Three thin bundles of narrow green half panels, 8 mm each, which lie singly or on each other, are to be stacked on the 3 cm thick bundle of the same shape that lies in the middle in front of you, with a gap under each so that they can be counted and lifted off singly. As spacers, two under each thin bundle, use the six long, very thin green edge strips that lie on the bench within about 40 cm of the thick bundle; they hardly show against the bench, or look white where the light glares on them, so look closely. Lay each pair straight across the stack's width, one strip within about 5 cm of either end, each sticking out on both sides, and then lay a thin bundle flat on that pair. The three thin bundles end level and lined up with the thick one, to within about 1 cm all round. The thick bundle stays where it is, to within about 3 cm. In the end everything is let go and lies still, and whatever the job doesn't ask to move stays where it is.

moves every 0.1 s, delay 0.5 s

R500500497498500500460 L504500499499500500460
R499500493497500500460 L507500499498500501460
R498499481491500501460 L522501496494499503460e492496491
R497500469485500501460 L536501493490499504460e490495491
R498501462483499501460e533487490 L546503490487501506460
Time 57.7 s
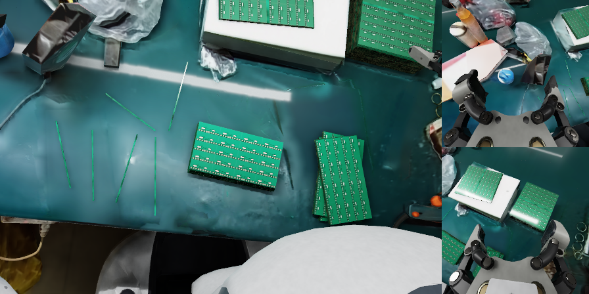C576 R634662330476558578596500529121e632656210 L437658327529558576594499466121e456645213

R497504458481499501460e540483487 L549502491486500506460
R499519455478498500476 L551507493486500505470e488492509
R496526457479498501489 L552513494487500505484e485490511
R498540454478499501500e537471476 L549527490486501507494
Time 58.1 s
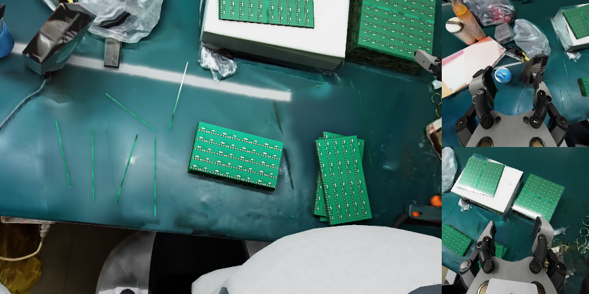C576 R633663322475568569596506529063e636654209 L445658325525565572595499468062e454644212

R498548453478498502500e526476478 L551535491486501506500
R498553453478498503500 L552541491486500504500e504500522
R497553454479499503500 L553544492486500504500e504498525
R495551454479500505500e513486492 L548546491486500506500
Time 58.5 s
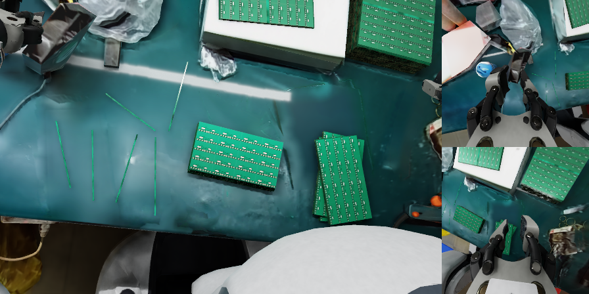C576 R631670303471585544595519526023e650647203 L467664322517582554596499471017e453643216

R495549454478500505500e516484497 L551545491485500505500
R500539462482499503500 L552545491485500504500e510493540
R499530472487499503500 L549544491485500505500
R499517486494499501500e513488504 L548543492486500505500
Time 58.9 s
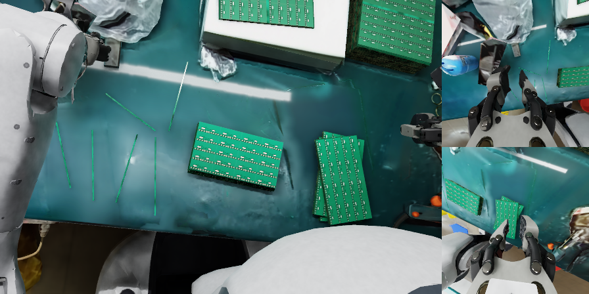C576 R630688287467592520593529522023e658640198 L485679319511591539596499473016e454643223

R499508495e518483505 L549541492486500504500
R503503497 L539533493488499503500
R502502497 L530524495491499502500
Re514485506 L515514498496499501500e510492517
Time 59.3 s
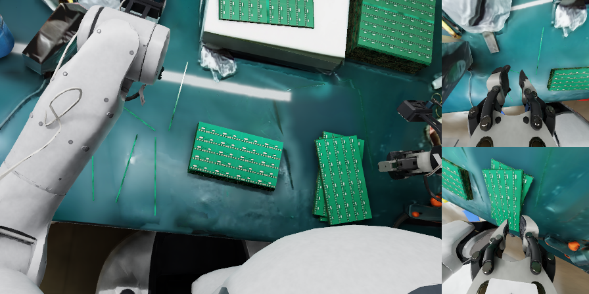C576 R629704271462592496591539513023e662636196 L505698315505598518597500475016e461642237

Re518481508 L507507500e497491513
R504501497 L497502502
R502500498 L498500501
hold
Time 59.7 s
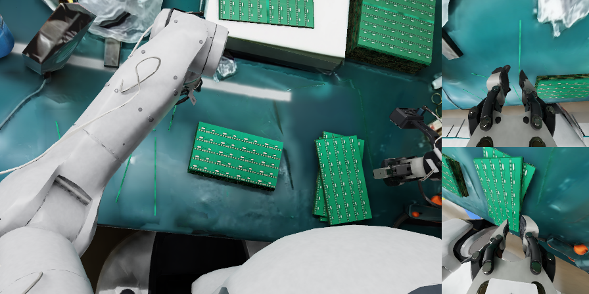C576 R628706270461592495591539513023e666632198 L522713312501600500597499477016e472641248

hold
hold
hold
hold
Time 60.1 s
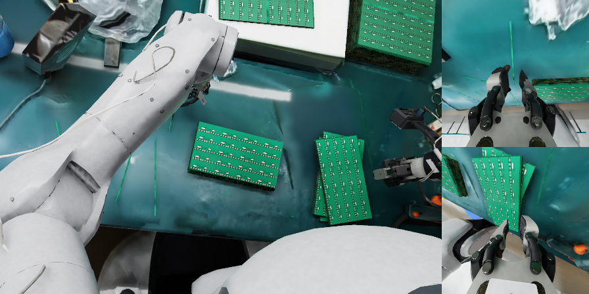C576 R629706270462592495591539513023e669629199 L522714312500600500597500477016e473640251

hold
hold
hold
L499505500
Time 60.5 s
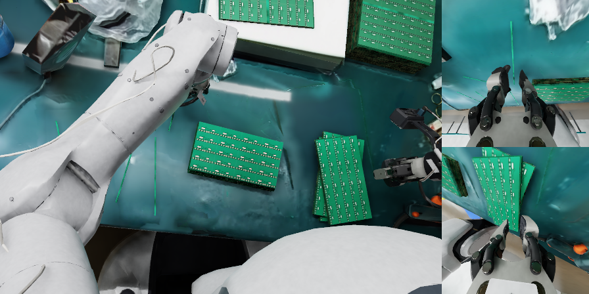C576 R629706270462592495591539513023e669628199 L522714312500600500597500477016e473639251

L498510500499501501500
L499515499
L501516500e501496505
L501513500e498495506
L497510501
L499507500500500500494
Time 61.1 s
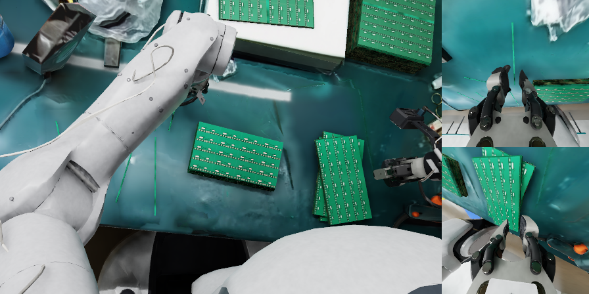C576 R629706270462592495591539513023e669628199 L521716313500600500597500477016e473639252

L501505499500500500494
L502502499500500500486
L502501499500500500489e496495506
L502501499e496494505
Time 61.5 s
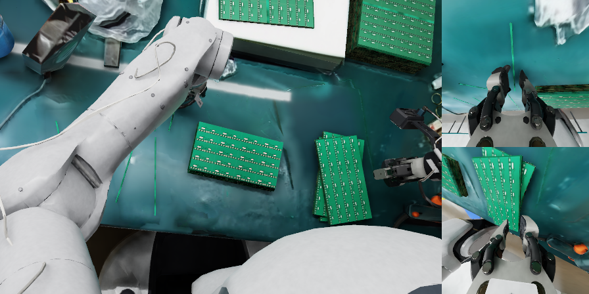C576 R629706270462592495591539513023e669628199 L521721313499600500597500476015e474639253

L498501501
hold
hold
hold
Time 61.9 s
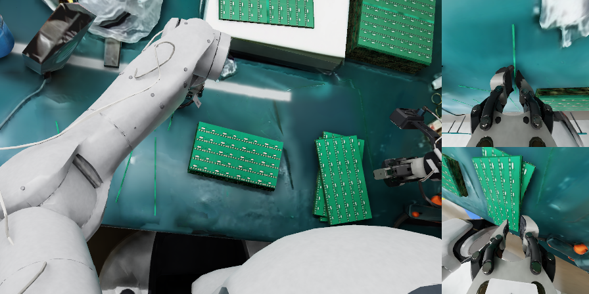C576 R629706270462592495591539513023e669628199 L522722312500600499597500477002e474638253

hold
hold
hold
hold
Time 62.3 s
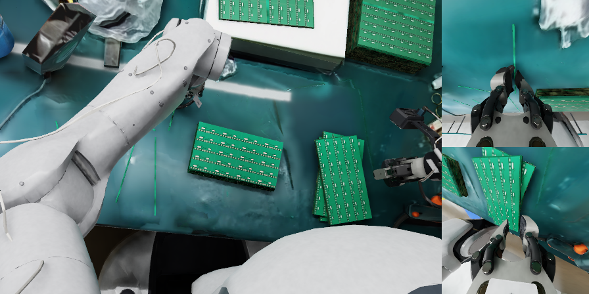C576 R629706270462592495591539513023e669628199 L521722313499600500597501477002e474637254

hold
L500499499
L500497499
L499493500
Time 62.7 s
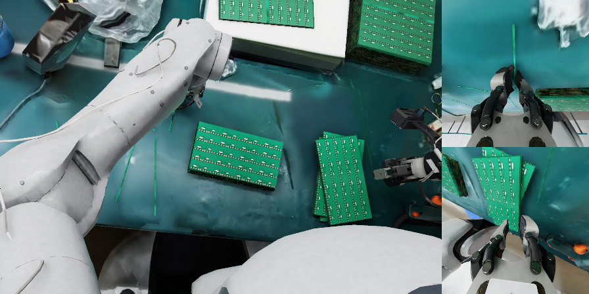C576 R629706270462592495591539513023e669628199 L522722313500600500597500476002e473637254

L499489501
L500476501e486487509
L501464501e481482512
L510469496501501499499
L522480486
L538491470500500497499
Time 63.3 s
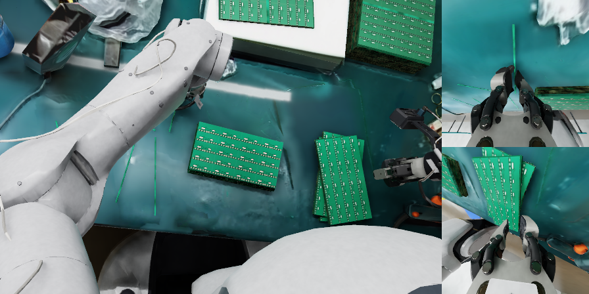C576 R629706270462592495591539513023e669628199 L522720312499600499597500476002e472636255

L549497461500500496499e510504500
L555499455499501495499e515505500
L553498458499501496499
L555498457499501496499
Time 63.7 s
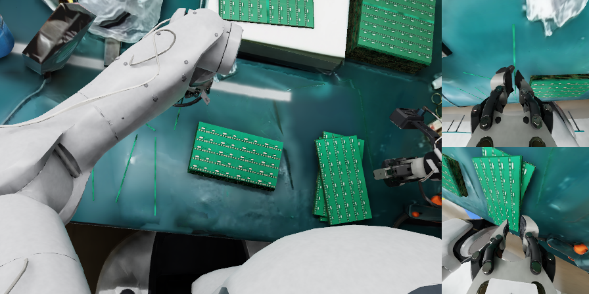C576 R629706270462592495591539513023e669628199 L526709309500600499597499478002e469633257

L555499456499501496499
L548504462500501496499
L541508468500500496499
L523510481
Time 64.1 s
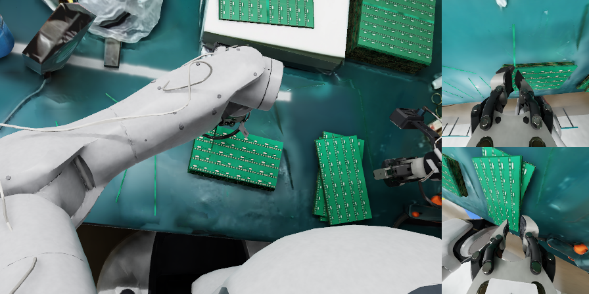C576 R629706270462592495591539513023e669628199 L546709293506600498598494480002e474636256

L511509490
L503506500
L502503500
L501500502
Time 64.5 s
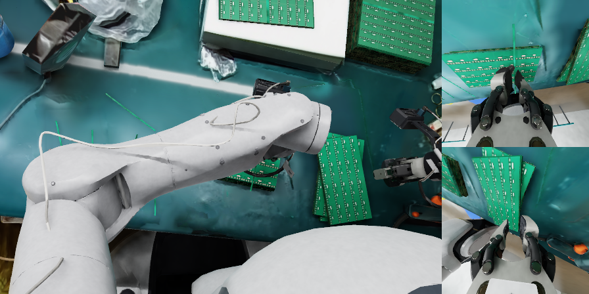C576 R629706270462592495591539513023e669628199 L567711277511599497597489479002e484641252

L501499502
L501499502
L501499502
L501498502
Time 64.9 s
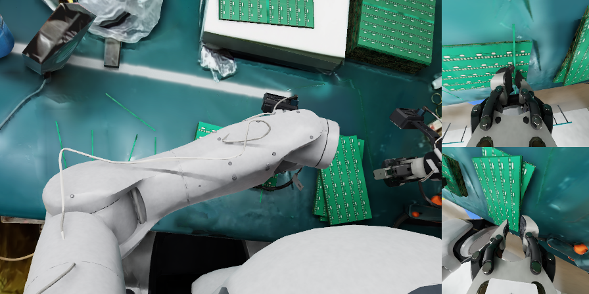C576 R629706270462592495591539513023e669628199 L568714275511599497597488480002e488643249

L501499502
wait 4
L500500500500500500515
L500500500500500500515
L500496500500500500511
L500493500
L489490500
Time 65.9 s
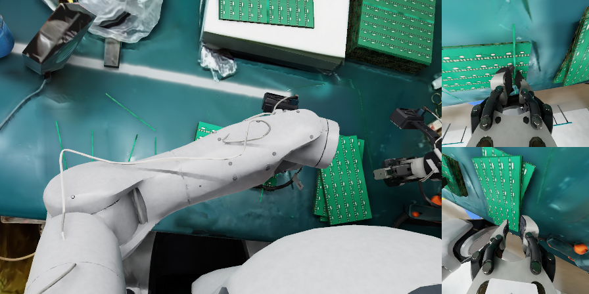C576 R629706270462592495591539513023e669628199 L569714276512599497597488480002e488644249

L478490499
L455495500
L438499498
L425502497
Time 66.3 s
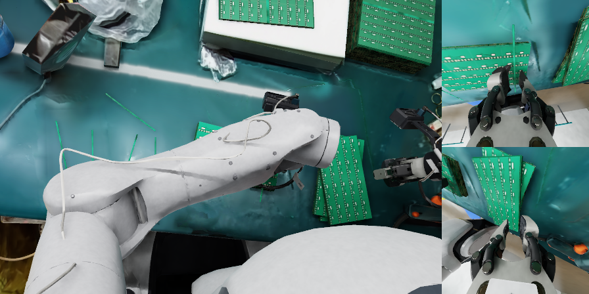C576 R629706270462592495591539513023e669628199 L569712276512599497597488479016e484643249

L425501497
L423501498500496502500
L422500498500493503500
L423500497500489505500
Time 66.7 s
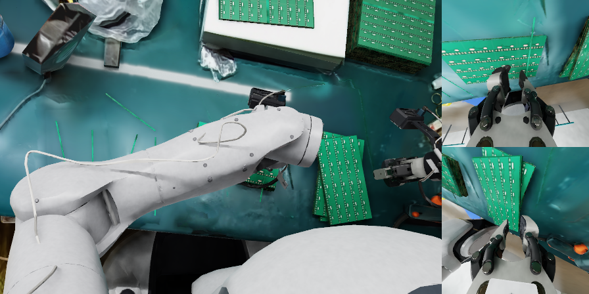C576 R629706270462592495591539513023e669628199 L553710276512599498597488479016e473642246

L423501497500485507500
L424504496500486506500
L424507496500488506500
L439508496499492504500
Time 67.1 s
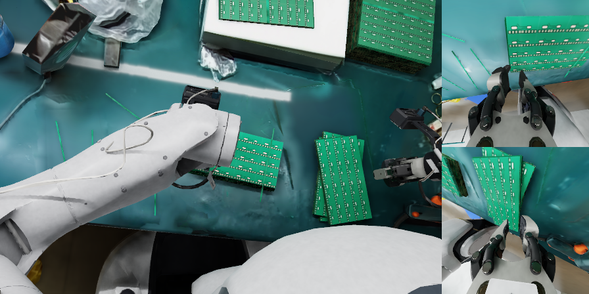C576 R629706270462592495591539513023e669628199 L522710275510599499598489483016e450635235

L454509497499496502500
L475506497
L489504496e500502493
L499502497e503505495
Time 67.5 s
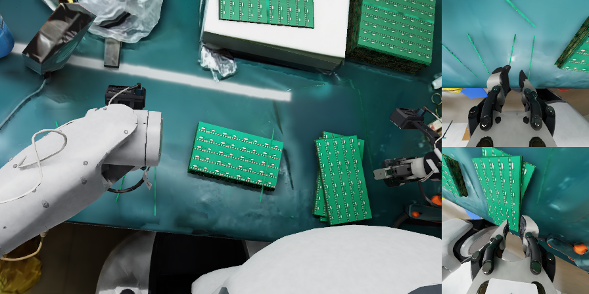C576 R629706270462592495591539513023e669628199 L491711275502600501600498502016e435626224

L501501497
L500500498
L500501498
L500501498
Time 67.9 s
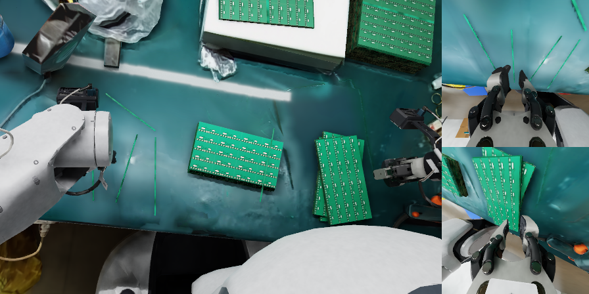C576 R629706270462592495591539513023e669628199 L479713274500600501600500505016e431621218

hold
hold
hold
L500505499
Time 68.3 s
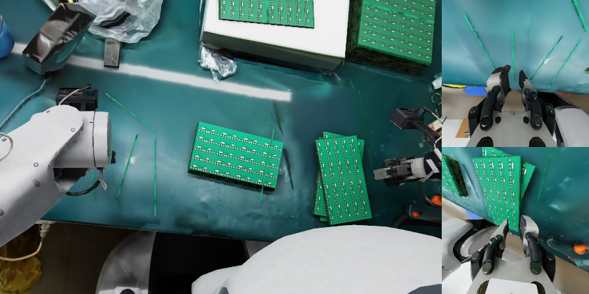C576 R629706270462592495591539513023e669628199 L479713274500600500600500506016e431622217

L499510499
L499515500
L499517500
L499514500
L499511500
L500507500500500501494
L500505500500500501494e505507497
L500502501500499500487e504505496
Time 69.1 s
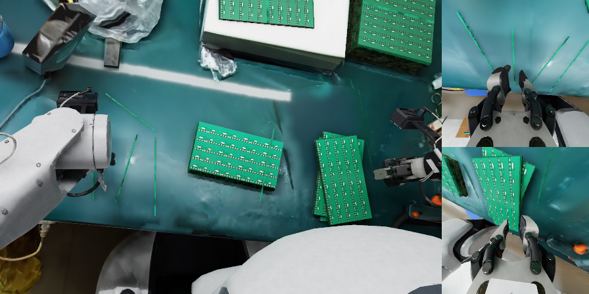C576 R629706270462592495591539513023e669628199 L479719274501600500600499506016e433624217

L500501500500499500490
L499499500
L499497500
L500493500
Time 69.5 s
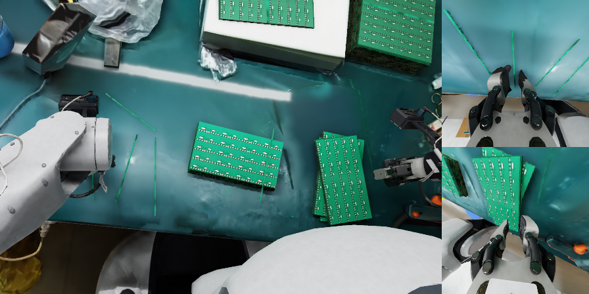C576 R629706270462592495591539513023e669628199 L479722273500600500600500505011e434626217

L499489501
L508476503
L518465505500501500499
L541471509501509499499
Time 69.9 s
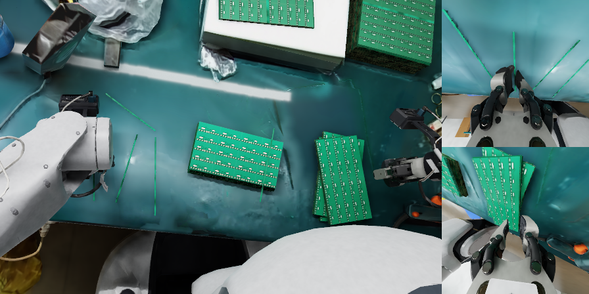C576 R629706270462592495591539513023e669628199 L479722273500600500600500506002e434627216

L557483511501515500499
L571491511501518499499
L572496513501518499499
L572499512501510499499
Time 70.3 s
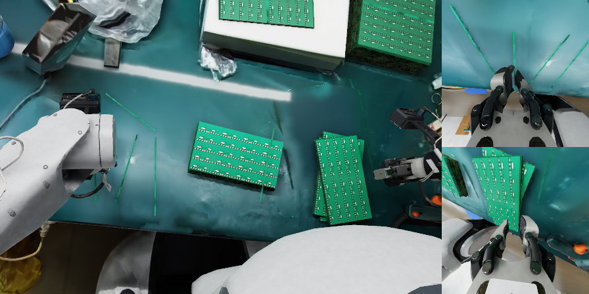C576 R629706270462592495591539513023e669628199 L485712274499600498600501504002e436628221

L572499513501503499499
L562504510
L552508509
L530510505e525502517
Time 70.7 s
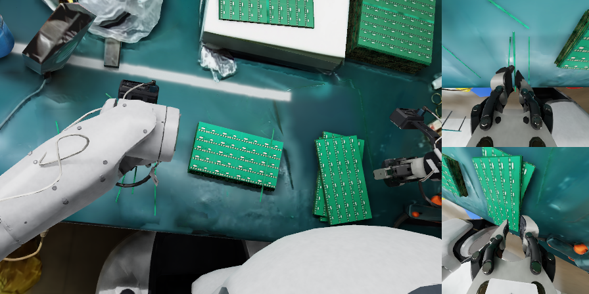C576 R629706270462592495591539513023e669628199 L508709277499600499598500483002e446633232

L513509503e511498511
L501507503
L501503501
hold
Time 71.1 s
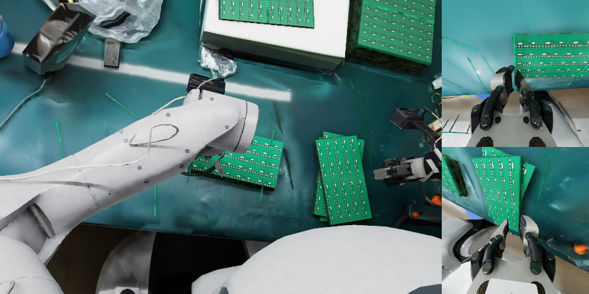C576 R629706270462592495591539513023e669628199 L533711282500600499598500480002e462639244

hold
hold
hold
L500500500500500500515
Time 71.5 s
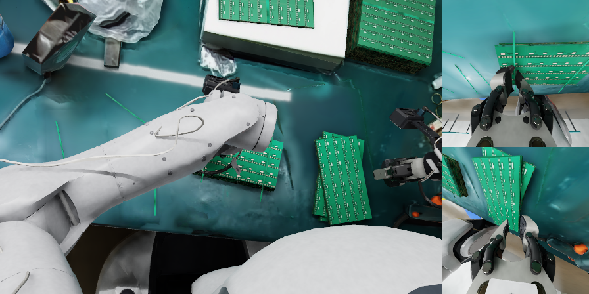C576 R629706270462592495591539513023e669628199 L537714283500600499598500480002e467640247

L500501500500500500515
L502496500500503501517
L504490499500506501508
L513478498502517502500e504483526
L521469496502526503500e509471541
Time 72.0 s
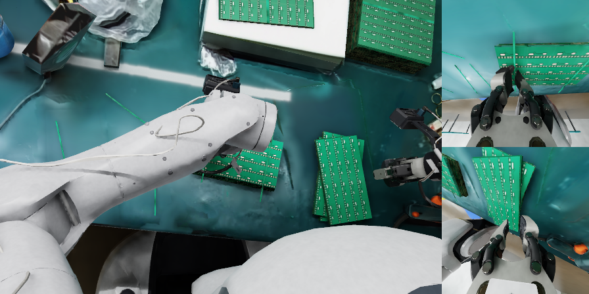C576 R629706270462592495591539513023e669628199 L537714283500600499598500480005e467640247

L527475496503533503500
L527486497504536504500
L528495493504535504500
L528498494504535503500
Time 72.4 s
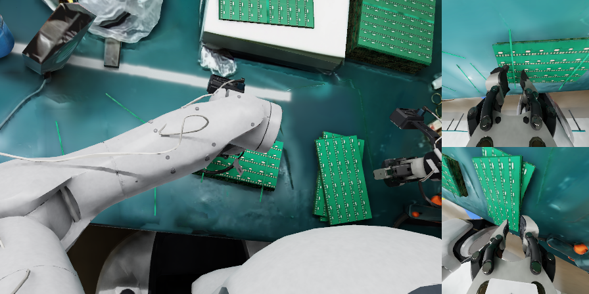C576 R629706270462592495591539513023e669628199 L539710281498600499595501469021e469637252

L528499493505535503500e529480521
L529499494505535502500e530476522
L527499496506536502500
L527500495506535501500
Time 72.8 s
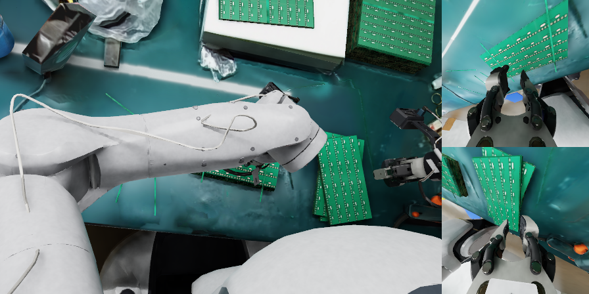C576 R629706270462592495591539513023e669628199 L551703279495600505568507427021e477629264

L529500494505535500500
L529499494505535500500e526478511
L528499495506535499500e525476511
L527499496506535499500
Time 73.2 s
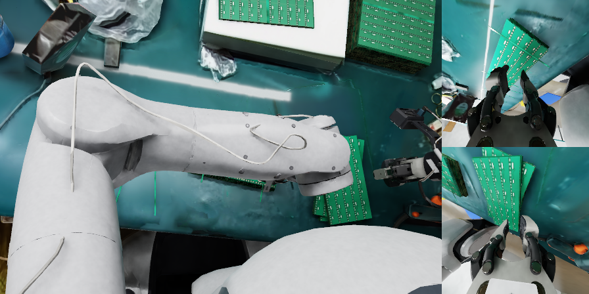C576 R629706270462592495591539513023e669628199 L565703275498599515514515402021e489621271

L527500495505534498500
L529499494505535497500
L528499495505535497500
L528499495504535497500e511495500
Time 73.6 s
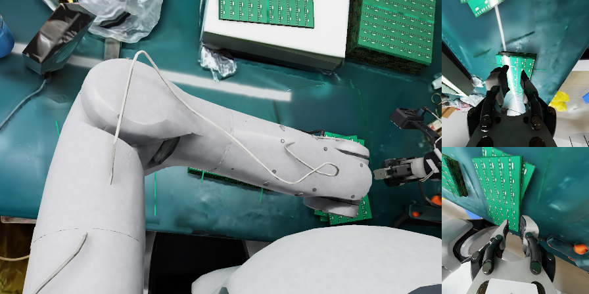C576 R629706270462592495591539513023e669628199 L577703272509598520463521410021e498615274

L527503495504534497500e510499498
L528506493502533496500
L522508495501526497500
L515508501502519498500
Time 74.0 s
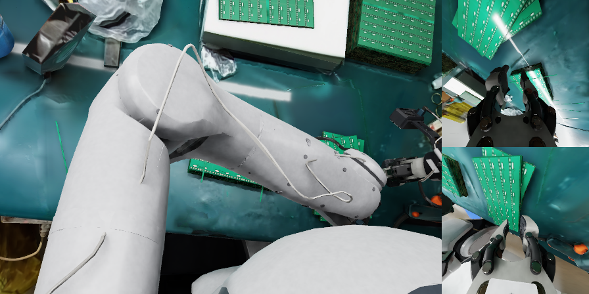C576 R629706270462592495591539513023e669628199 L588703269522596518428528437021e505610276

L507506501502510499500e504504497
L501503502501503500500e498508498
hold
L500501502
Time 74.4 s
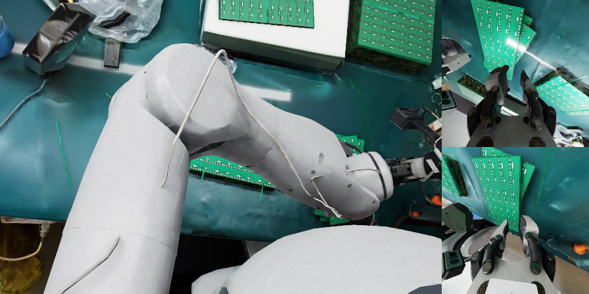C576 R629706270462592495591539513023e669628199 L599705266533594507409534477021e509608275

hold
hold
hold
R498503501 L501503501
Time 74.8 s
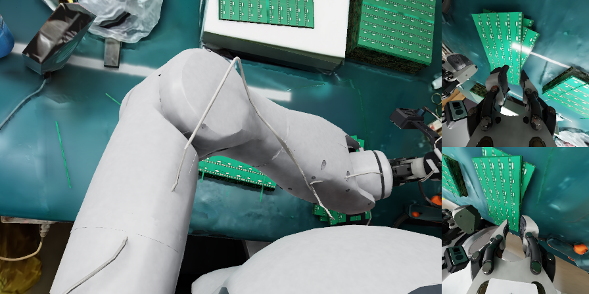C576 R629706270462592495591539513023e669628199 L601706266535594505407535486021e512608275

R497506501 L502506501
R496510501e507493509 L503510500
R495513501e508492510 L505512500
R498515499 L504515500
R498516500 L503516499e502515492
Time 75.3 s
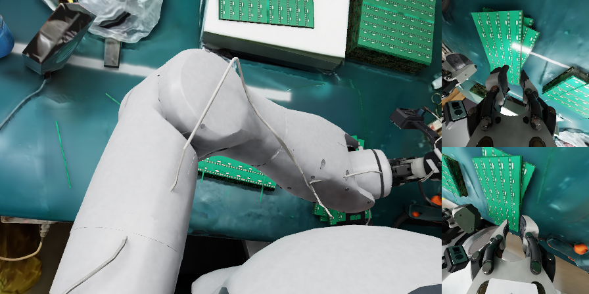C576 R628707270462592494591539514023e670628200 L601707266535594505407535486021e512609274

R498513500 L501513498e499515493
R499509500e502499506 L501510497
R498505501e504496506 L502506500
R498503500 L504503500
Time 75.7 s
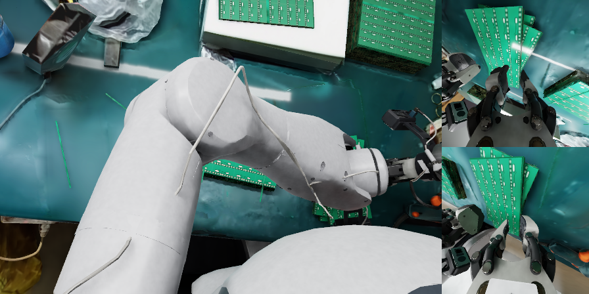C576 R627712270462592495591539513023e671627202 L603712267534594505407535486021e513612273

R494501500 L508500499
R492500500 L510500500
R491498500 L509499500e504506495
R491497500 L509497500e502507495
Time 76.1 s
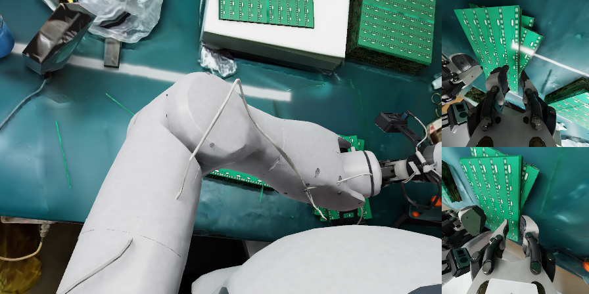C576 R626716270462592495591539513023e670628203 L603716267534594505407535486021e514615271

R491494499e504495504 L508493499
R491491499e506492504 L507489499
R492492498499499503500 L507490499
R492496499 L507493499
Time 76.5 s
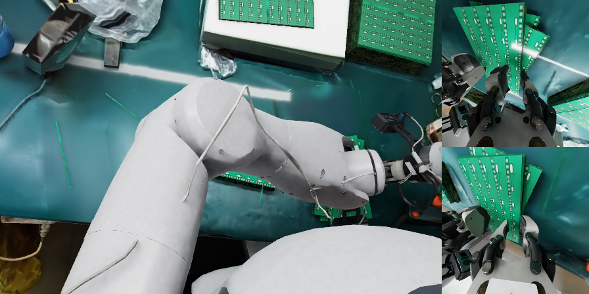C576 R625716270463593495592537513023e671627204 L605716268533594505407533487023e516616270

R492497499 L507495499
R492498498 L507495499
R492498498 L507495499
R492498498 L507495499
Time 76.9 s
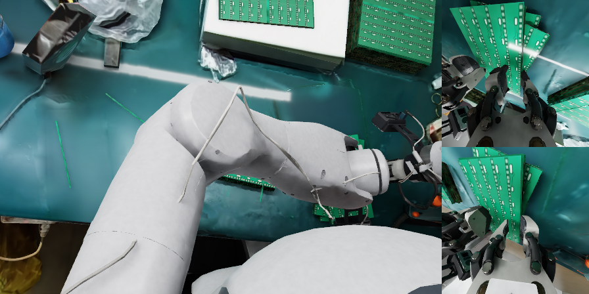C576 R625714270464593495592537512024e672626205 L605715268533594505407533486024e515617269

R492498498 L507495499
R492498498 L507495499
R492498498 L507495499
R492498498 L507495499
R492498498 L507495499
R492498498 L507495499
R492498498 L507495499
R492496498 L507493499
R492495498 L507492499
R487483500500496502500 L502480499501497498500
R481472501500493502500 L497469499500494498500
R470477508501487502500 L487475500500488497500
R460487511500482502500e493514532 L478485501500483497500
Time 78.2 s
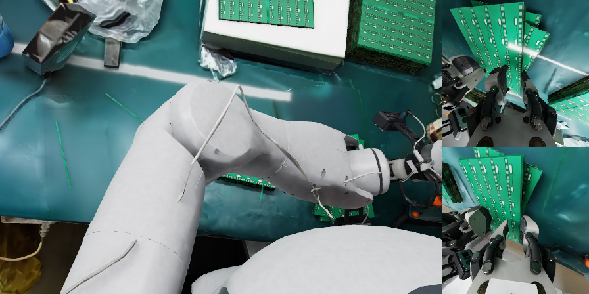C576 R625714270463593495592537512024e672625205 L605715268533594505407533486024e514616270

R451494513500479503500e486521540 L472493499499480498500
R451496515501477503500 L472494500500479497500
R448496515500477503500 L472495501500479497500
R446496513500478503500 L471495501500479498500e473511495
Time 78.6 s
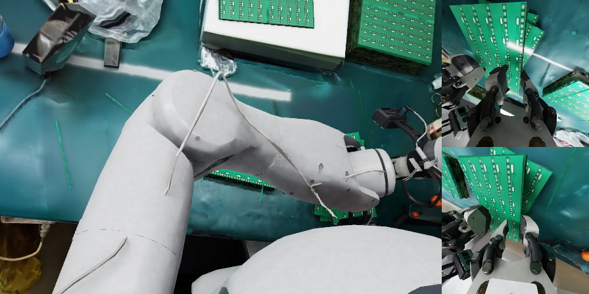C576 R620707271465593491591537521024e672626210 L600707268532594510408533477024e508617271

R445496513500478504500e474512548 L471495503500479498500
R445497511499477504500e478499555 L471495504500479498500
R447497510499477503500 L473495506500478498500
R447497509500477502500 L473495507501478498500
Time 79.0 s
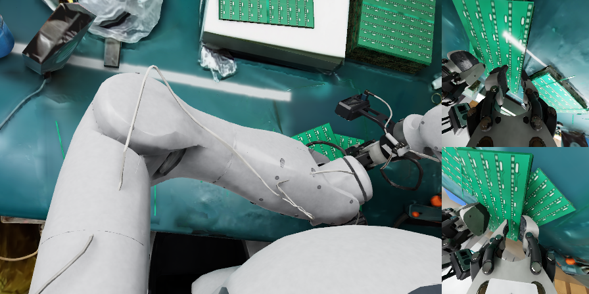C576 R604706276470593479580536547024e665633224 L586707268528594519420534451024e495623270

R446497507499477502500e464491552 L472496508501479498500
R447497506499477502500e459488550 L472496509501479499500
R447501506499477502500 L472499512502478499500
R448504504499477502500 L472502512502479499500
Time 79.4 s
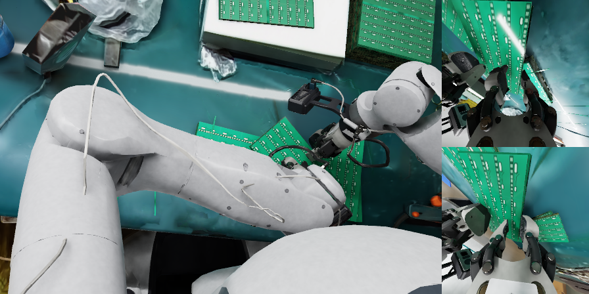C576 R586707282476593471562537569024e654636243 L572707268521594526439533428024e484627267

R456507500498482501500e453492527 L478505512502484499500
R465508498498486501500e461490521 L484507512502487499500
R479506496499492501500 L493504512503492499500e498495504
R488504494499497501500 L498501511503497499500e502492508
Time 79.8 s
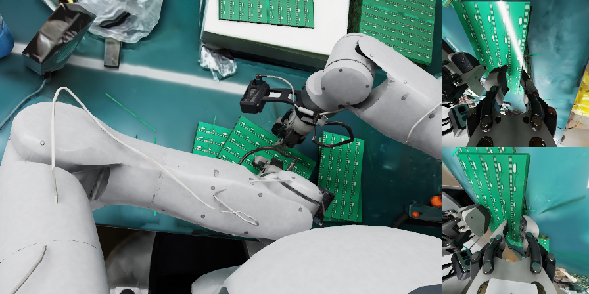C576 R568707286486593465537537585024e639633261 L559707269512594531464533413024e476630263

R494502493 L502498511503500499500
R495501493e498494505 L502497511503499499500
R495500493e498494505 L502496510
R496499493 L503496511
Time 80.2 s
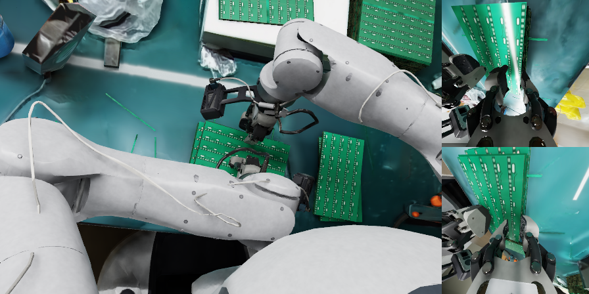C576 R556710288493593463520537591024e625631269 L551711270506595532481532407024e471632260

R496500493 L503496511
R495500493 L503496511
R495500493 L503496510
R495500493 L502496510
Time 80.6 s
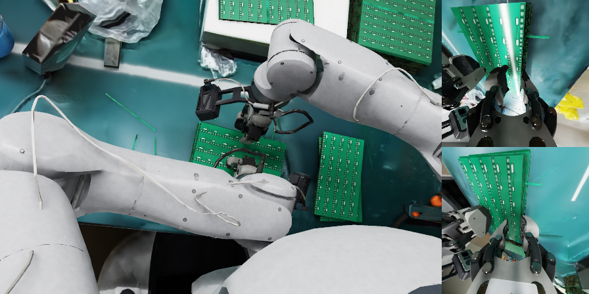C576 R556711288493593464520537591024e623630270 L551712270506595532480532407024e471631261

R495499492 L502495510
R495499492 L503495510
R495499492 L503496510
R496500493 L502496511
R496500493 L502496511
R494500493498498501500 L502496511
R493501493498498501500 L501497511503499499500
R494502494 L501499509
R496502495e498487509 L501500508502499500500
R498501499499499500500e499483512 L500500502e504493508
R501500504501500499500 L498501497500499500500e504493508
R501497505 L498497496
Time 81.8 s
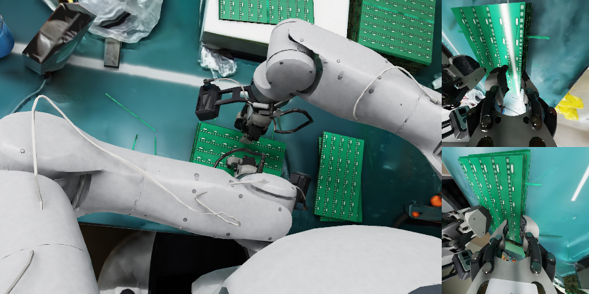C576 R555711289493593463520537591024e623628272 L551712270506595532481533407024e472630261

R501493506 L499494495
R505491503500502500500e508483508 L496490497499498500494
R508489499500505500500e515480508 L492488500499495501494e498489508
R528487496501514499500 L479475503498485500500e488484509
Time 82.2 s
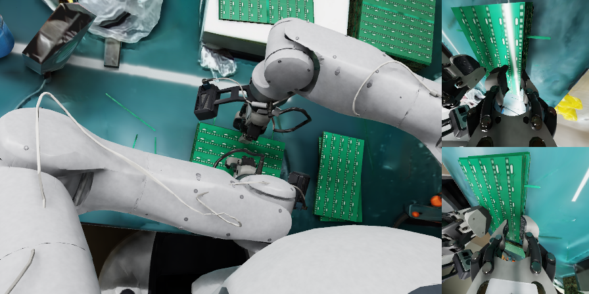C576 R555712289493593463519537591023e622624274 L550712269506594533482533407023e472629262

R540485489500522500500 L466464504497478500500
R553491485500528500500 L458465505496472500500
R556496483500531501500 L456471505495469499500
R558500480499532500500 L454484506495469498500
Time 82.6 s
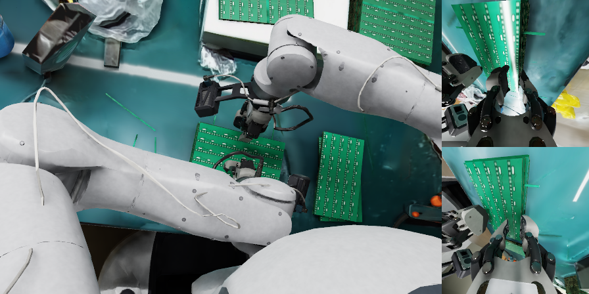C576 R556709289492593463523538590023e628621274 L548709268504595531485532406018e470627263

R559500480499532500500 L452493508496469499500e463478489
R558500480499532500500 L452499504496468498500e462480484
R559501480499533500500 L452498506497469497500
R559501479499532500500 L451499505496468497500
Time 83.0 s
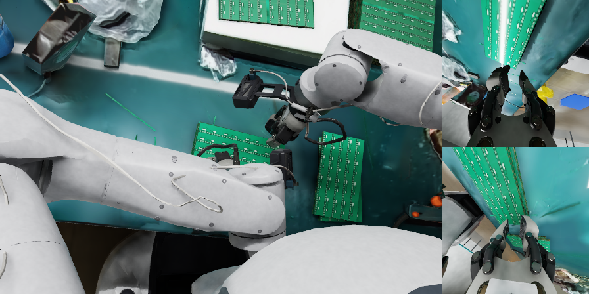C576 R574705284478593470555538575023e650616265 L532696268493597524524525406017e459620263

R560501479499532499500 L452500504496468496500
R559504479499532499500 L453500504497468496500
R558507479499532499500 L452500503498467496500
R547509481499525499500 L452500504498467495500
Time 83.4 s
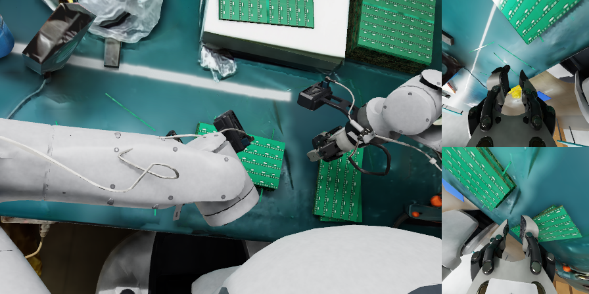C576 R596705278465592483582539541023e671610245 L512695271488598514564518425017e444612257

R536509484499518499500 L450500504498467496500
R519506491499510500500 L450500505500468496500
R509504495499503500500 L451501504500468496500
R501502499 L460509502500474497500
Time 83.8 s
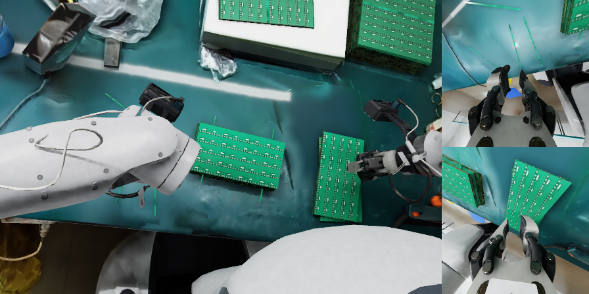C576 R618706271460592501592540499023e682599226 L493695272491599504592510463017e431606241

L469517502500482498500
L484525499499491499500
L493530500500496500500
L502530498
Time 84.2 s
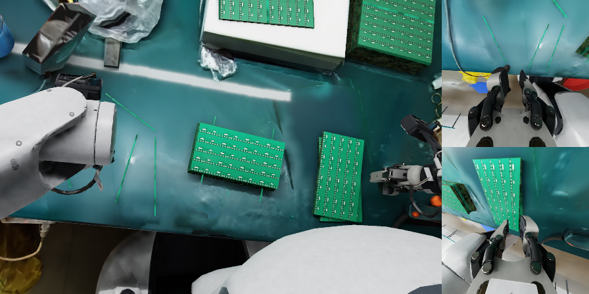C576 R627708268461592506591539484023e684594218 L472695274499600500599502513017e423599226

L501527496
L501521498
L502516498
L502509499
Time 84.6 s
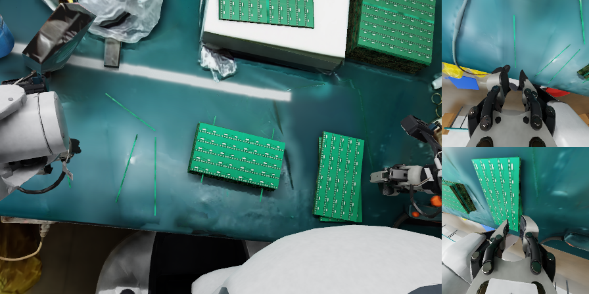C576 R628708267461592506591539484023e683594218 L466705275500600501597500525017e422599223

L501505499
L501502500
hold
hold
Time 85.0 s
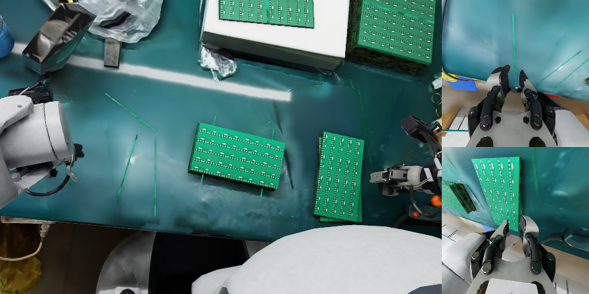C576 R628708267461592506591539484023e683594218 L466712274500600500597500526017e423603224

hold
hold
hold
hold
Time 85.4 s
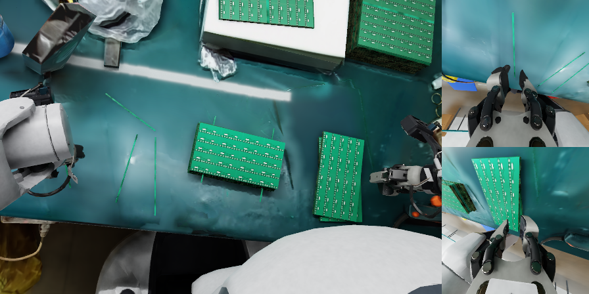C576 R628708267461592506591539484023e683594218 L466713274500600500597500526017e424604225

L500506500
L499511500
L499515500
L499517501
L499515500
L499512499
L499507500500501500493
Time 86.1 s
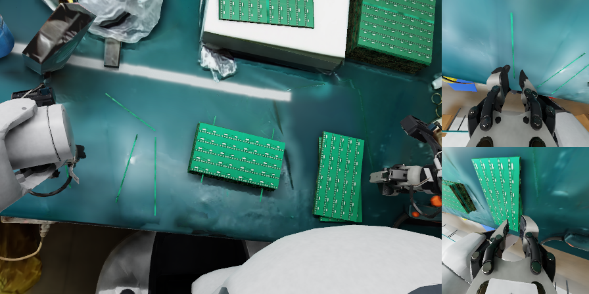C576 R628708267461592506591539484023e683594218 L466716274500600500597500526017e424605225

L500504500500501500493
L500502500499500500486
L500502499499500500489
L497500499
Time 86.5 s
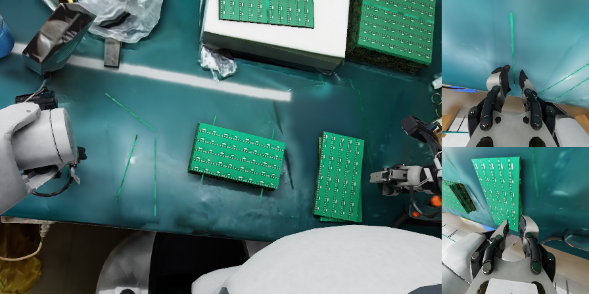C576 R628708267461592506591539484023e683594218 L466722274500600500597500525016e426608226

L497498499
L498493499
L498489499
L499475501
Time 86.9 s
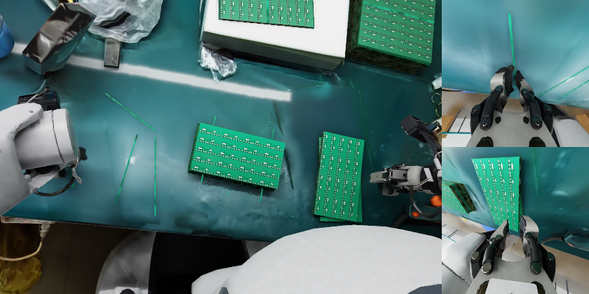C576 R628708267461592506591539484023e683594218 L466722274501600500597499525002e426609227

L499463501
L502465503
L504473502
L521485500501501500499
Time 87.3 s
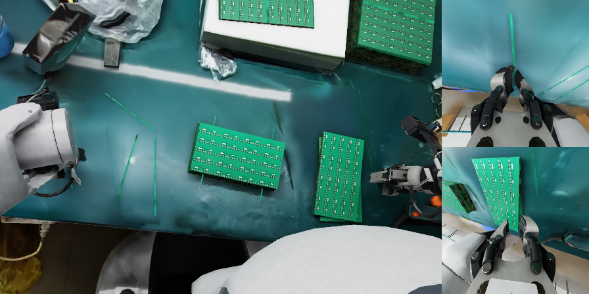C576 R628708267461592506591539484023e683594218 L466720274500600499597500524002e425607226

L537494500501503499499
L557499498500510496499
L564499498500515496499
L569499497500518494499
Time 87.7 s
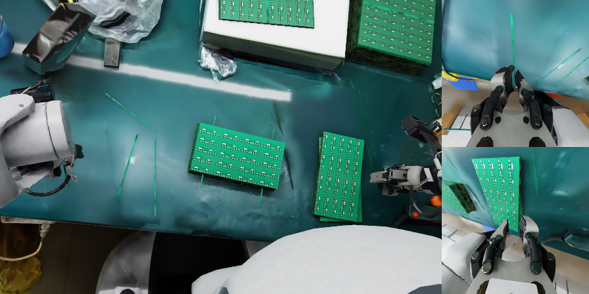C576 R628708267461592506591539484023e683594218 L467708274500600499597500525002e424603225

L569498497500519494499e524529524
L567498497500518495499e529530525
L568499497500517494499
L566500498500512496499
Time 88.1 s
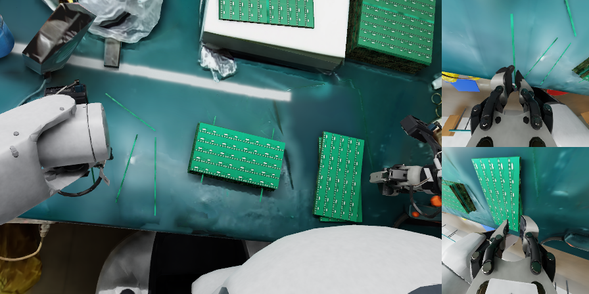C576 R628708267461592506591539484023e683594218 L486707273502600500599498513002e428609231

L566499498500508498499
L566499497499504499499
L566499498e562556484
L571501493498498499499e569551481
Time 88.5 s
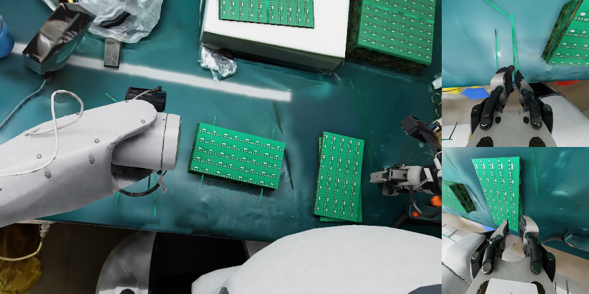C576 R628708267461592506591539484023e683594218 L517707272511599498598489485002e441622243

L574500491498499498499
L561504494
L549509496
L527511498
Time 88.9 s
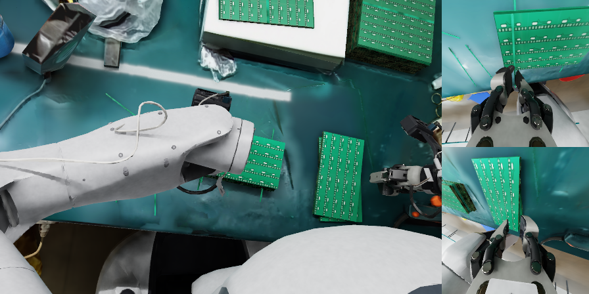C576 R628708267461592506591539484023e683594218 L539706273510600499597490478002e459633248

L512511498
L502508500
L500504499
hold
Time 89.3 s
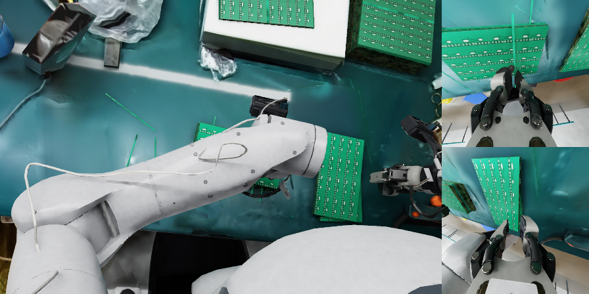C576 R628708267461592506591539484023e683594218 L566709272512599498597488479002e482645244

hold
hold
hold
L500500500500500500515
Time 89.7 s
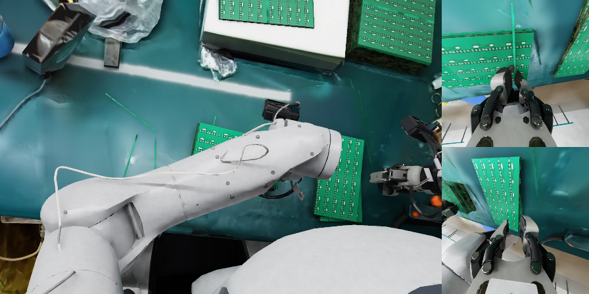C576 R628708267461592506591539484023e683594218 L568711271511599498597488479002e487646244

L500500500500500500515
L494496500500500500511
L489492500
L467486500
L448481499
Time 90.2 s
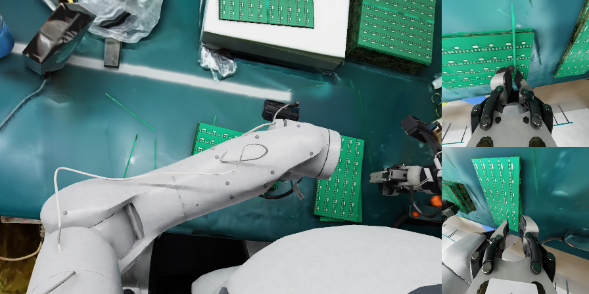C576 R628708267461592506591539484023e683594218 L568711271511599497597488479009e486646244

L433488500501497501500
L428495500501495502500
L425503497501489506500
L425506497501483509500
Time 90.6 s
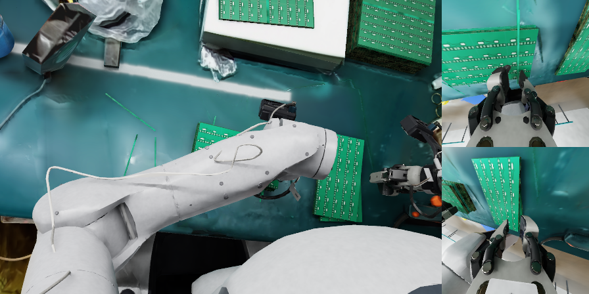C576 R628708267461592506591539484023e683594218 L559707270512599497597488479016e476645242

L436512495500486507500
L445517495499490506500
L469516497500495503500
L485514498
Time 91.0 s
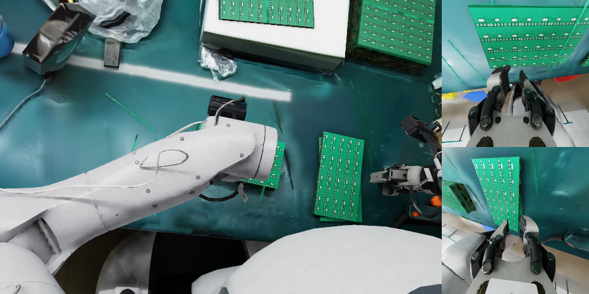C576 R628708267461592506591539484023e683594218 L533706270508600500599492487016e459641236

L496509498
L498504499
hold
hold
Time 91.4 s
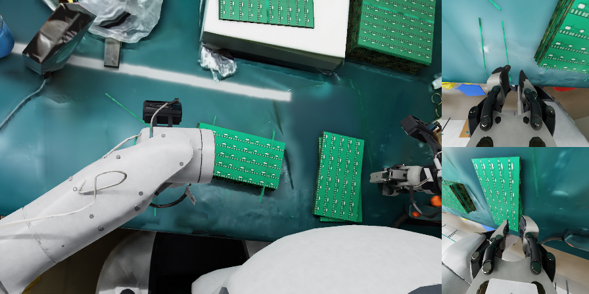C576 R628708267461592506591539484023e683594218 L512712269500600500600500502016e448639223

hold
hold
L500505500
L499510501
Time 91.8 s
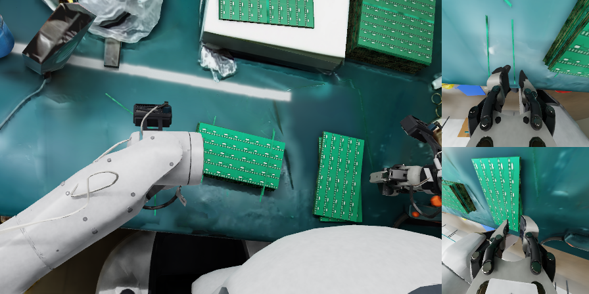C576 R628708267461592506591539484023e683594218 L511714268500600500600500502016e448639221

L499515500
L499517500
L499514499
L499511499
L500507500499500500494
L500504500499500500494
L500502501500500500487
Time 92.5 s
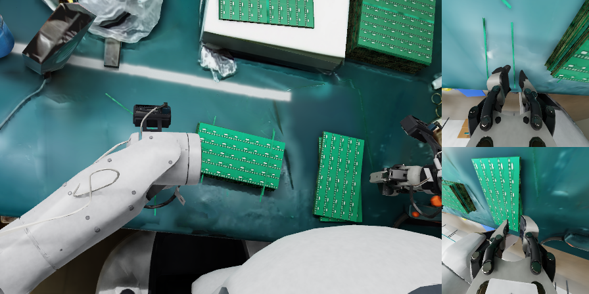C576 R628708267461592506591539484023e683594218 L511719269500600500600500502016e449640220

L500501500500500501490
L499499499
L499498499e502502496
L499493500e500500497
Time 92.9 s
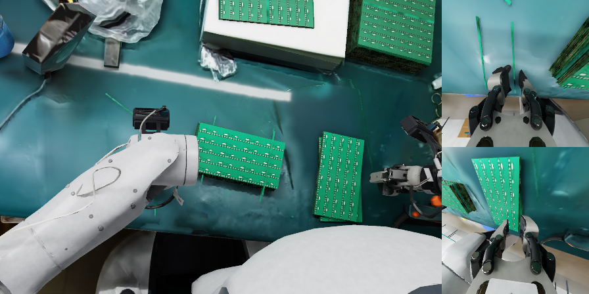C576 R628708267461592506591539484023e683594218 L510722269500600500600500502011e451641220

L501489500
L506476504501501500499
L510464508501503500499
L524466516501506500499
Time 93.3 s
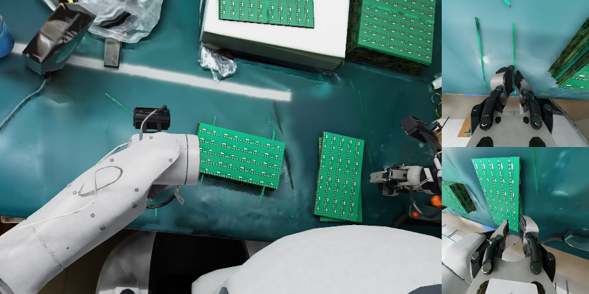C576 R628708267461592506591539484023e683594218 L510722269500600499600500502002e451641220

L534474522501509500499
L539486525501511500499
L540496525501510501499
L536504521501509501499
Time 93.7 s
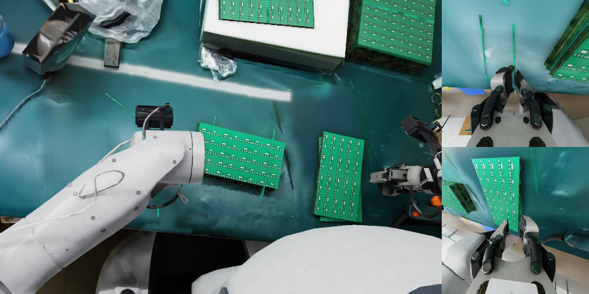C576 R628708267461592506591539484023e683594218 L513713269500600498600500500002e451640225

L531508518501508501499
L518510510500504500499
L508510505e507497508
L501507501e500495508
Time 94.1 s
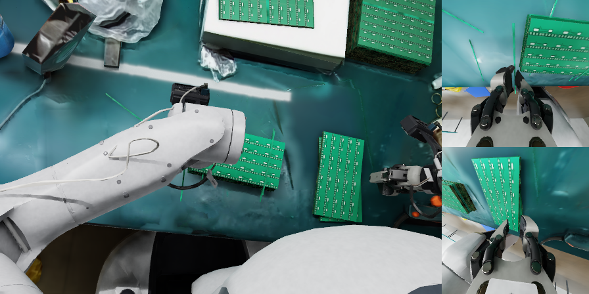C576 R628708267461592506591539484023e683594218 L528707278500600499599499487002e457638241

L498503502
L498501502
L498501501
hold
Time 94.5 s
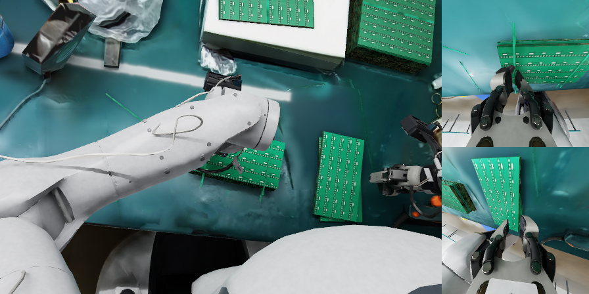C576 R628708267461592506591539484023e683594218 L537711282501600499598499480002e466638249

hold
L499500500501500501515
L499501500500500501515
L501496500500503500517
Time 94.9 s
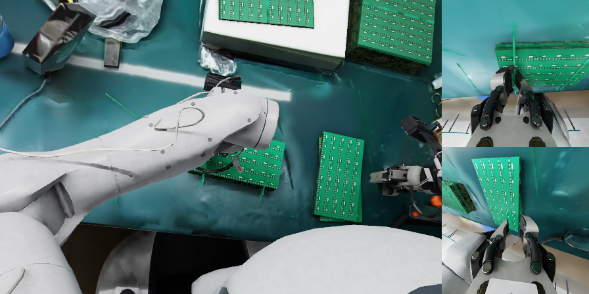C576 R628708267461592506591539484023e683594218 L537711283501600499598499480002e466637250

L504491500500506500508
L511485498501515502500e505484522
L518481497502524503500e511478531
L523486497503531503500
L524494497503533503500
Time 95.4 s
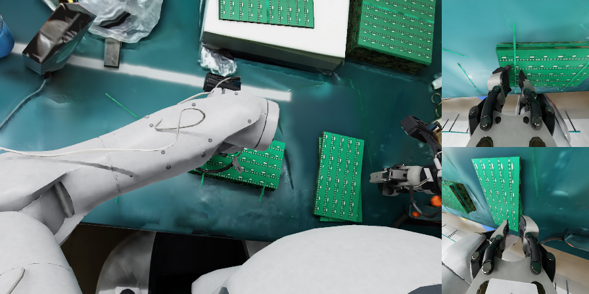C576 R628708267461592506591539484023e683594218 L537711283500600499598500479018e466636252

L524499496503533504500
L524499496503533503500e526482522
L525500496503533503500e526479523
L523499499505533503500
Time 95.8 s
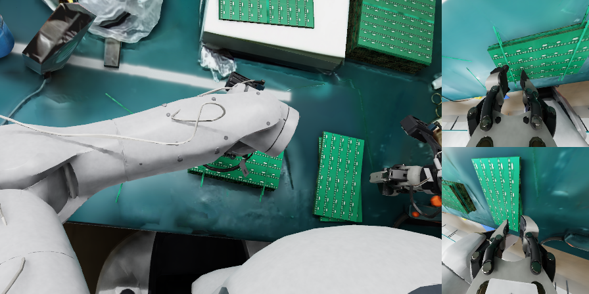C576 R628708267461592506591539484023e683594218 L543705282497600502586503449021e470631259

L524499497505534502500
L525500497505534501500
L525500497505533500500e523480513
L524500496505532500500e523478513
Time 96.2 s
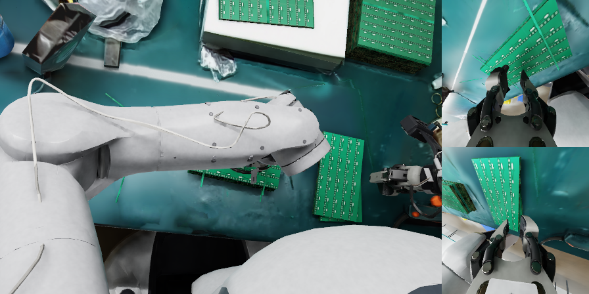C576 R628708267461592506591539484023e683594218 L554705280495600508546509412021e480625268

L522499498505533500500
L524500498505533500500
L524500498505533499500
L524499496504533498500
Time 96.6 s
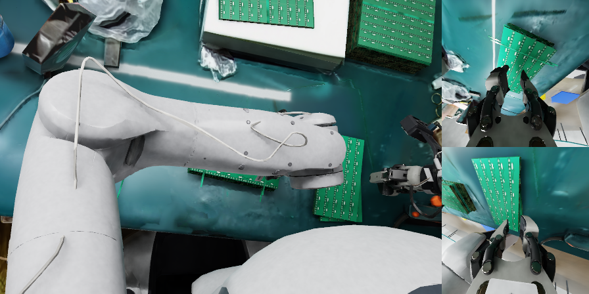C576 R628708267461592506591539484023e683594218 L564705278500599514504514401021e488620272

L523499497504532498500
L524500498504533498500
L524500498504533497500
L523500498504532497500e510494501
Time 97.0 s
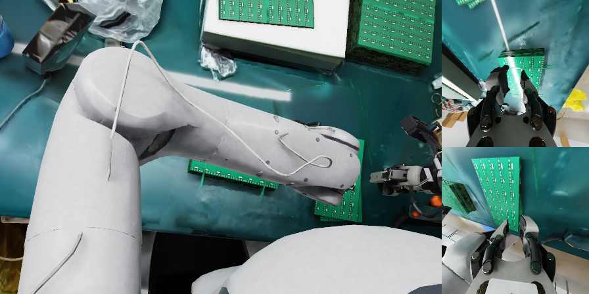C576 R628708267461592506591539484023e683594218 L574705277510598518457520412021e495613276

L523500497503533497500e510494500
L525500495502532496500
L523503497502532496500
L522507498502532497500
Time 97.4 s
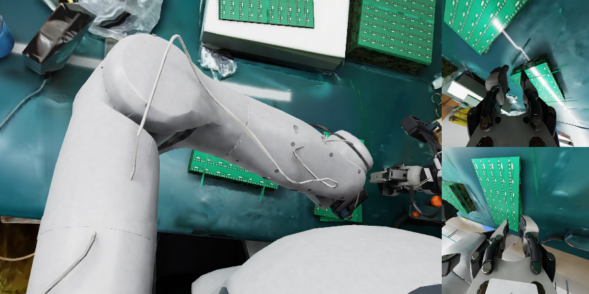C576 R628708267461592506591539484023e683594218 L585705275523596514418527449021e501608277

L517508501502525498500
L513508501501519498500
L507507501501510499500e505508496
L502504502502503500500e497512497
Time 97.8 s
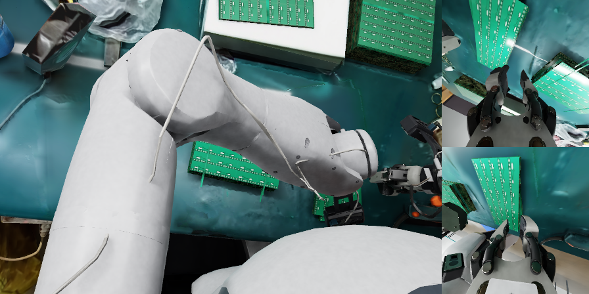C576 R628708267461592506591539484023e683594218 L594705272533594503406533488021e507604278

L502501498
hold
hold
hold
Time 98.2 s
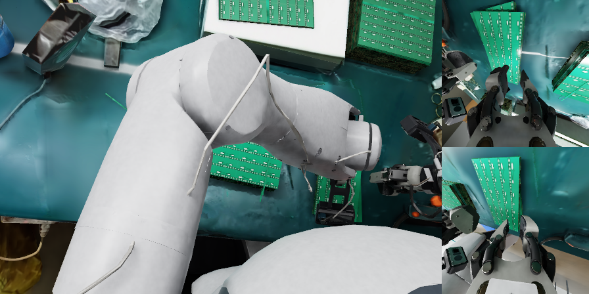C576 R628708267461592506591539484023e683594218 L599708273534594495407535515021e514601277

R498503501
R497505501
R496510500 L502506499
R495514500 L503512499
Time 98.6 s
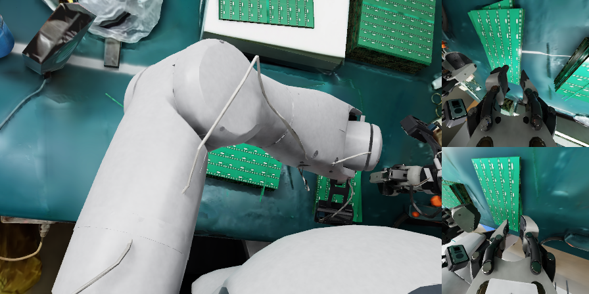C576 R628708267461592506591539484023e683594219 L600709272535594495408535515021e513603276

R495516500 L505517498499501500500e504519491
R496516500 L505519498e504522489
R498513499 L504516497
R498510499 L503512497
R498506499 L503507498
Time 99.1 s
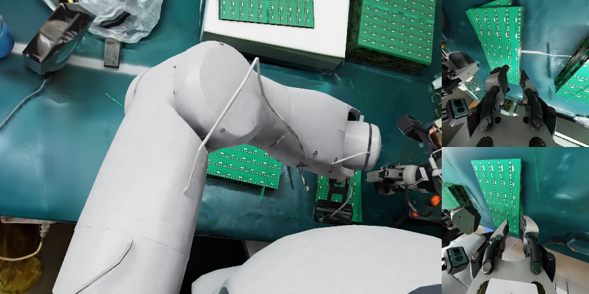C576 R626713268461592507591539484023e683597221 L600712273535594495408535515021e514606275

R496503500 L504503498
R493501501 L508500497e502510494
R491501501 L510500497e503512493
R491499501 L510499496
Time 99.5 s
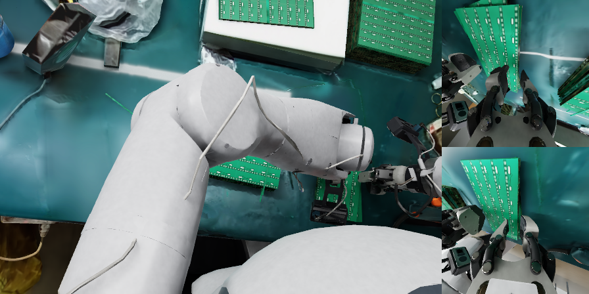C576 R625717268461592506591539484023e682600224 L601718272535594494408535515021e515612272

R492497501 L509497497
R492492500 L508491496
R492487501 L507486496
R489473503501497501500 L503472497500498498500
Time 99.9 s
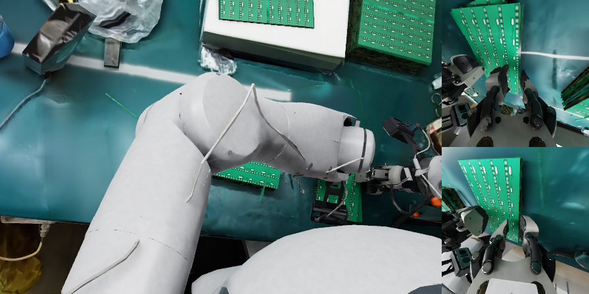C576 R623718269462592506591539484023e682601224 L603718272534594494408535516021e516613271

R485461505501494501500 L499461497500495498500e478492513
R478465509501488502500 L492465497500490498500e469501510
R472474512502483502500 L486473496499485497500
R467486513501481502500 L481485494499483497500
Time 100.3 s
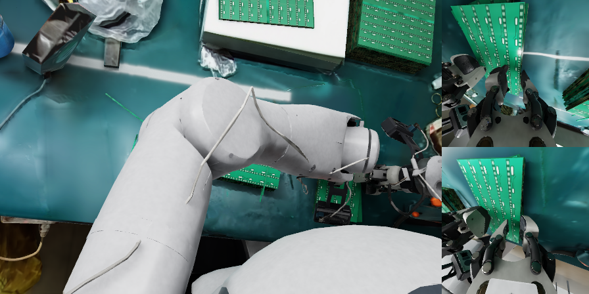C576 R623717268463593506591537483023e682600224 L603717272533594494407533515023e515614271

R465493513501480502500 L480493494499481498500
R463496513501480502500 L480496493498481498500e475510497
R462496512500480503500 L481496493498481497500e478502500
R461496512500479503500e484525529 L479496498501482498500
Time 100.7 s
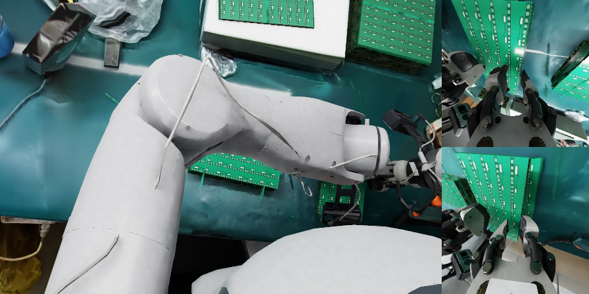C576 R618705270463593500593537498023e682599225 L597705273533594501406533501023e505614273

R461496510500479502500e481525529 L480496498500481498500
R459498507500480503500 L481496497499481498500e482506495
R460498507500479503500 L481496499500481498500e484504496
R459497507499479503500 L480496502501482499500
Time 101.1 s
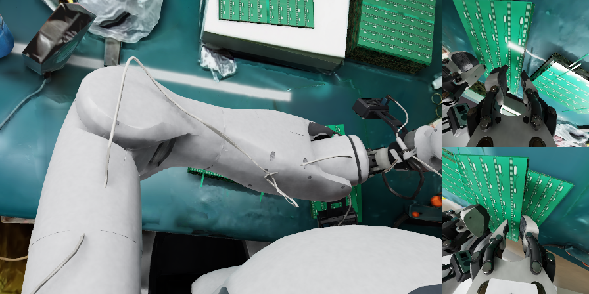C576 R607704275464593490590537523023e678605235 L587704271532594509409533474024e492621272

R459497505499479502500 L481496502501481499500
R460497504499479502500 L482496503501480499500
R460497503499479502500 L482496503501480498500
R459497503499478502500 L481495505501480498500
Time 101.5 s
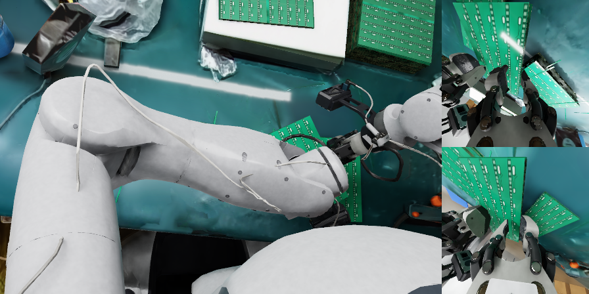C576 R594704280468593481580537548024e670613247 L577704270528594518420534450024e483625269

R459498502499478502500 L481495506501481499500
R459498501499479501500 L481496507501481499500
R460499500498479501500 L481497508501480499500
R459502500498479501500 L481500509502480499500
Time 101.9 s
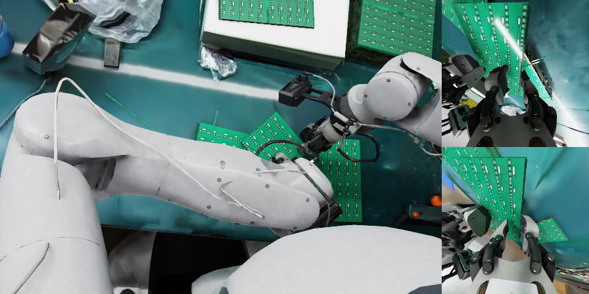C576 R581704283475593472563537568024e658618259 L567705270522594525437534430024e477628265

R460506499499480501500e450496523 L481502510502481499500
R467508497499484501500e458493518 L485505510502485499500e495500498
R475508496498487501500 L490505511503488499500e498497502
R484506494498493501500 L495503510503494500500
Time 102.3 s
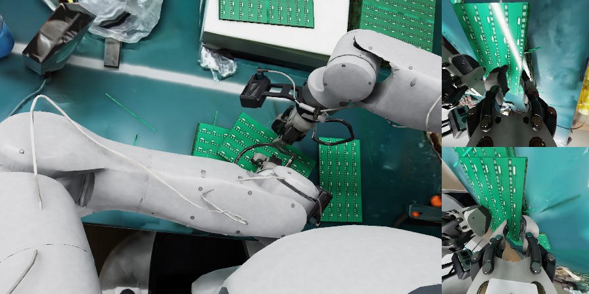C576 R568704287484593466541537583024e642619270 L558705270514594530459533415024e472632260

R490504492498497501500 L498501509502498500500
R495503491e495495504 L500499509
R496502491e496494504 L501498509
R496500492 L501497510
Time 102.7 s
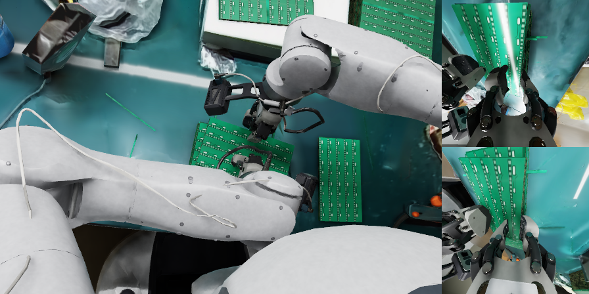C576 R557707289492593464521537590024e627619276 L551708270508594532480533408024e470633257

R496499492 L501497510503499500500
R496499491 L501497509503499500500
R496499491 L501496509
R496499491 L501496509
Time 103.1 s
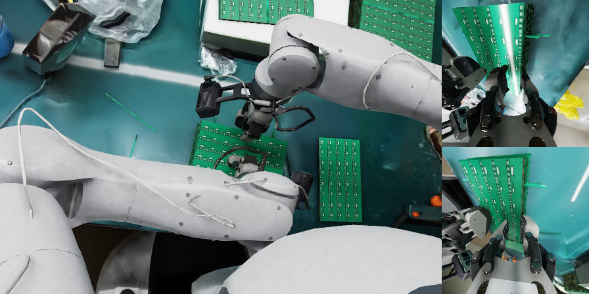C576 R555708289493593464520537591024e623618277 L551709270507595532480532407024e470633257

R496500491 L501497509
R496500491 L501497509
R496499491 L501496509
R496499491 L501496509
R496500491 L501497509
R496500491 L501497509
R495501490 L500498508502498499500
R494502489 L499499507502498499500
R495502491 L499500506
R496502493499498500500e495494504 L500500506e503494508
R499502498e495491505 L499501501501500500500e503493509
R501500503500499500500 L498501496
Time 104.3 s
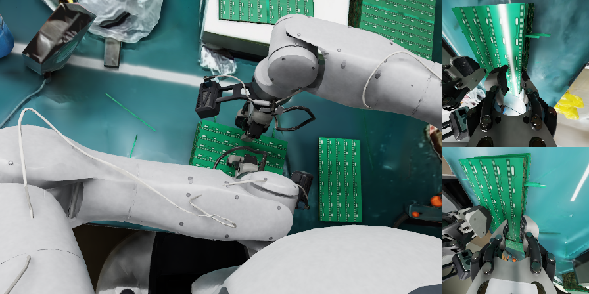C576 R555708289493593464519537591024e623617278 L551709270507595532481533407024e470633258

R501497505 L498497495
R501493505 L498494495
R506489504 L495491499499501501494e498489510
R510487502 L491489505498502501494e494483514
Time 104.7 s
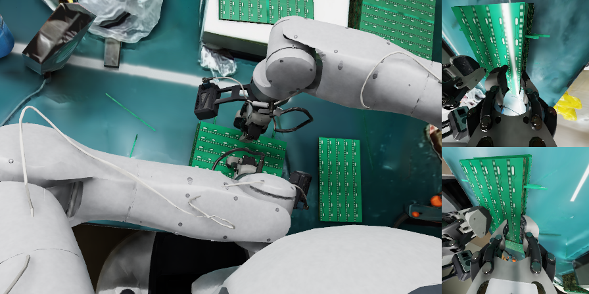C576 R555709289493593463518537591024e622616279 L550710270507594532482533407023e469632258

R531475502e532475502 L475480519496506501500
R549463502e549466497 L460474528494509502500
R565463505501501499540 L449482539493510503500
R569467503501501500540 L446493541492511503500
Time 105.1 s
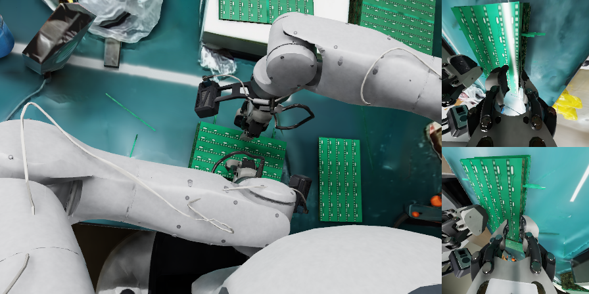C576 R556707289493593463518537591023e624613279 L549708268507595532481532407020e467629260

R571481502500501500540 L441508543493510504500
R571492502500502500540 L441517543493510505500
R571499501500502499540 L440523540492510506500
R570499500500501499539 L442523541493510506500
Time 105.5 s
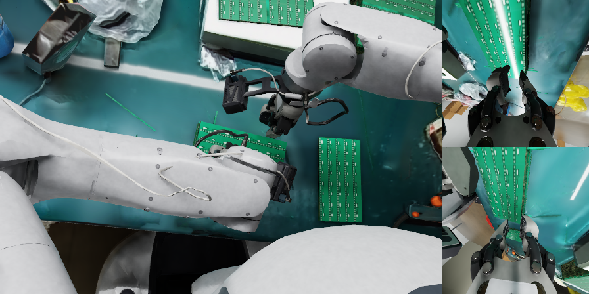C576 R575693290493593463517538591045e641603276 L532701278508598519465520409017e454616262

R555499500501501499524e525488477 L453519533495507506500
R542500500501502499511e517488484 L464514525496505505500
R522499500 L484508512498504502500
R510499501 L494504506e507488510
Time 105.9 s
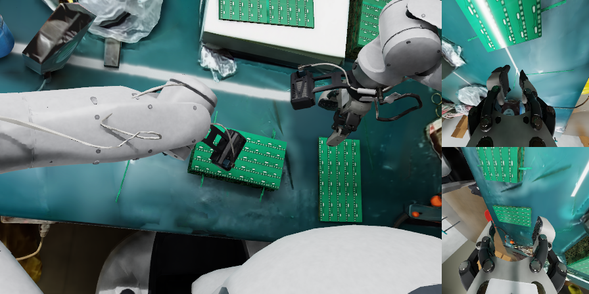C576 R600690291493593463517538591097e657597268 L512707291506600506450508414017e445607261

R502499501 L501502501e506488510
L499499503
hold
hold
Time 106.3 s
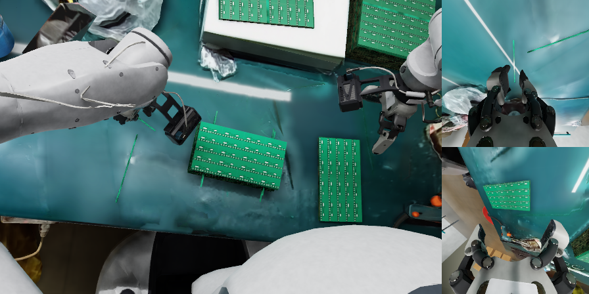C576 R617690291493593463518537591120e665594261 L497714301500600500442500418017e446604263

hold
hold
hold
hold
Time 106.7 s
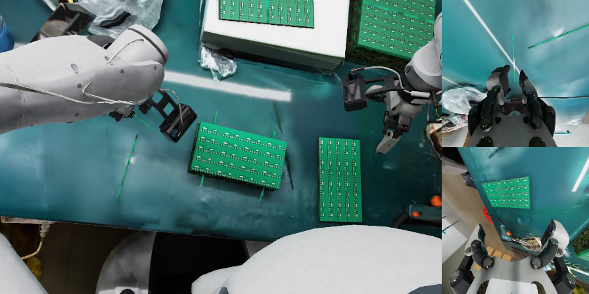C576 R617690291493593464518537591120e666594261 L496714301500600500442500419017e447602264

hold
R501500499500503500460 L499505500
R501500497500505500460 L499510500
R504500490499516500460 L498515499
R506500484499525501460 L498517499e511500508
R510502480499531501460 L498515499e511497509
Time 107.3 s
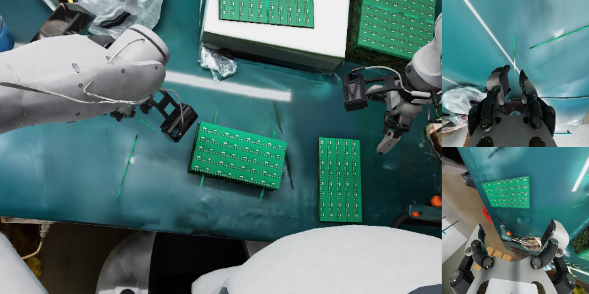C576 R618690291493593464519537591120e666594260 L497714301500600500442500419017e447602265

R510503477499534501461 L497511500
R511513475499534500476 L499507500500500500493
R511521475499534501490 L500504499500500500493
R511528474498534501500 L500502499500500500486e506495506
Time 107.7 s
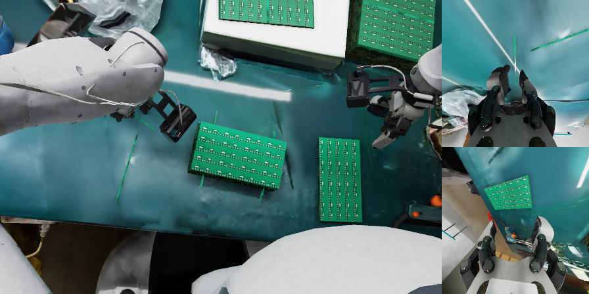C576 R619690287483593467543537582054e671594253 L497720302500600500442500419017e449603266

R512532473498534501500 L500502500500500500489e507493507
R500500500500500500500 L500500500
R500500500500500500500 L500500500500500500500
R497502510504508501500 L500495499
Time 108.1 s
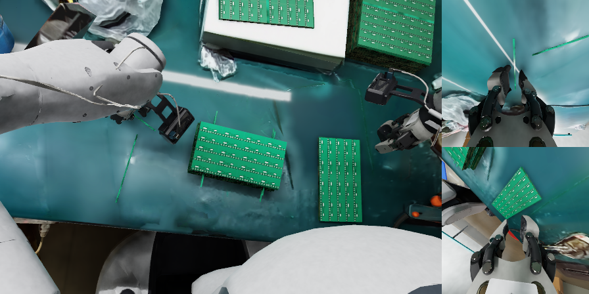C576 R623695281470593478573537557023e678594241 L496722302500600500442500419011e452603268

R504507491498505500500 L500495499
R499501497 L499498500
hold
hold
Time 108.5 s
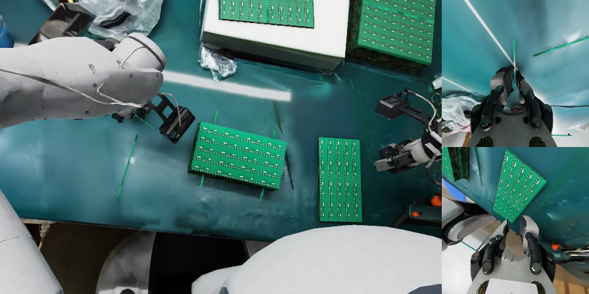C576 R624700278464592487584538539023e681595233 L497722302501600500442501418002e453601269

hold
hold
hold
hold
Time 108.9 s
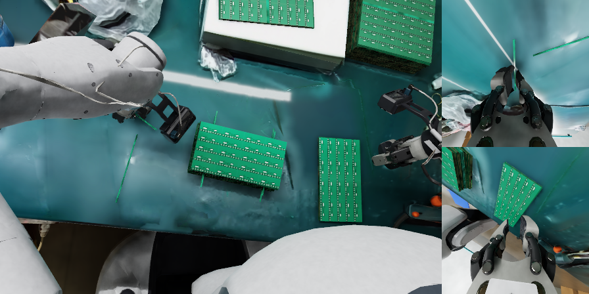C576 R625701277464592487585539536023e681595232 L497721302501600500443501418002e452600269

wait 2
R501504498500503500500 L500495500
R502509496500506500500 L500489500
R506516485498516500500 L506474499500495500499
R510520477498526500500 L512462497500490500499
R511519474497525500500 L527459493500481500499
R509516476497521500500 L537461489499473500499e505488506
R505510486498511500500 L545475485498471499499e514498510
R503505492499503500500 L545488486498470500499
R501501499 L546497482497469500499
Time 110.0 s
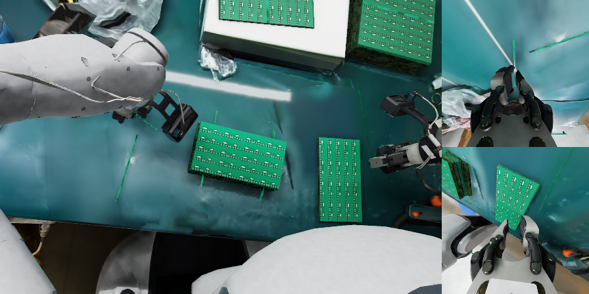C576 R627707272461592497591539512023e682595227 L500710300499600500453499412002e451597269

L546500481498469500499
L545501481498469499499
L545500481497469498499e520528501
L545500482497468498499e521529499
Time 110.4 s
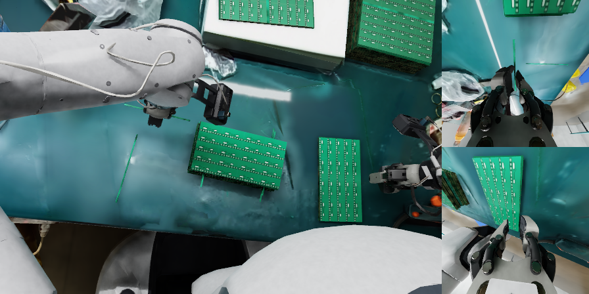C576 R629710268461592501592539498023e683594223 L514701296500600498492498400002e453596271

L547501481497468498499
L546500481497469498499
L546500481497469498499
L546502482498468497499
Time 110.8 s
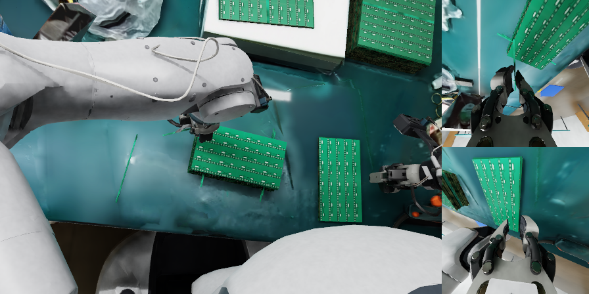C576 R629711268461592501592539498023e683594223 L532701289502600496540495408002e462604273

L546504482499468497499
L540510483498473497499
L535515484498478497499
L523519487497480498499e528567431
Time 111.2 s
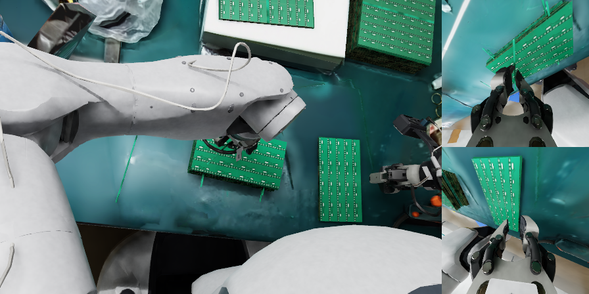C576 R629711268461592501592539497023e683594222 L550701283506600494578492438002e472615271

L514521487496484499499e522544449
L506516489496491499499e511519475
L502506496498497500499
hold
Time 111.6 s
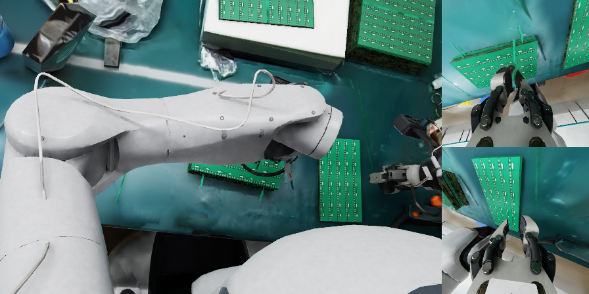C576 R629711268461592501592539497023e683594222 L565703279511599499593489466002e481630263

hold
hold
hold
hold
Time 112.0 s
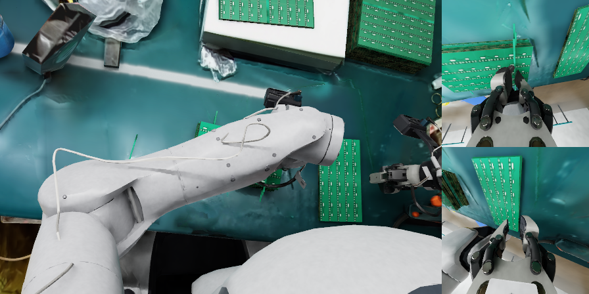C576 R629711268461592501592539498023e683594222 L568708276512599497597488480002e487643249

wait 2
L500500500500500500515
L500501500500500500515
L500497500500500500511
L500494500
L491491499
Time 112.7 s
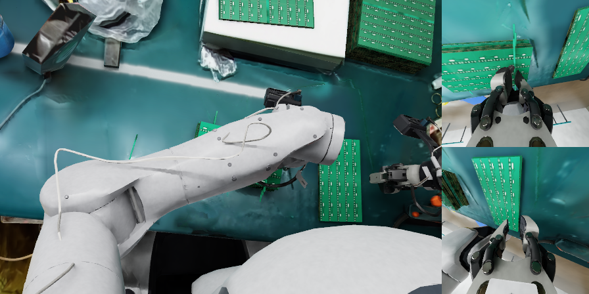C576 R629711268461592501592539498023e683594222 L568708276512599497597488480002e487643249

L481490498
L457495499
L439498498
L427501497
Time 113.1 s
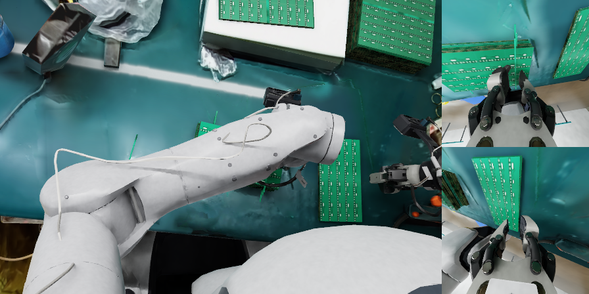C576 R629711268461592501592539498023e683594222 L568708276512599497597488480016e485643249

L426500497500501501500
L425504497501501504500e441479479
L425506497502502506500e447474481
L425512496502503507500
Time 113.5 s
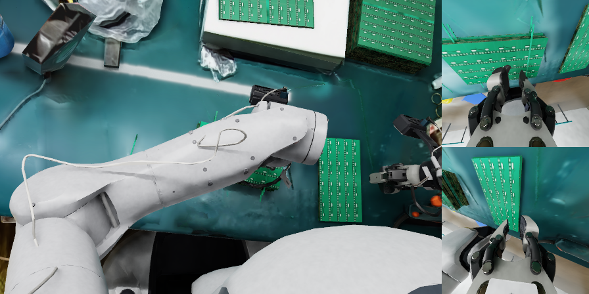C576 R629711268461592501592539498023e683594222 L549705275512599497597488480016e470641244

L426517496502503507500
L441517495501502505500
L456514496
L476509497
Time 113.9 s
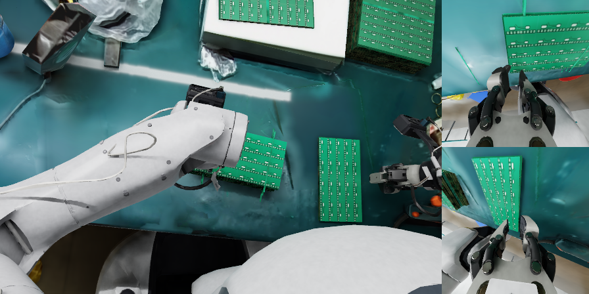C576 R629711268461592501592539498023e683594222 L523706274508600498597492478016e451636236

L489505498
L499502499
Le499497505
Le499497505
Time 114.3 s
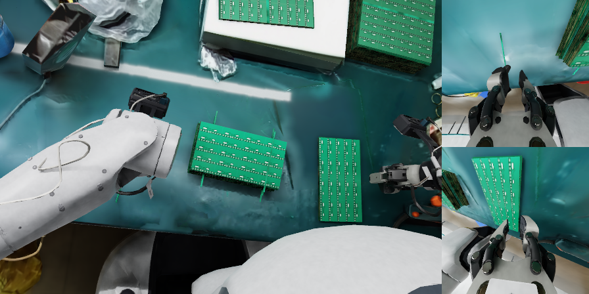C576 R629711268461592501592539498023e683594222 L499712273502600500597499474016e438628228

L498500500
hold
hold
hold
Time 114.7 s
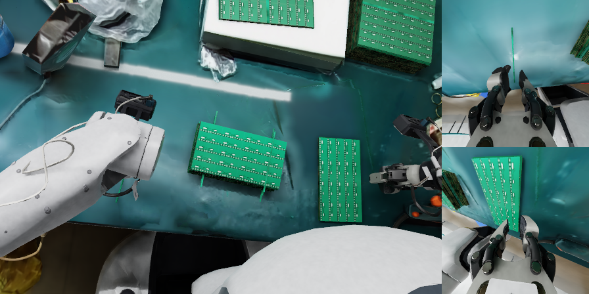C576 R629711268461592501592539498023e683594222 L497714272501600500597499475016e436626226

L499505500
L499510501
L499514499499500501500
L500517498
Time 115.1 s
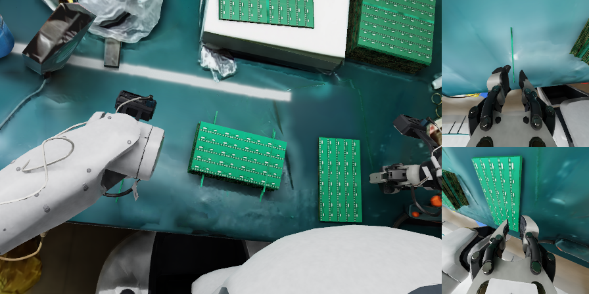C576 R629711268461592501592539498023e683594222 L496714272501600500597499475016e436626227

L501515499
L501512499
L501507499500500500495
L501504499500500500495
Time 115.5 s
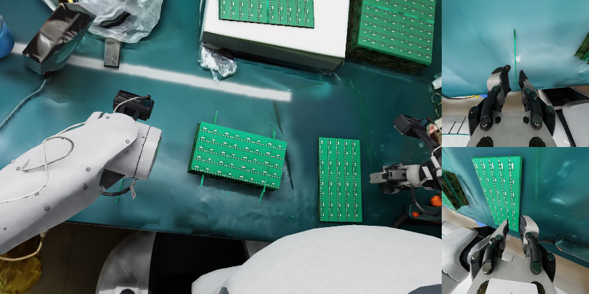C576 R629711268461592501592539498023e683594222 L495717273500600500597500475016e436627227

L502502499500501500486
L502502499500501500488
L502500499
L501498500
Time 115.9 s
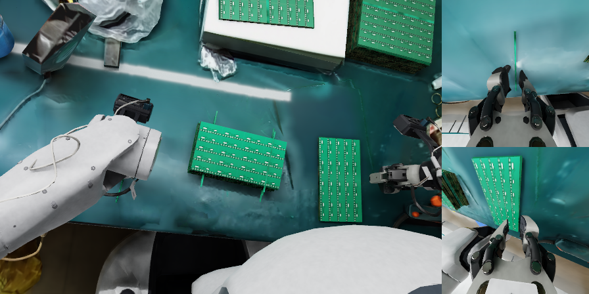C576 R629711268461592501592539498023e683594222 L495721273500600500597500475014e438629227

L501493500
L501488500
L510475503
L519463505500499499499
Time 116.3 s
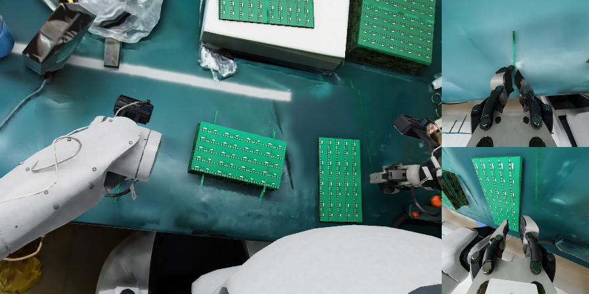C576 R629711268461592501592539498023e683594222 L495722272499600500597501474002e438629227

L541462512501498499499
L556467515501496499499
L570480516
L569492517501500499499e548511547
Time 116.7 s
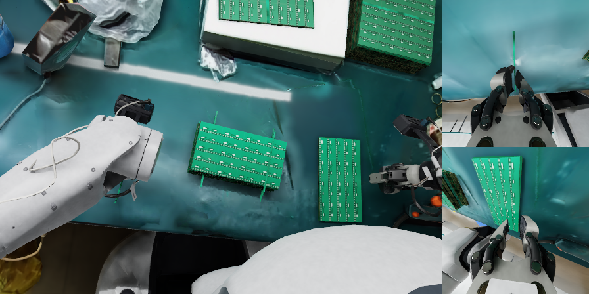C576 R629711268461592501592539498023e683594222 L496717272499600499597501475002e439628229

L561502514e547507540
L550507513
L529511507
L513510503
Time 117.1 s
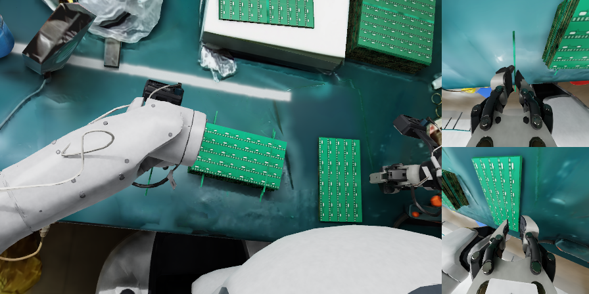C576 R629711268461592501592539498023e683594222 L516704277500600499598500480002e447631239

L503507501
L503504499e501495506
L502502499e499494507
hold
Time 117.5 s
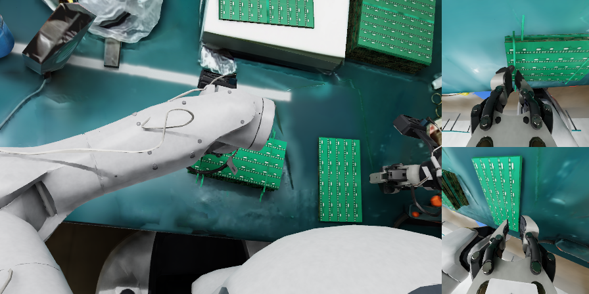C576 R629711268461592501592539498023e683594222 L536707283500600500598500479002e462635251

hold
hold
hold
L499500500500499500515
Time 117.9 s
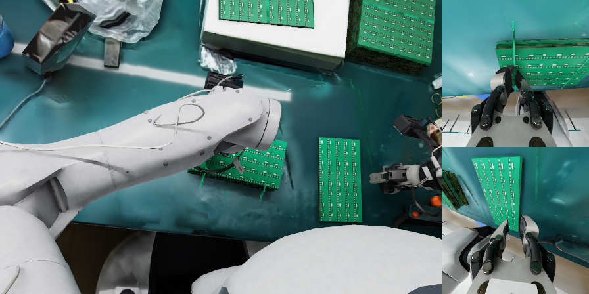C576 R629711268461592501592539498023e683594222 L537709283500600500598500479002e464635252

L499500500500499500515
L502496500500503500517
L505492499500506501508
L513485497501516502500e508483523
L521481496502526502500e515477530
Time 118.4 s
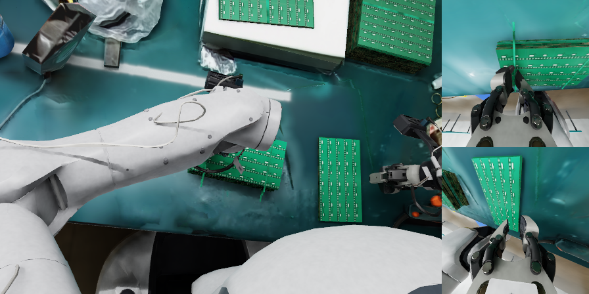C576 R629711268461592501592539498023e683594222 L536709283500600500598500480009e464634253

L525486497503532503500
L527494495503534504500
L527499494503534503500
L527499494503534503500e529482520
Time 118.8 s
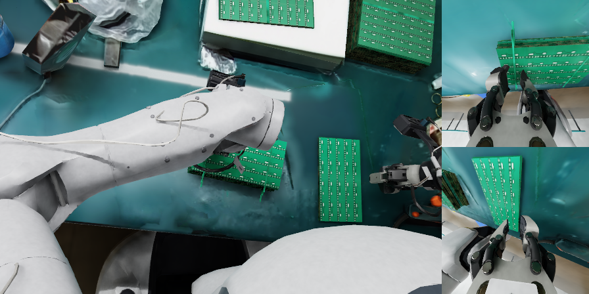C576 R629711268461592501592539498023e683594222 L539705282498600500593502464021e467631258

L527499494504534503500e530478521
L527499496505535502500
L527500495505535501500
L527499495505534501500
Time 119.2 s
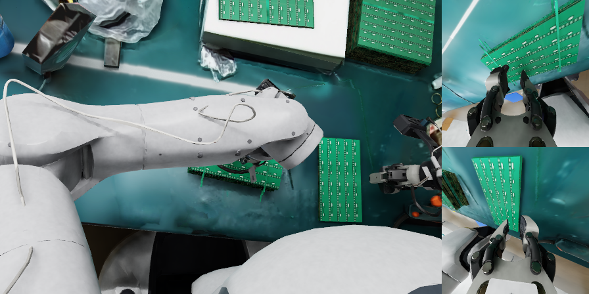C576 R629711268461592501592539498023e683594222 L549703280495600505569507428021e475625267

L527499494505534501500e527479511
L527499495505534500500e526477511
L526499496505535500500
L527500496505534499500
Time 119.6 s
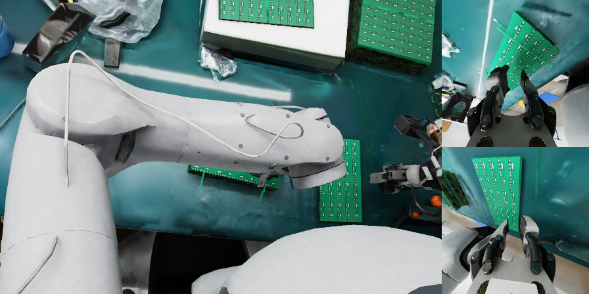C576 R629711268461592501592539498023e683594222 L560703278497599512524513404021e486618273

L527499495505534498500
L527499494504534498500
L526499495504534497500
L527499495504534497500e510495500
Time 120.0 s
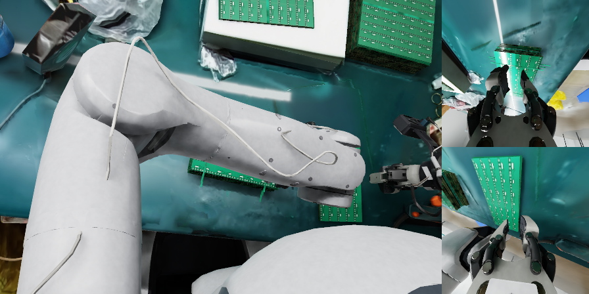C576 R629711268461592501592539498023e683594222 L573703275506598518468520407021e497611277

L526502495503533497500e510499498
L528505493502533496500
L526512494502533496500
L525516495502533496500
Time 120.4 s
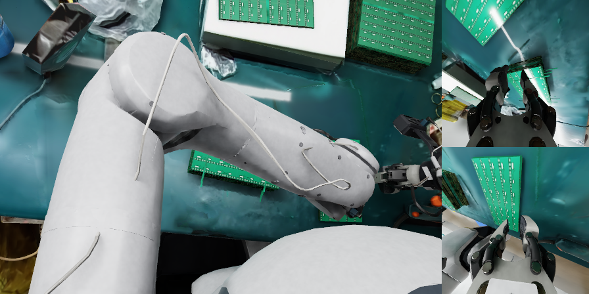C576 R629711268461592501592539498023e683594222 L583703272519597517432525431021e502607278

L518516497502526498500e517504493
L513514499502519499500e513508493
L509510497500509499500
L504505498500503499500
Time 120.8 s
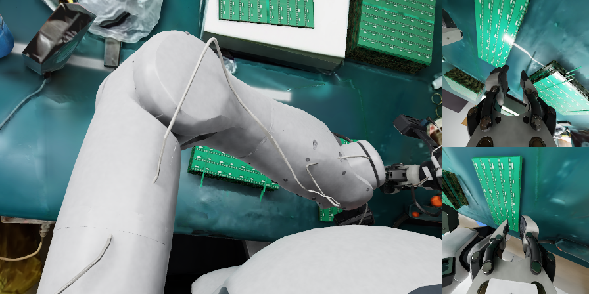C576 R629711268461592501592539498023e683594222 L595705270531595508409532473021e508605277

L502502498
L501500498
L501500498
L501500498
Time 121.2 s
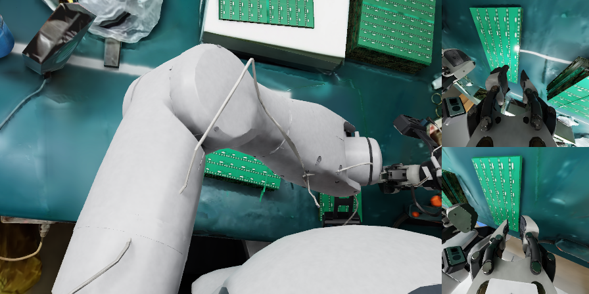C576 R629711268461592501592539498023e683594222 L600711269535594500406535501021e513606275

L501500498
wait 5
R498503500 L502502500
R497506500 L503505500
R495511500 L503510501
R495513500 L503513501
R495515499 L503515500e501519491
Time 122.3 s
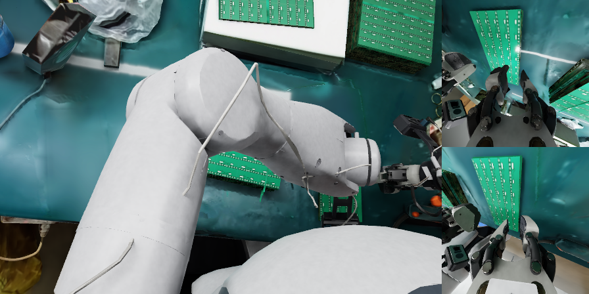C576 R629711268461592501592539498023e683595223 L601711269535594499406535502021e514606275

R496516499 L502516500e499521491
R497514499 L500513499
R499511499 L499510501
R498506499 L501506500
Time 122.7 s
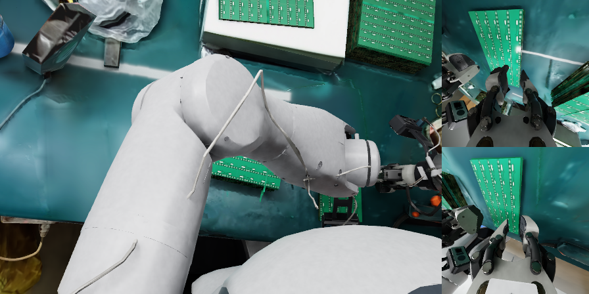C576 R627714268461592501592539498023e682596226 L602714269536593499407536502021e515609273

R496503499 L503503500
R493501500 L506501500e501509494
R491501500 L508500500e502510493
R491499500 L508499499
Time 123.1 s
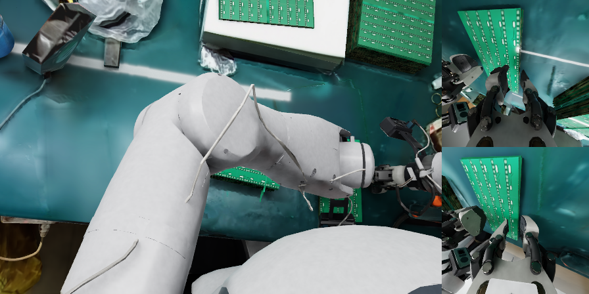C576 R626719268461592501592539498023e681598230 L603719269536593500407536502021e516614271

R490497500 L508497500
R490492499 L507491499
R490486499 L506486499
R487472502500497502500 L502471500500498499500
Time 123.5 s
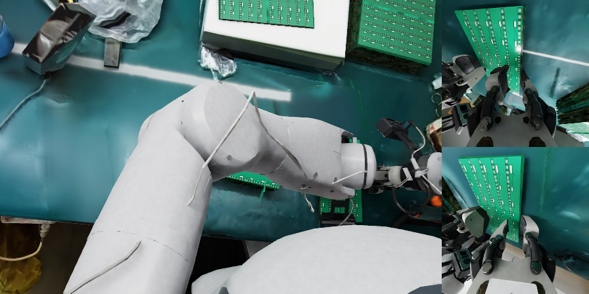C576 R625720268462592501592538497023e681599231 L605720268535594500406535502022e517616269

R482460505500494502500 L498459501500495499500e477493513
R473457511501488503500 L489457501500489497500e466499513
R466460513502483503500 L482460500499483497500
R460474514502480503500 L477474499499482498500
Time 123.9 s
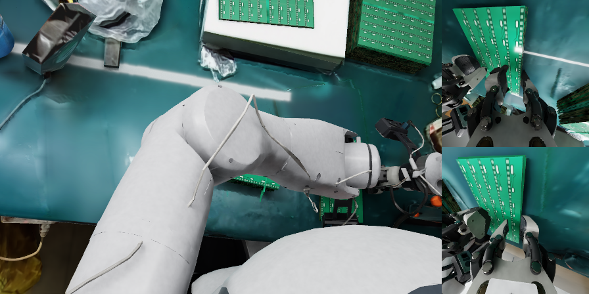C576 R625719267463593501593537497024e681598230 L605719268533594499406533502024e515616269

R459487514501479502500 L478486498499481497500
R458494511500479502500e485514539 L477494497498481497500e475503502
R457495511500479502500e482516539 L477495499499481497500e479498503
R455497507499479503500 L474496504501481499500
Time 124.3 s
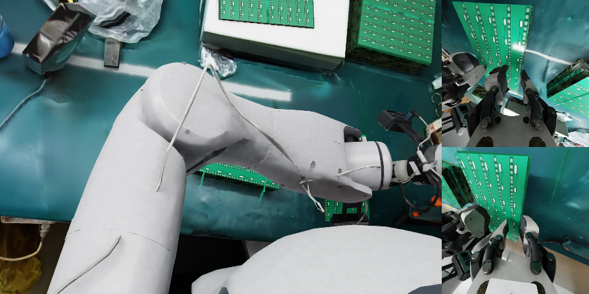C576 R618704270463593494592537510024e681596230 L598704269532595506406532488024e506616273

R456498505499478503500 L475497504500480499500
R457498505499478502500 L476496505500481499500
R456498506499478502500 L476496506501480499500
R456498505499478502500 L476496507501480499500
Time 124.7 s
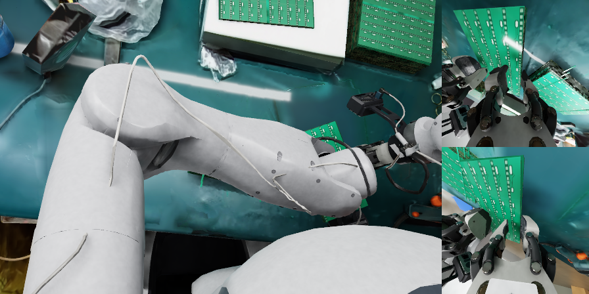C576 R605701276467593486586536535025e676599243 L587702268531594514414534462024e493620272

R456498504498478501500 L477497507501480499500
R456497504498478501500e460514531 L476497509501480499500
R455497503499479502500e459515526 L476496509501480499500
R455500501498480502500 L475497509501480499500
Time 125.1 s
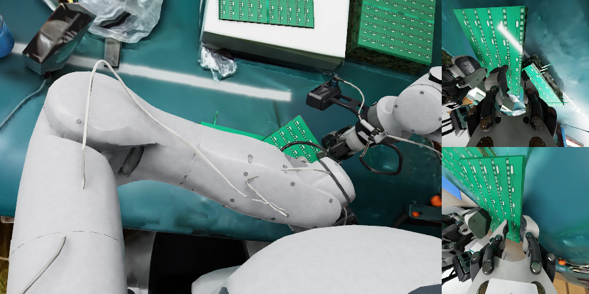C576 R589701281472593475570537561025e663603260 L574702268524594523430533437024e484624269

R456500500498479501500 L476498509501481499500
R456503500499479501500 L475501511502481499500
R457506500499479501500 L476504513502480499500e489498498
R465509497498483501500 L481507512502484500500e494495502
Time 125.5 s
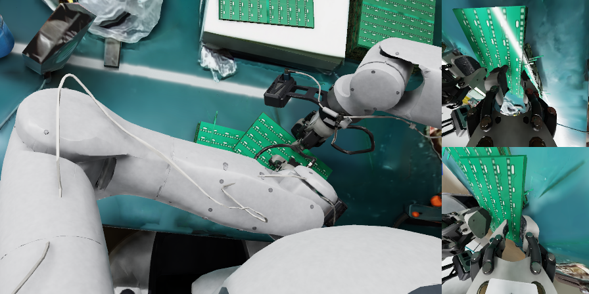C576 R576701285480593469553537577025e650606271 L565701269518594528448533421024e477627266

R472511495498488501500 L484508511502489501500
R484509493498493501500 L491506511502494500500
R491506491498497500500 L495503510502497500500
R495503491 L498500510e502493507
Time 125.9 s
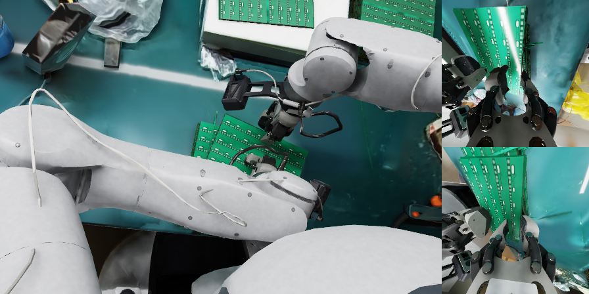C576 R559703288490593465526537589025e631610279 L554703269510594532475533409024e472629262

R496502491e496498502 L499499510e502493507
R497501491e497497502 L500498511
R497499492 L500498511
R496499492 L500497510
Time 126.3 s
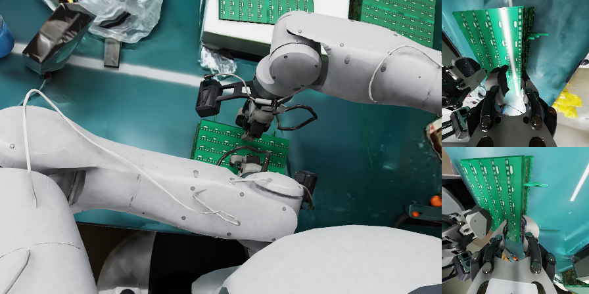C576 R554705289493593464519537591025e622611280 L551706270507595532482533407024e471628262

R495499491498499501500 L500497510
R495499491498499501500 L500498510
R495499491498499501500 L500498510
R495499491498499501500 L500497510
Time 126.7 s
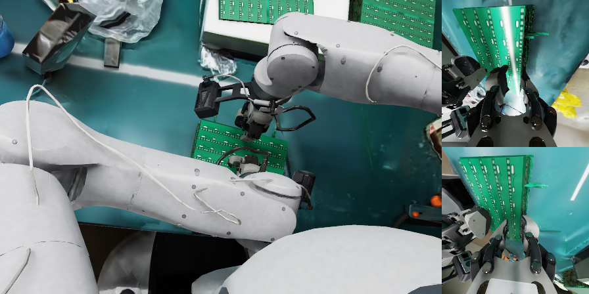C576 R555706288494593464520537591025e621611281 L550706270507595532482533407024e471628263

R495499492498499501500 L500497510
R495499492498499501500 L500497510
R495499491498499501500 L500497510
R495499491498499502500 L500497510
R496501492498498501500 L501499510
R497502492498498501500 L502500510
R497503493 L501501508
R497503493 L500501506e505492508
R499502497499500500500 L499501501501499500500e505490509
R500501502500501499500e495495502 L499501496499500501500
R500498504e496492503 L499498495
R500494506 L499494495
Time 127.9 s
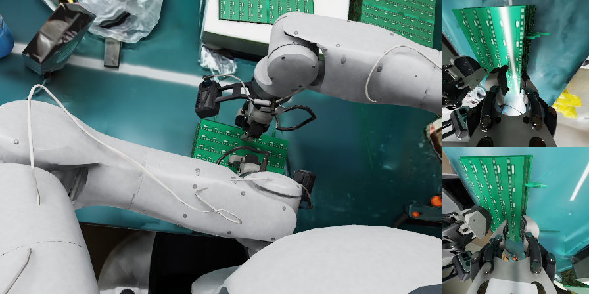C576 R555706289493593464519537591025e621610281 L551707270506594532482533407024e472627264

R505490505 L494490497e498486510
R510487502 L489488500e494480512
R531475501 L468476503
R548463502 L450465502
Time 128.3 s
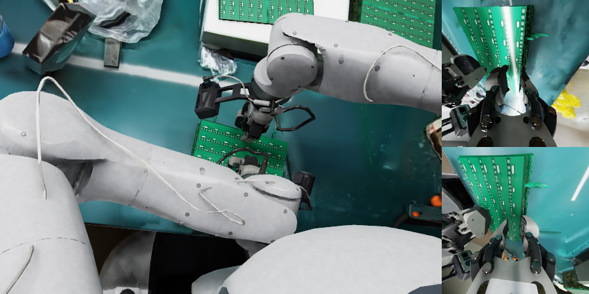C576 R555707289494593463520537591024e621610281 L550707269506595532483533407023e472625266

R562462505501501500540 L438464502501500500540
R566466504501501501540 L434467502501500500540
R555480502500501500540 L445481501500500500540e447461476
R542492502500501499540 L459493502500499500540e463471477
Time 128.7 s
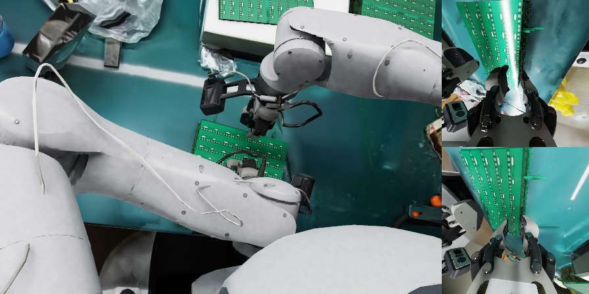C576 R563699289494593463519538591024e630603280 L542699267506595532482532407023e463616266

R522498500500500500540 L477498502500499501540
R509499501501501500539e503489499 L491499501500499501539
R502500500501500500523e498490502 L498500501500500500524
R501499501500500499510 L498500501500500500510
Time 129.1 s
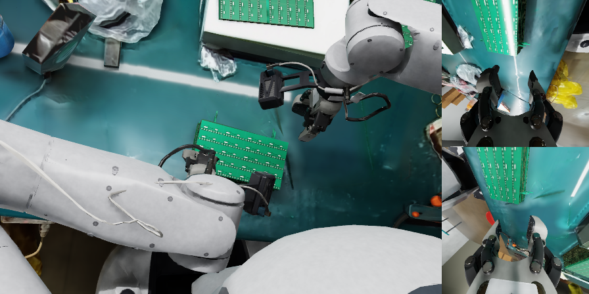C576 R584688291494593463519537591067e646596276 L521689267507594532482533407066e446606261

hold
hold
hold
hold
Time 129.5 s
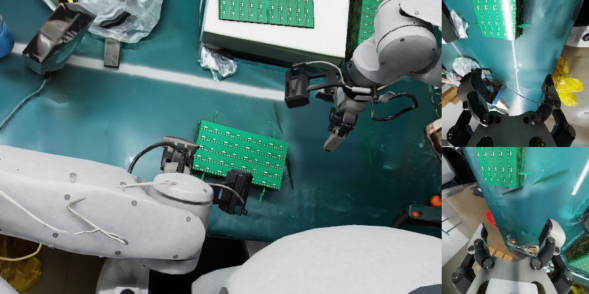C576 R590688291494593464519537591119e651593274 L515688267506595532483533407119e439600257

hold
hold
hold
hold
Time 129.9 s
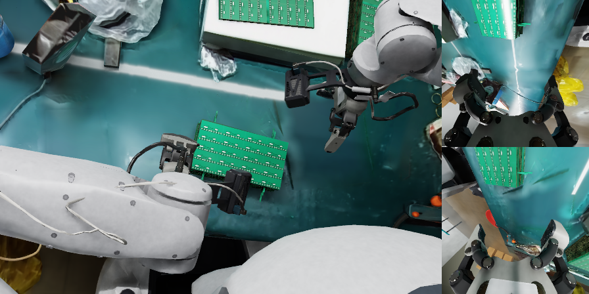C576 R590688291494593463519537591120e651592274 L515688267506594532483533407120e438600257

hold
hold
hold
hold
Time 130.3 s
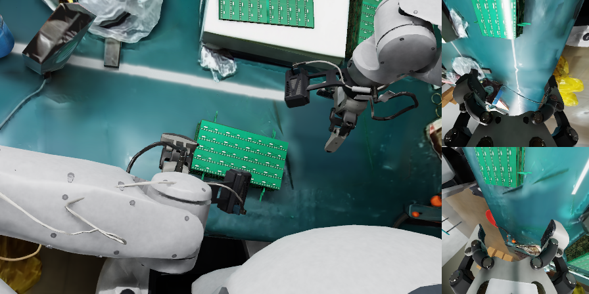C576 R590688291494593463519537591120e650592274 L515688267506594532483533407120e438600257

hold
hold
hold
hold
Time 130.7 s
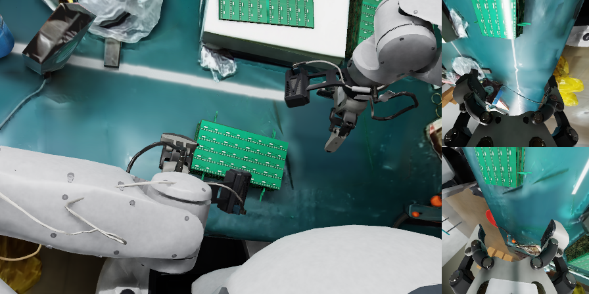C576 R590688291494593463519537591120e650592274 L515688267506594532483533407120e438600257

done
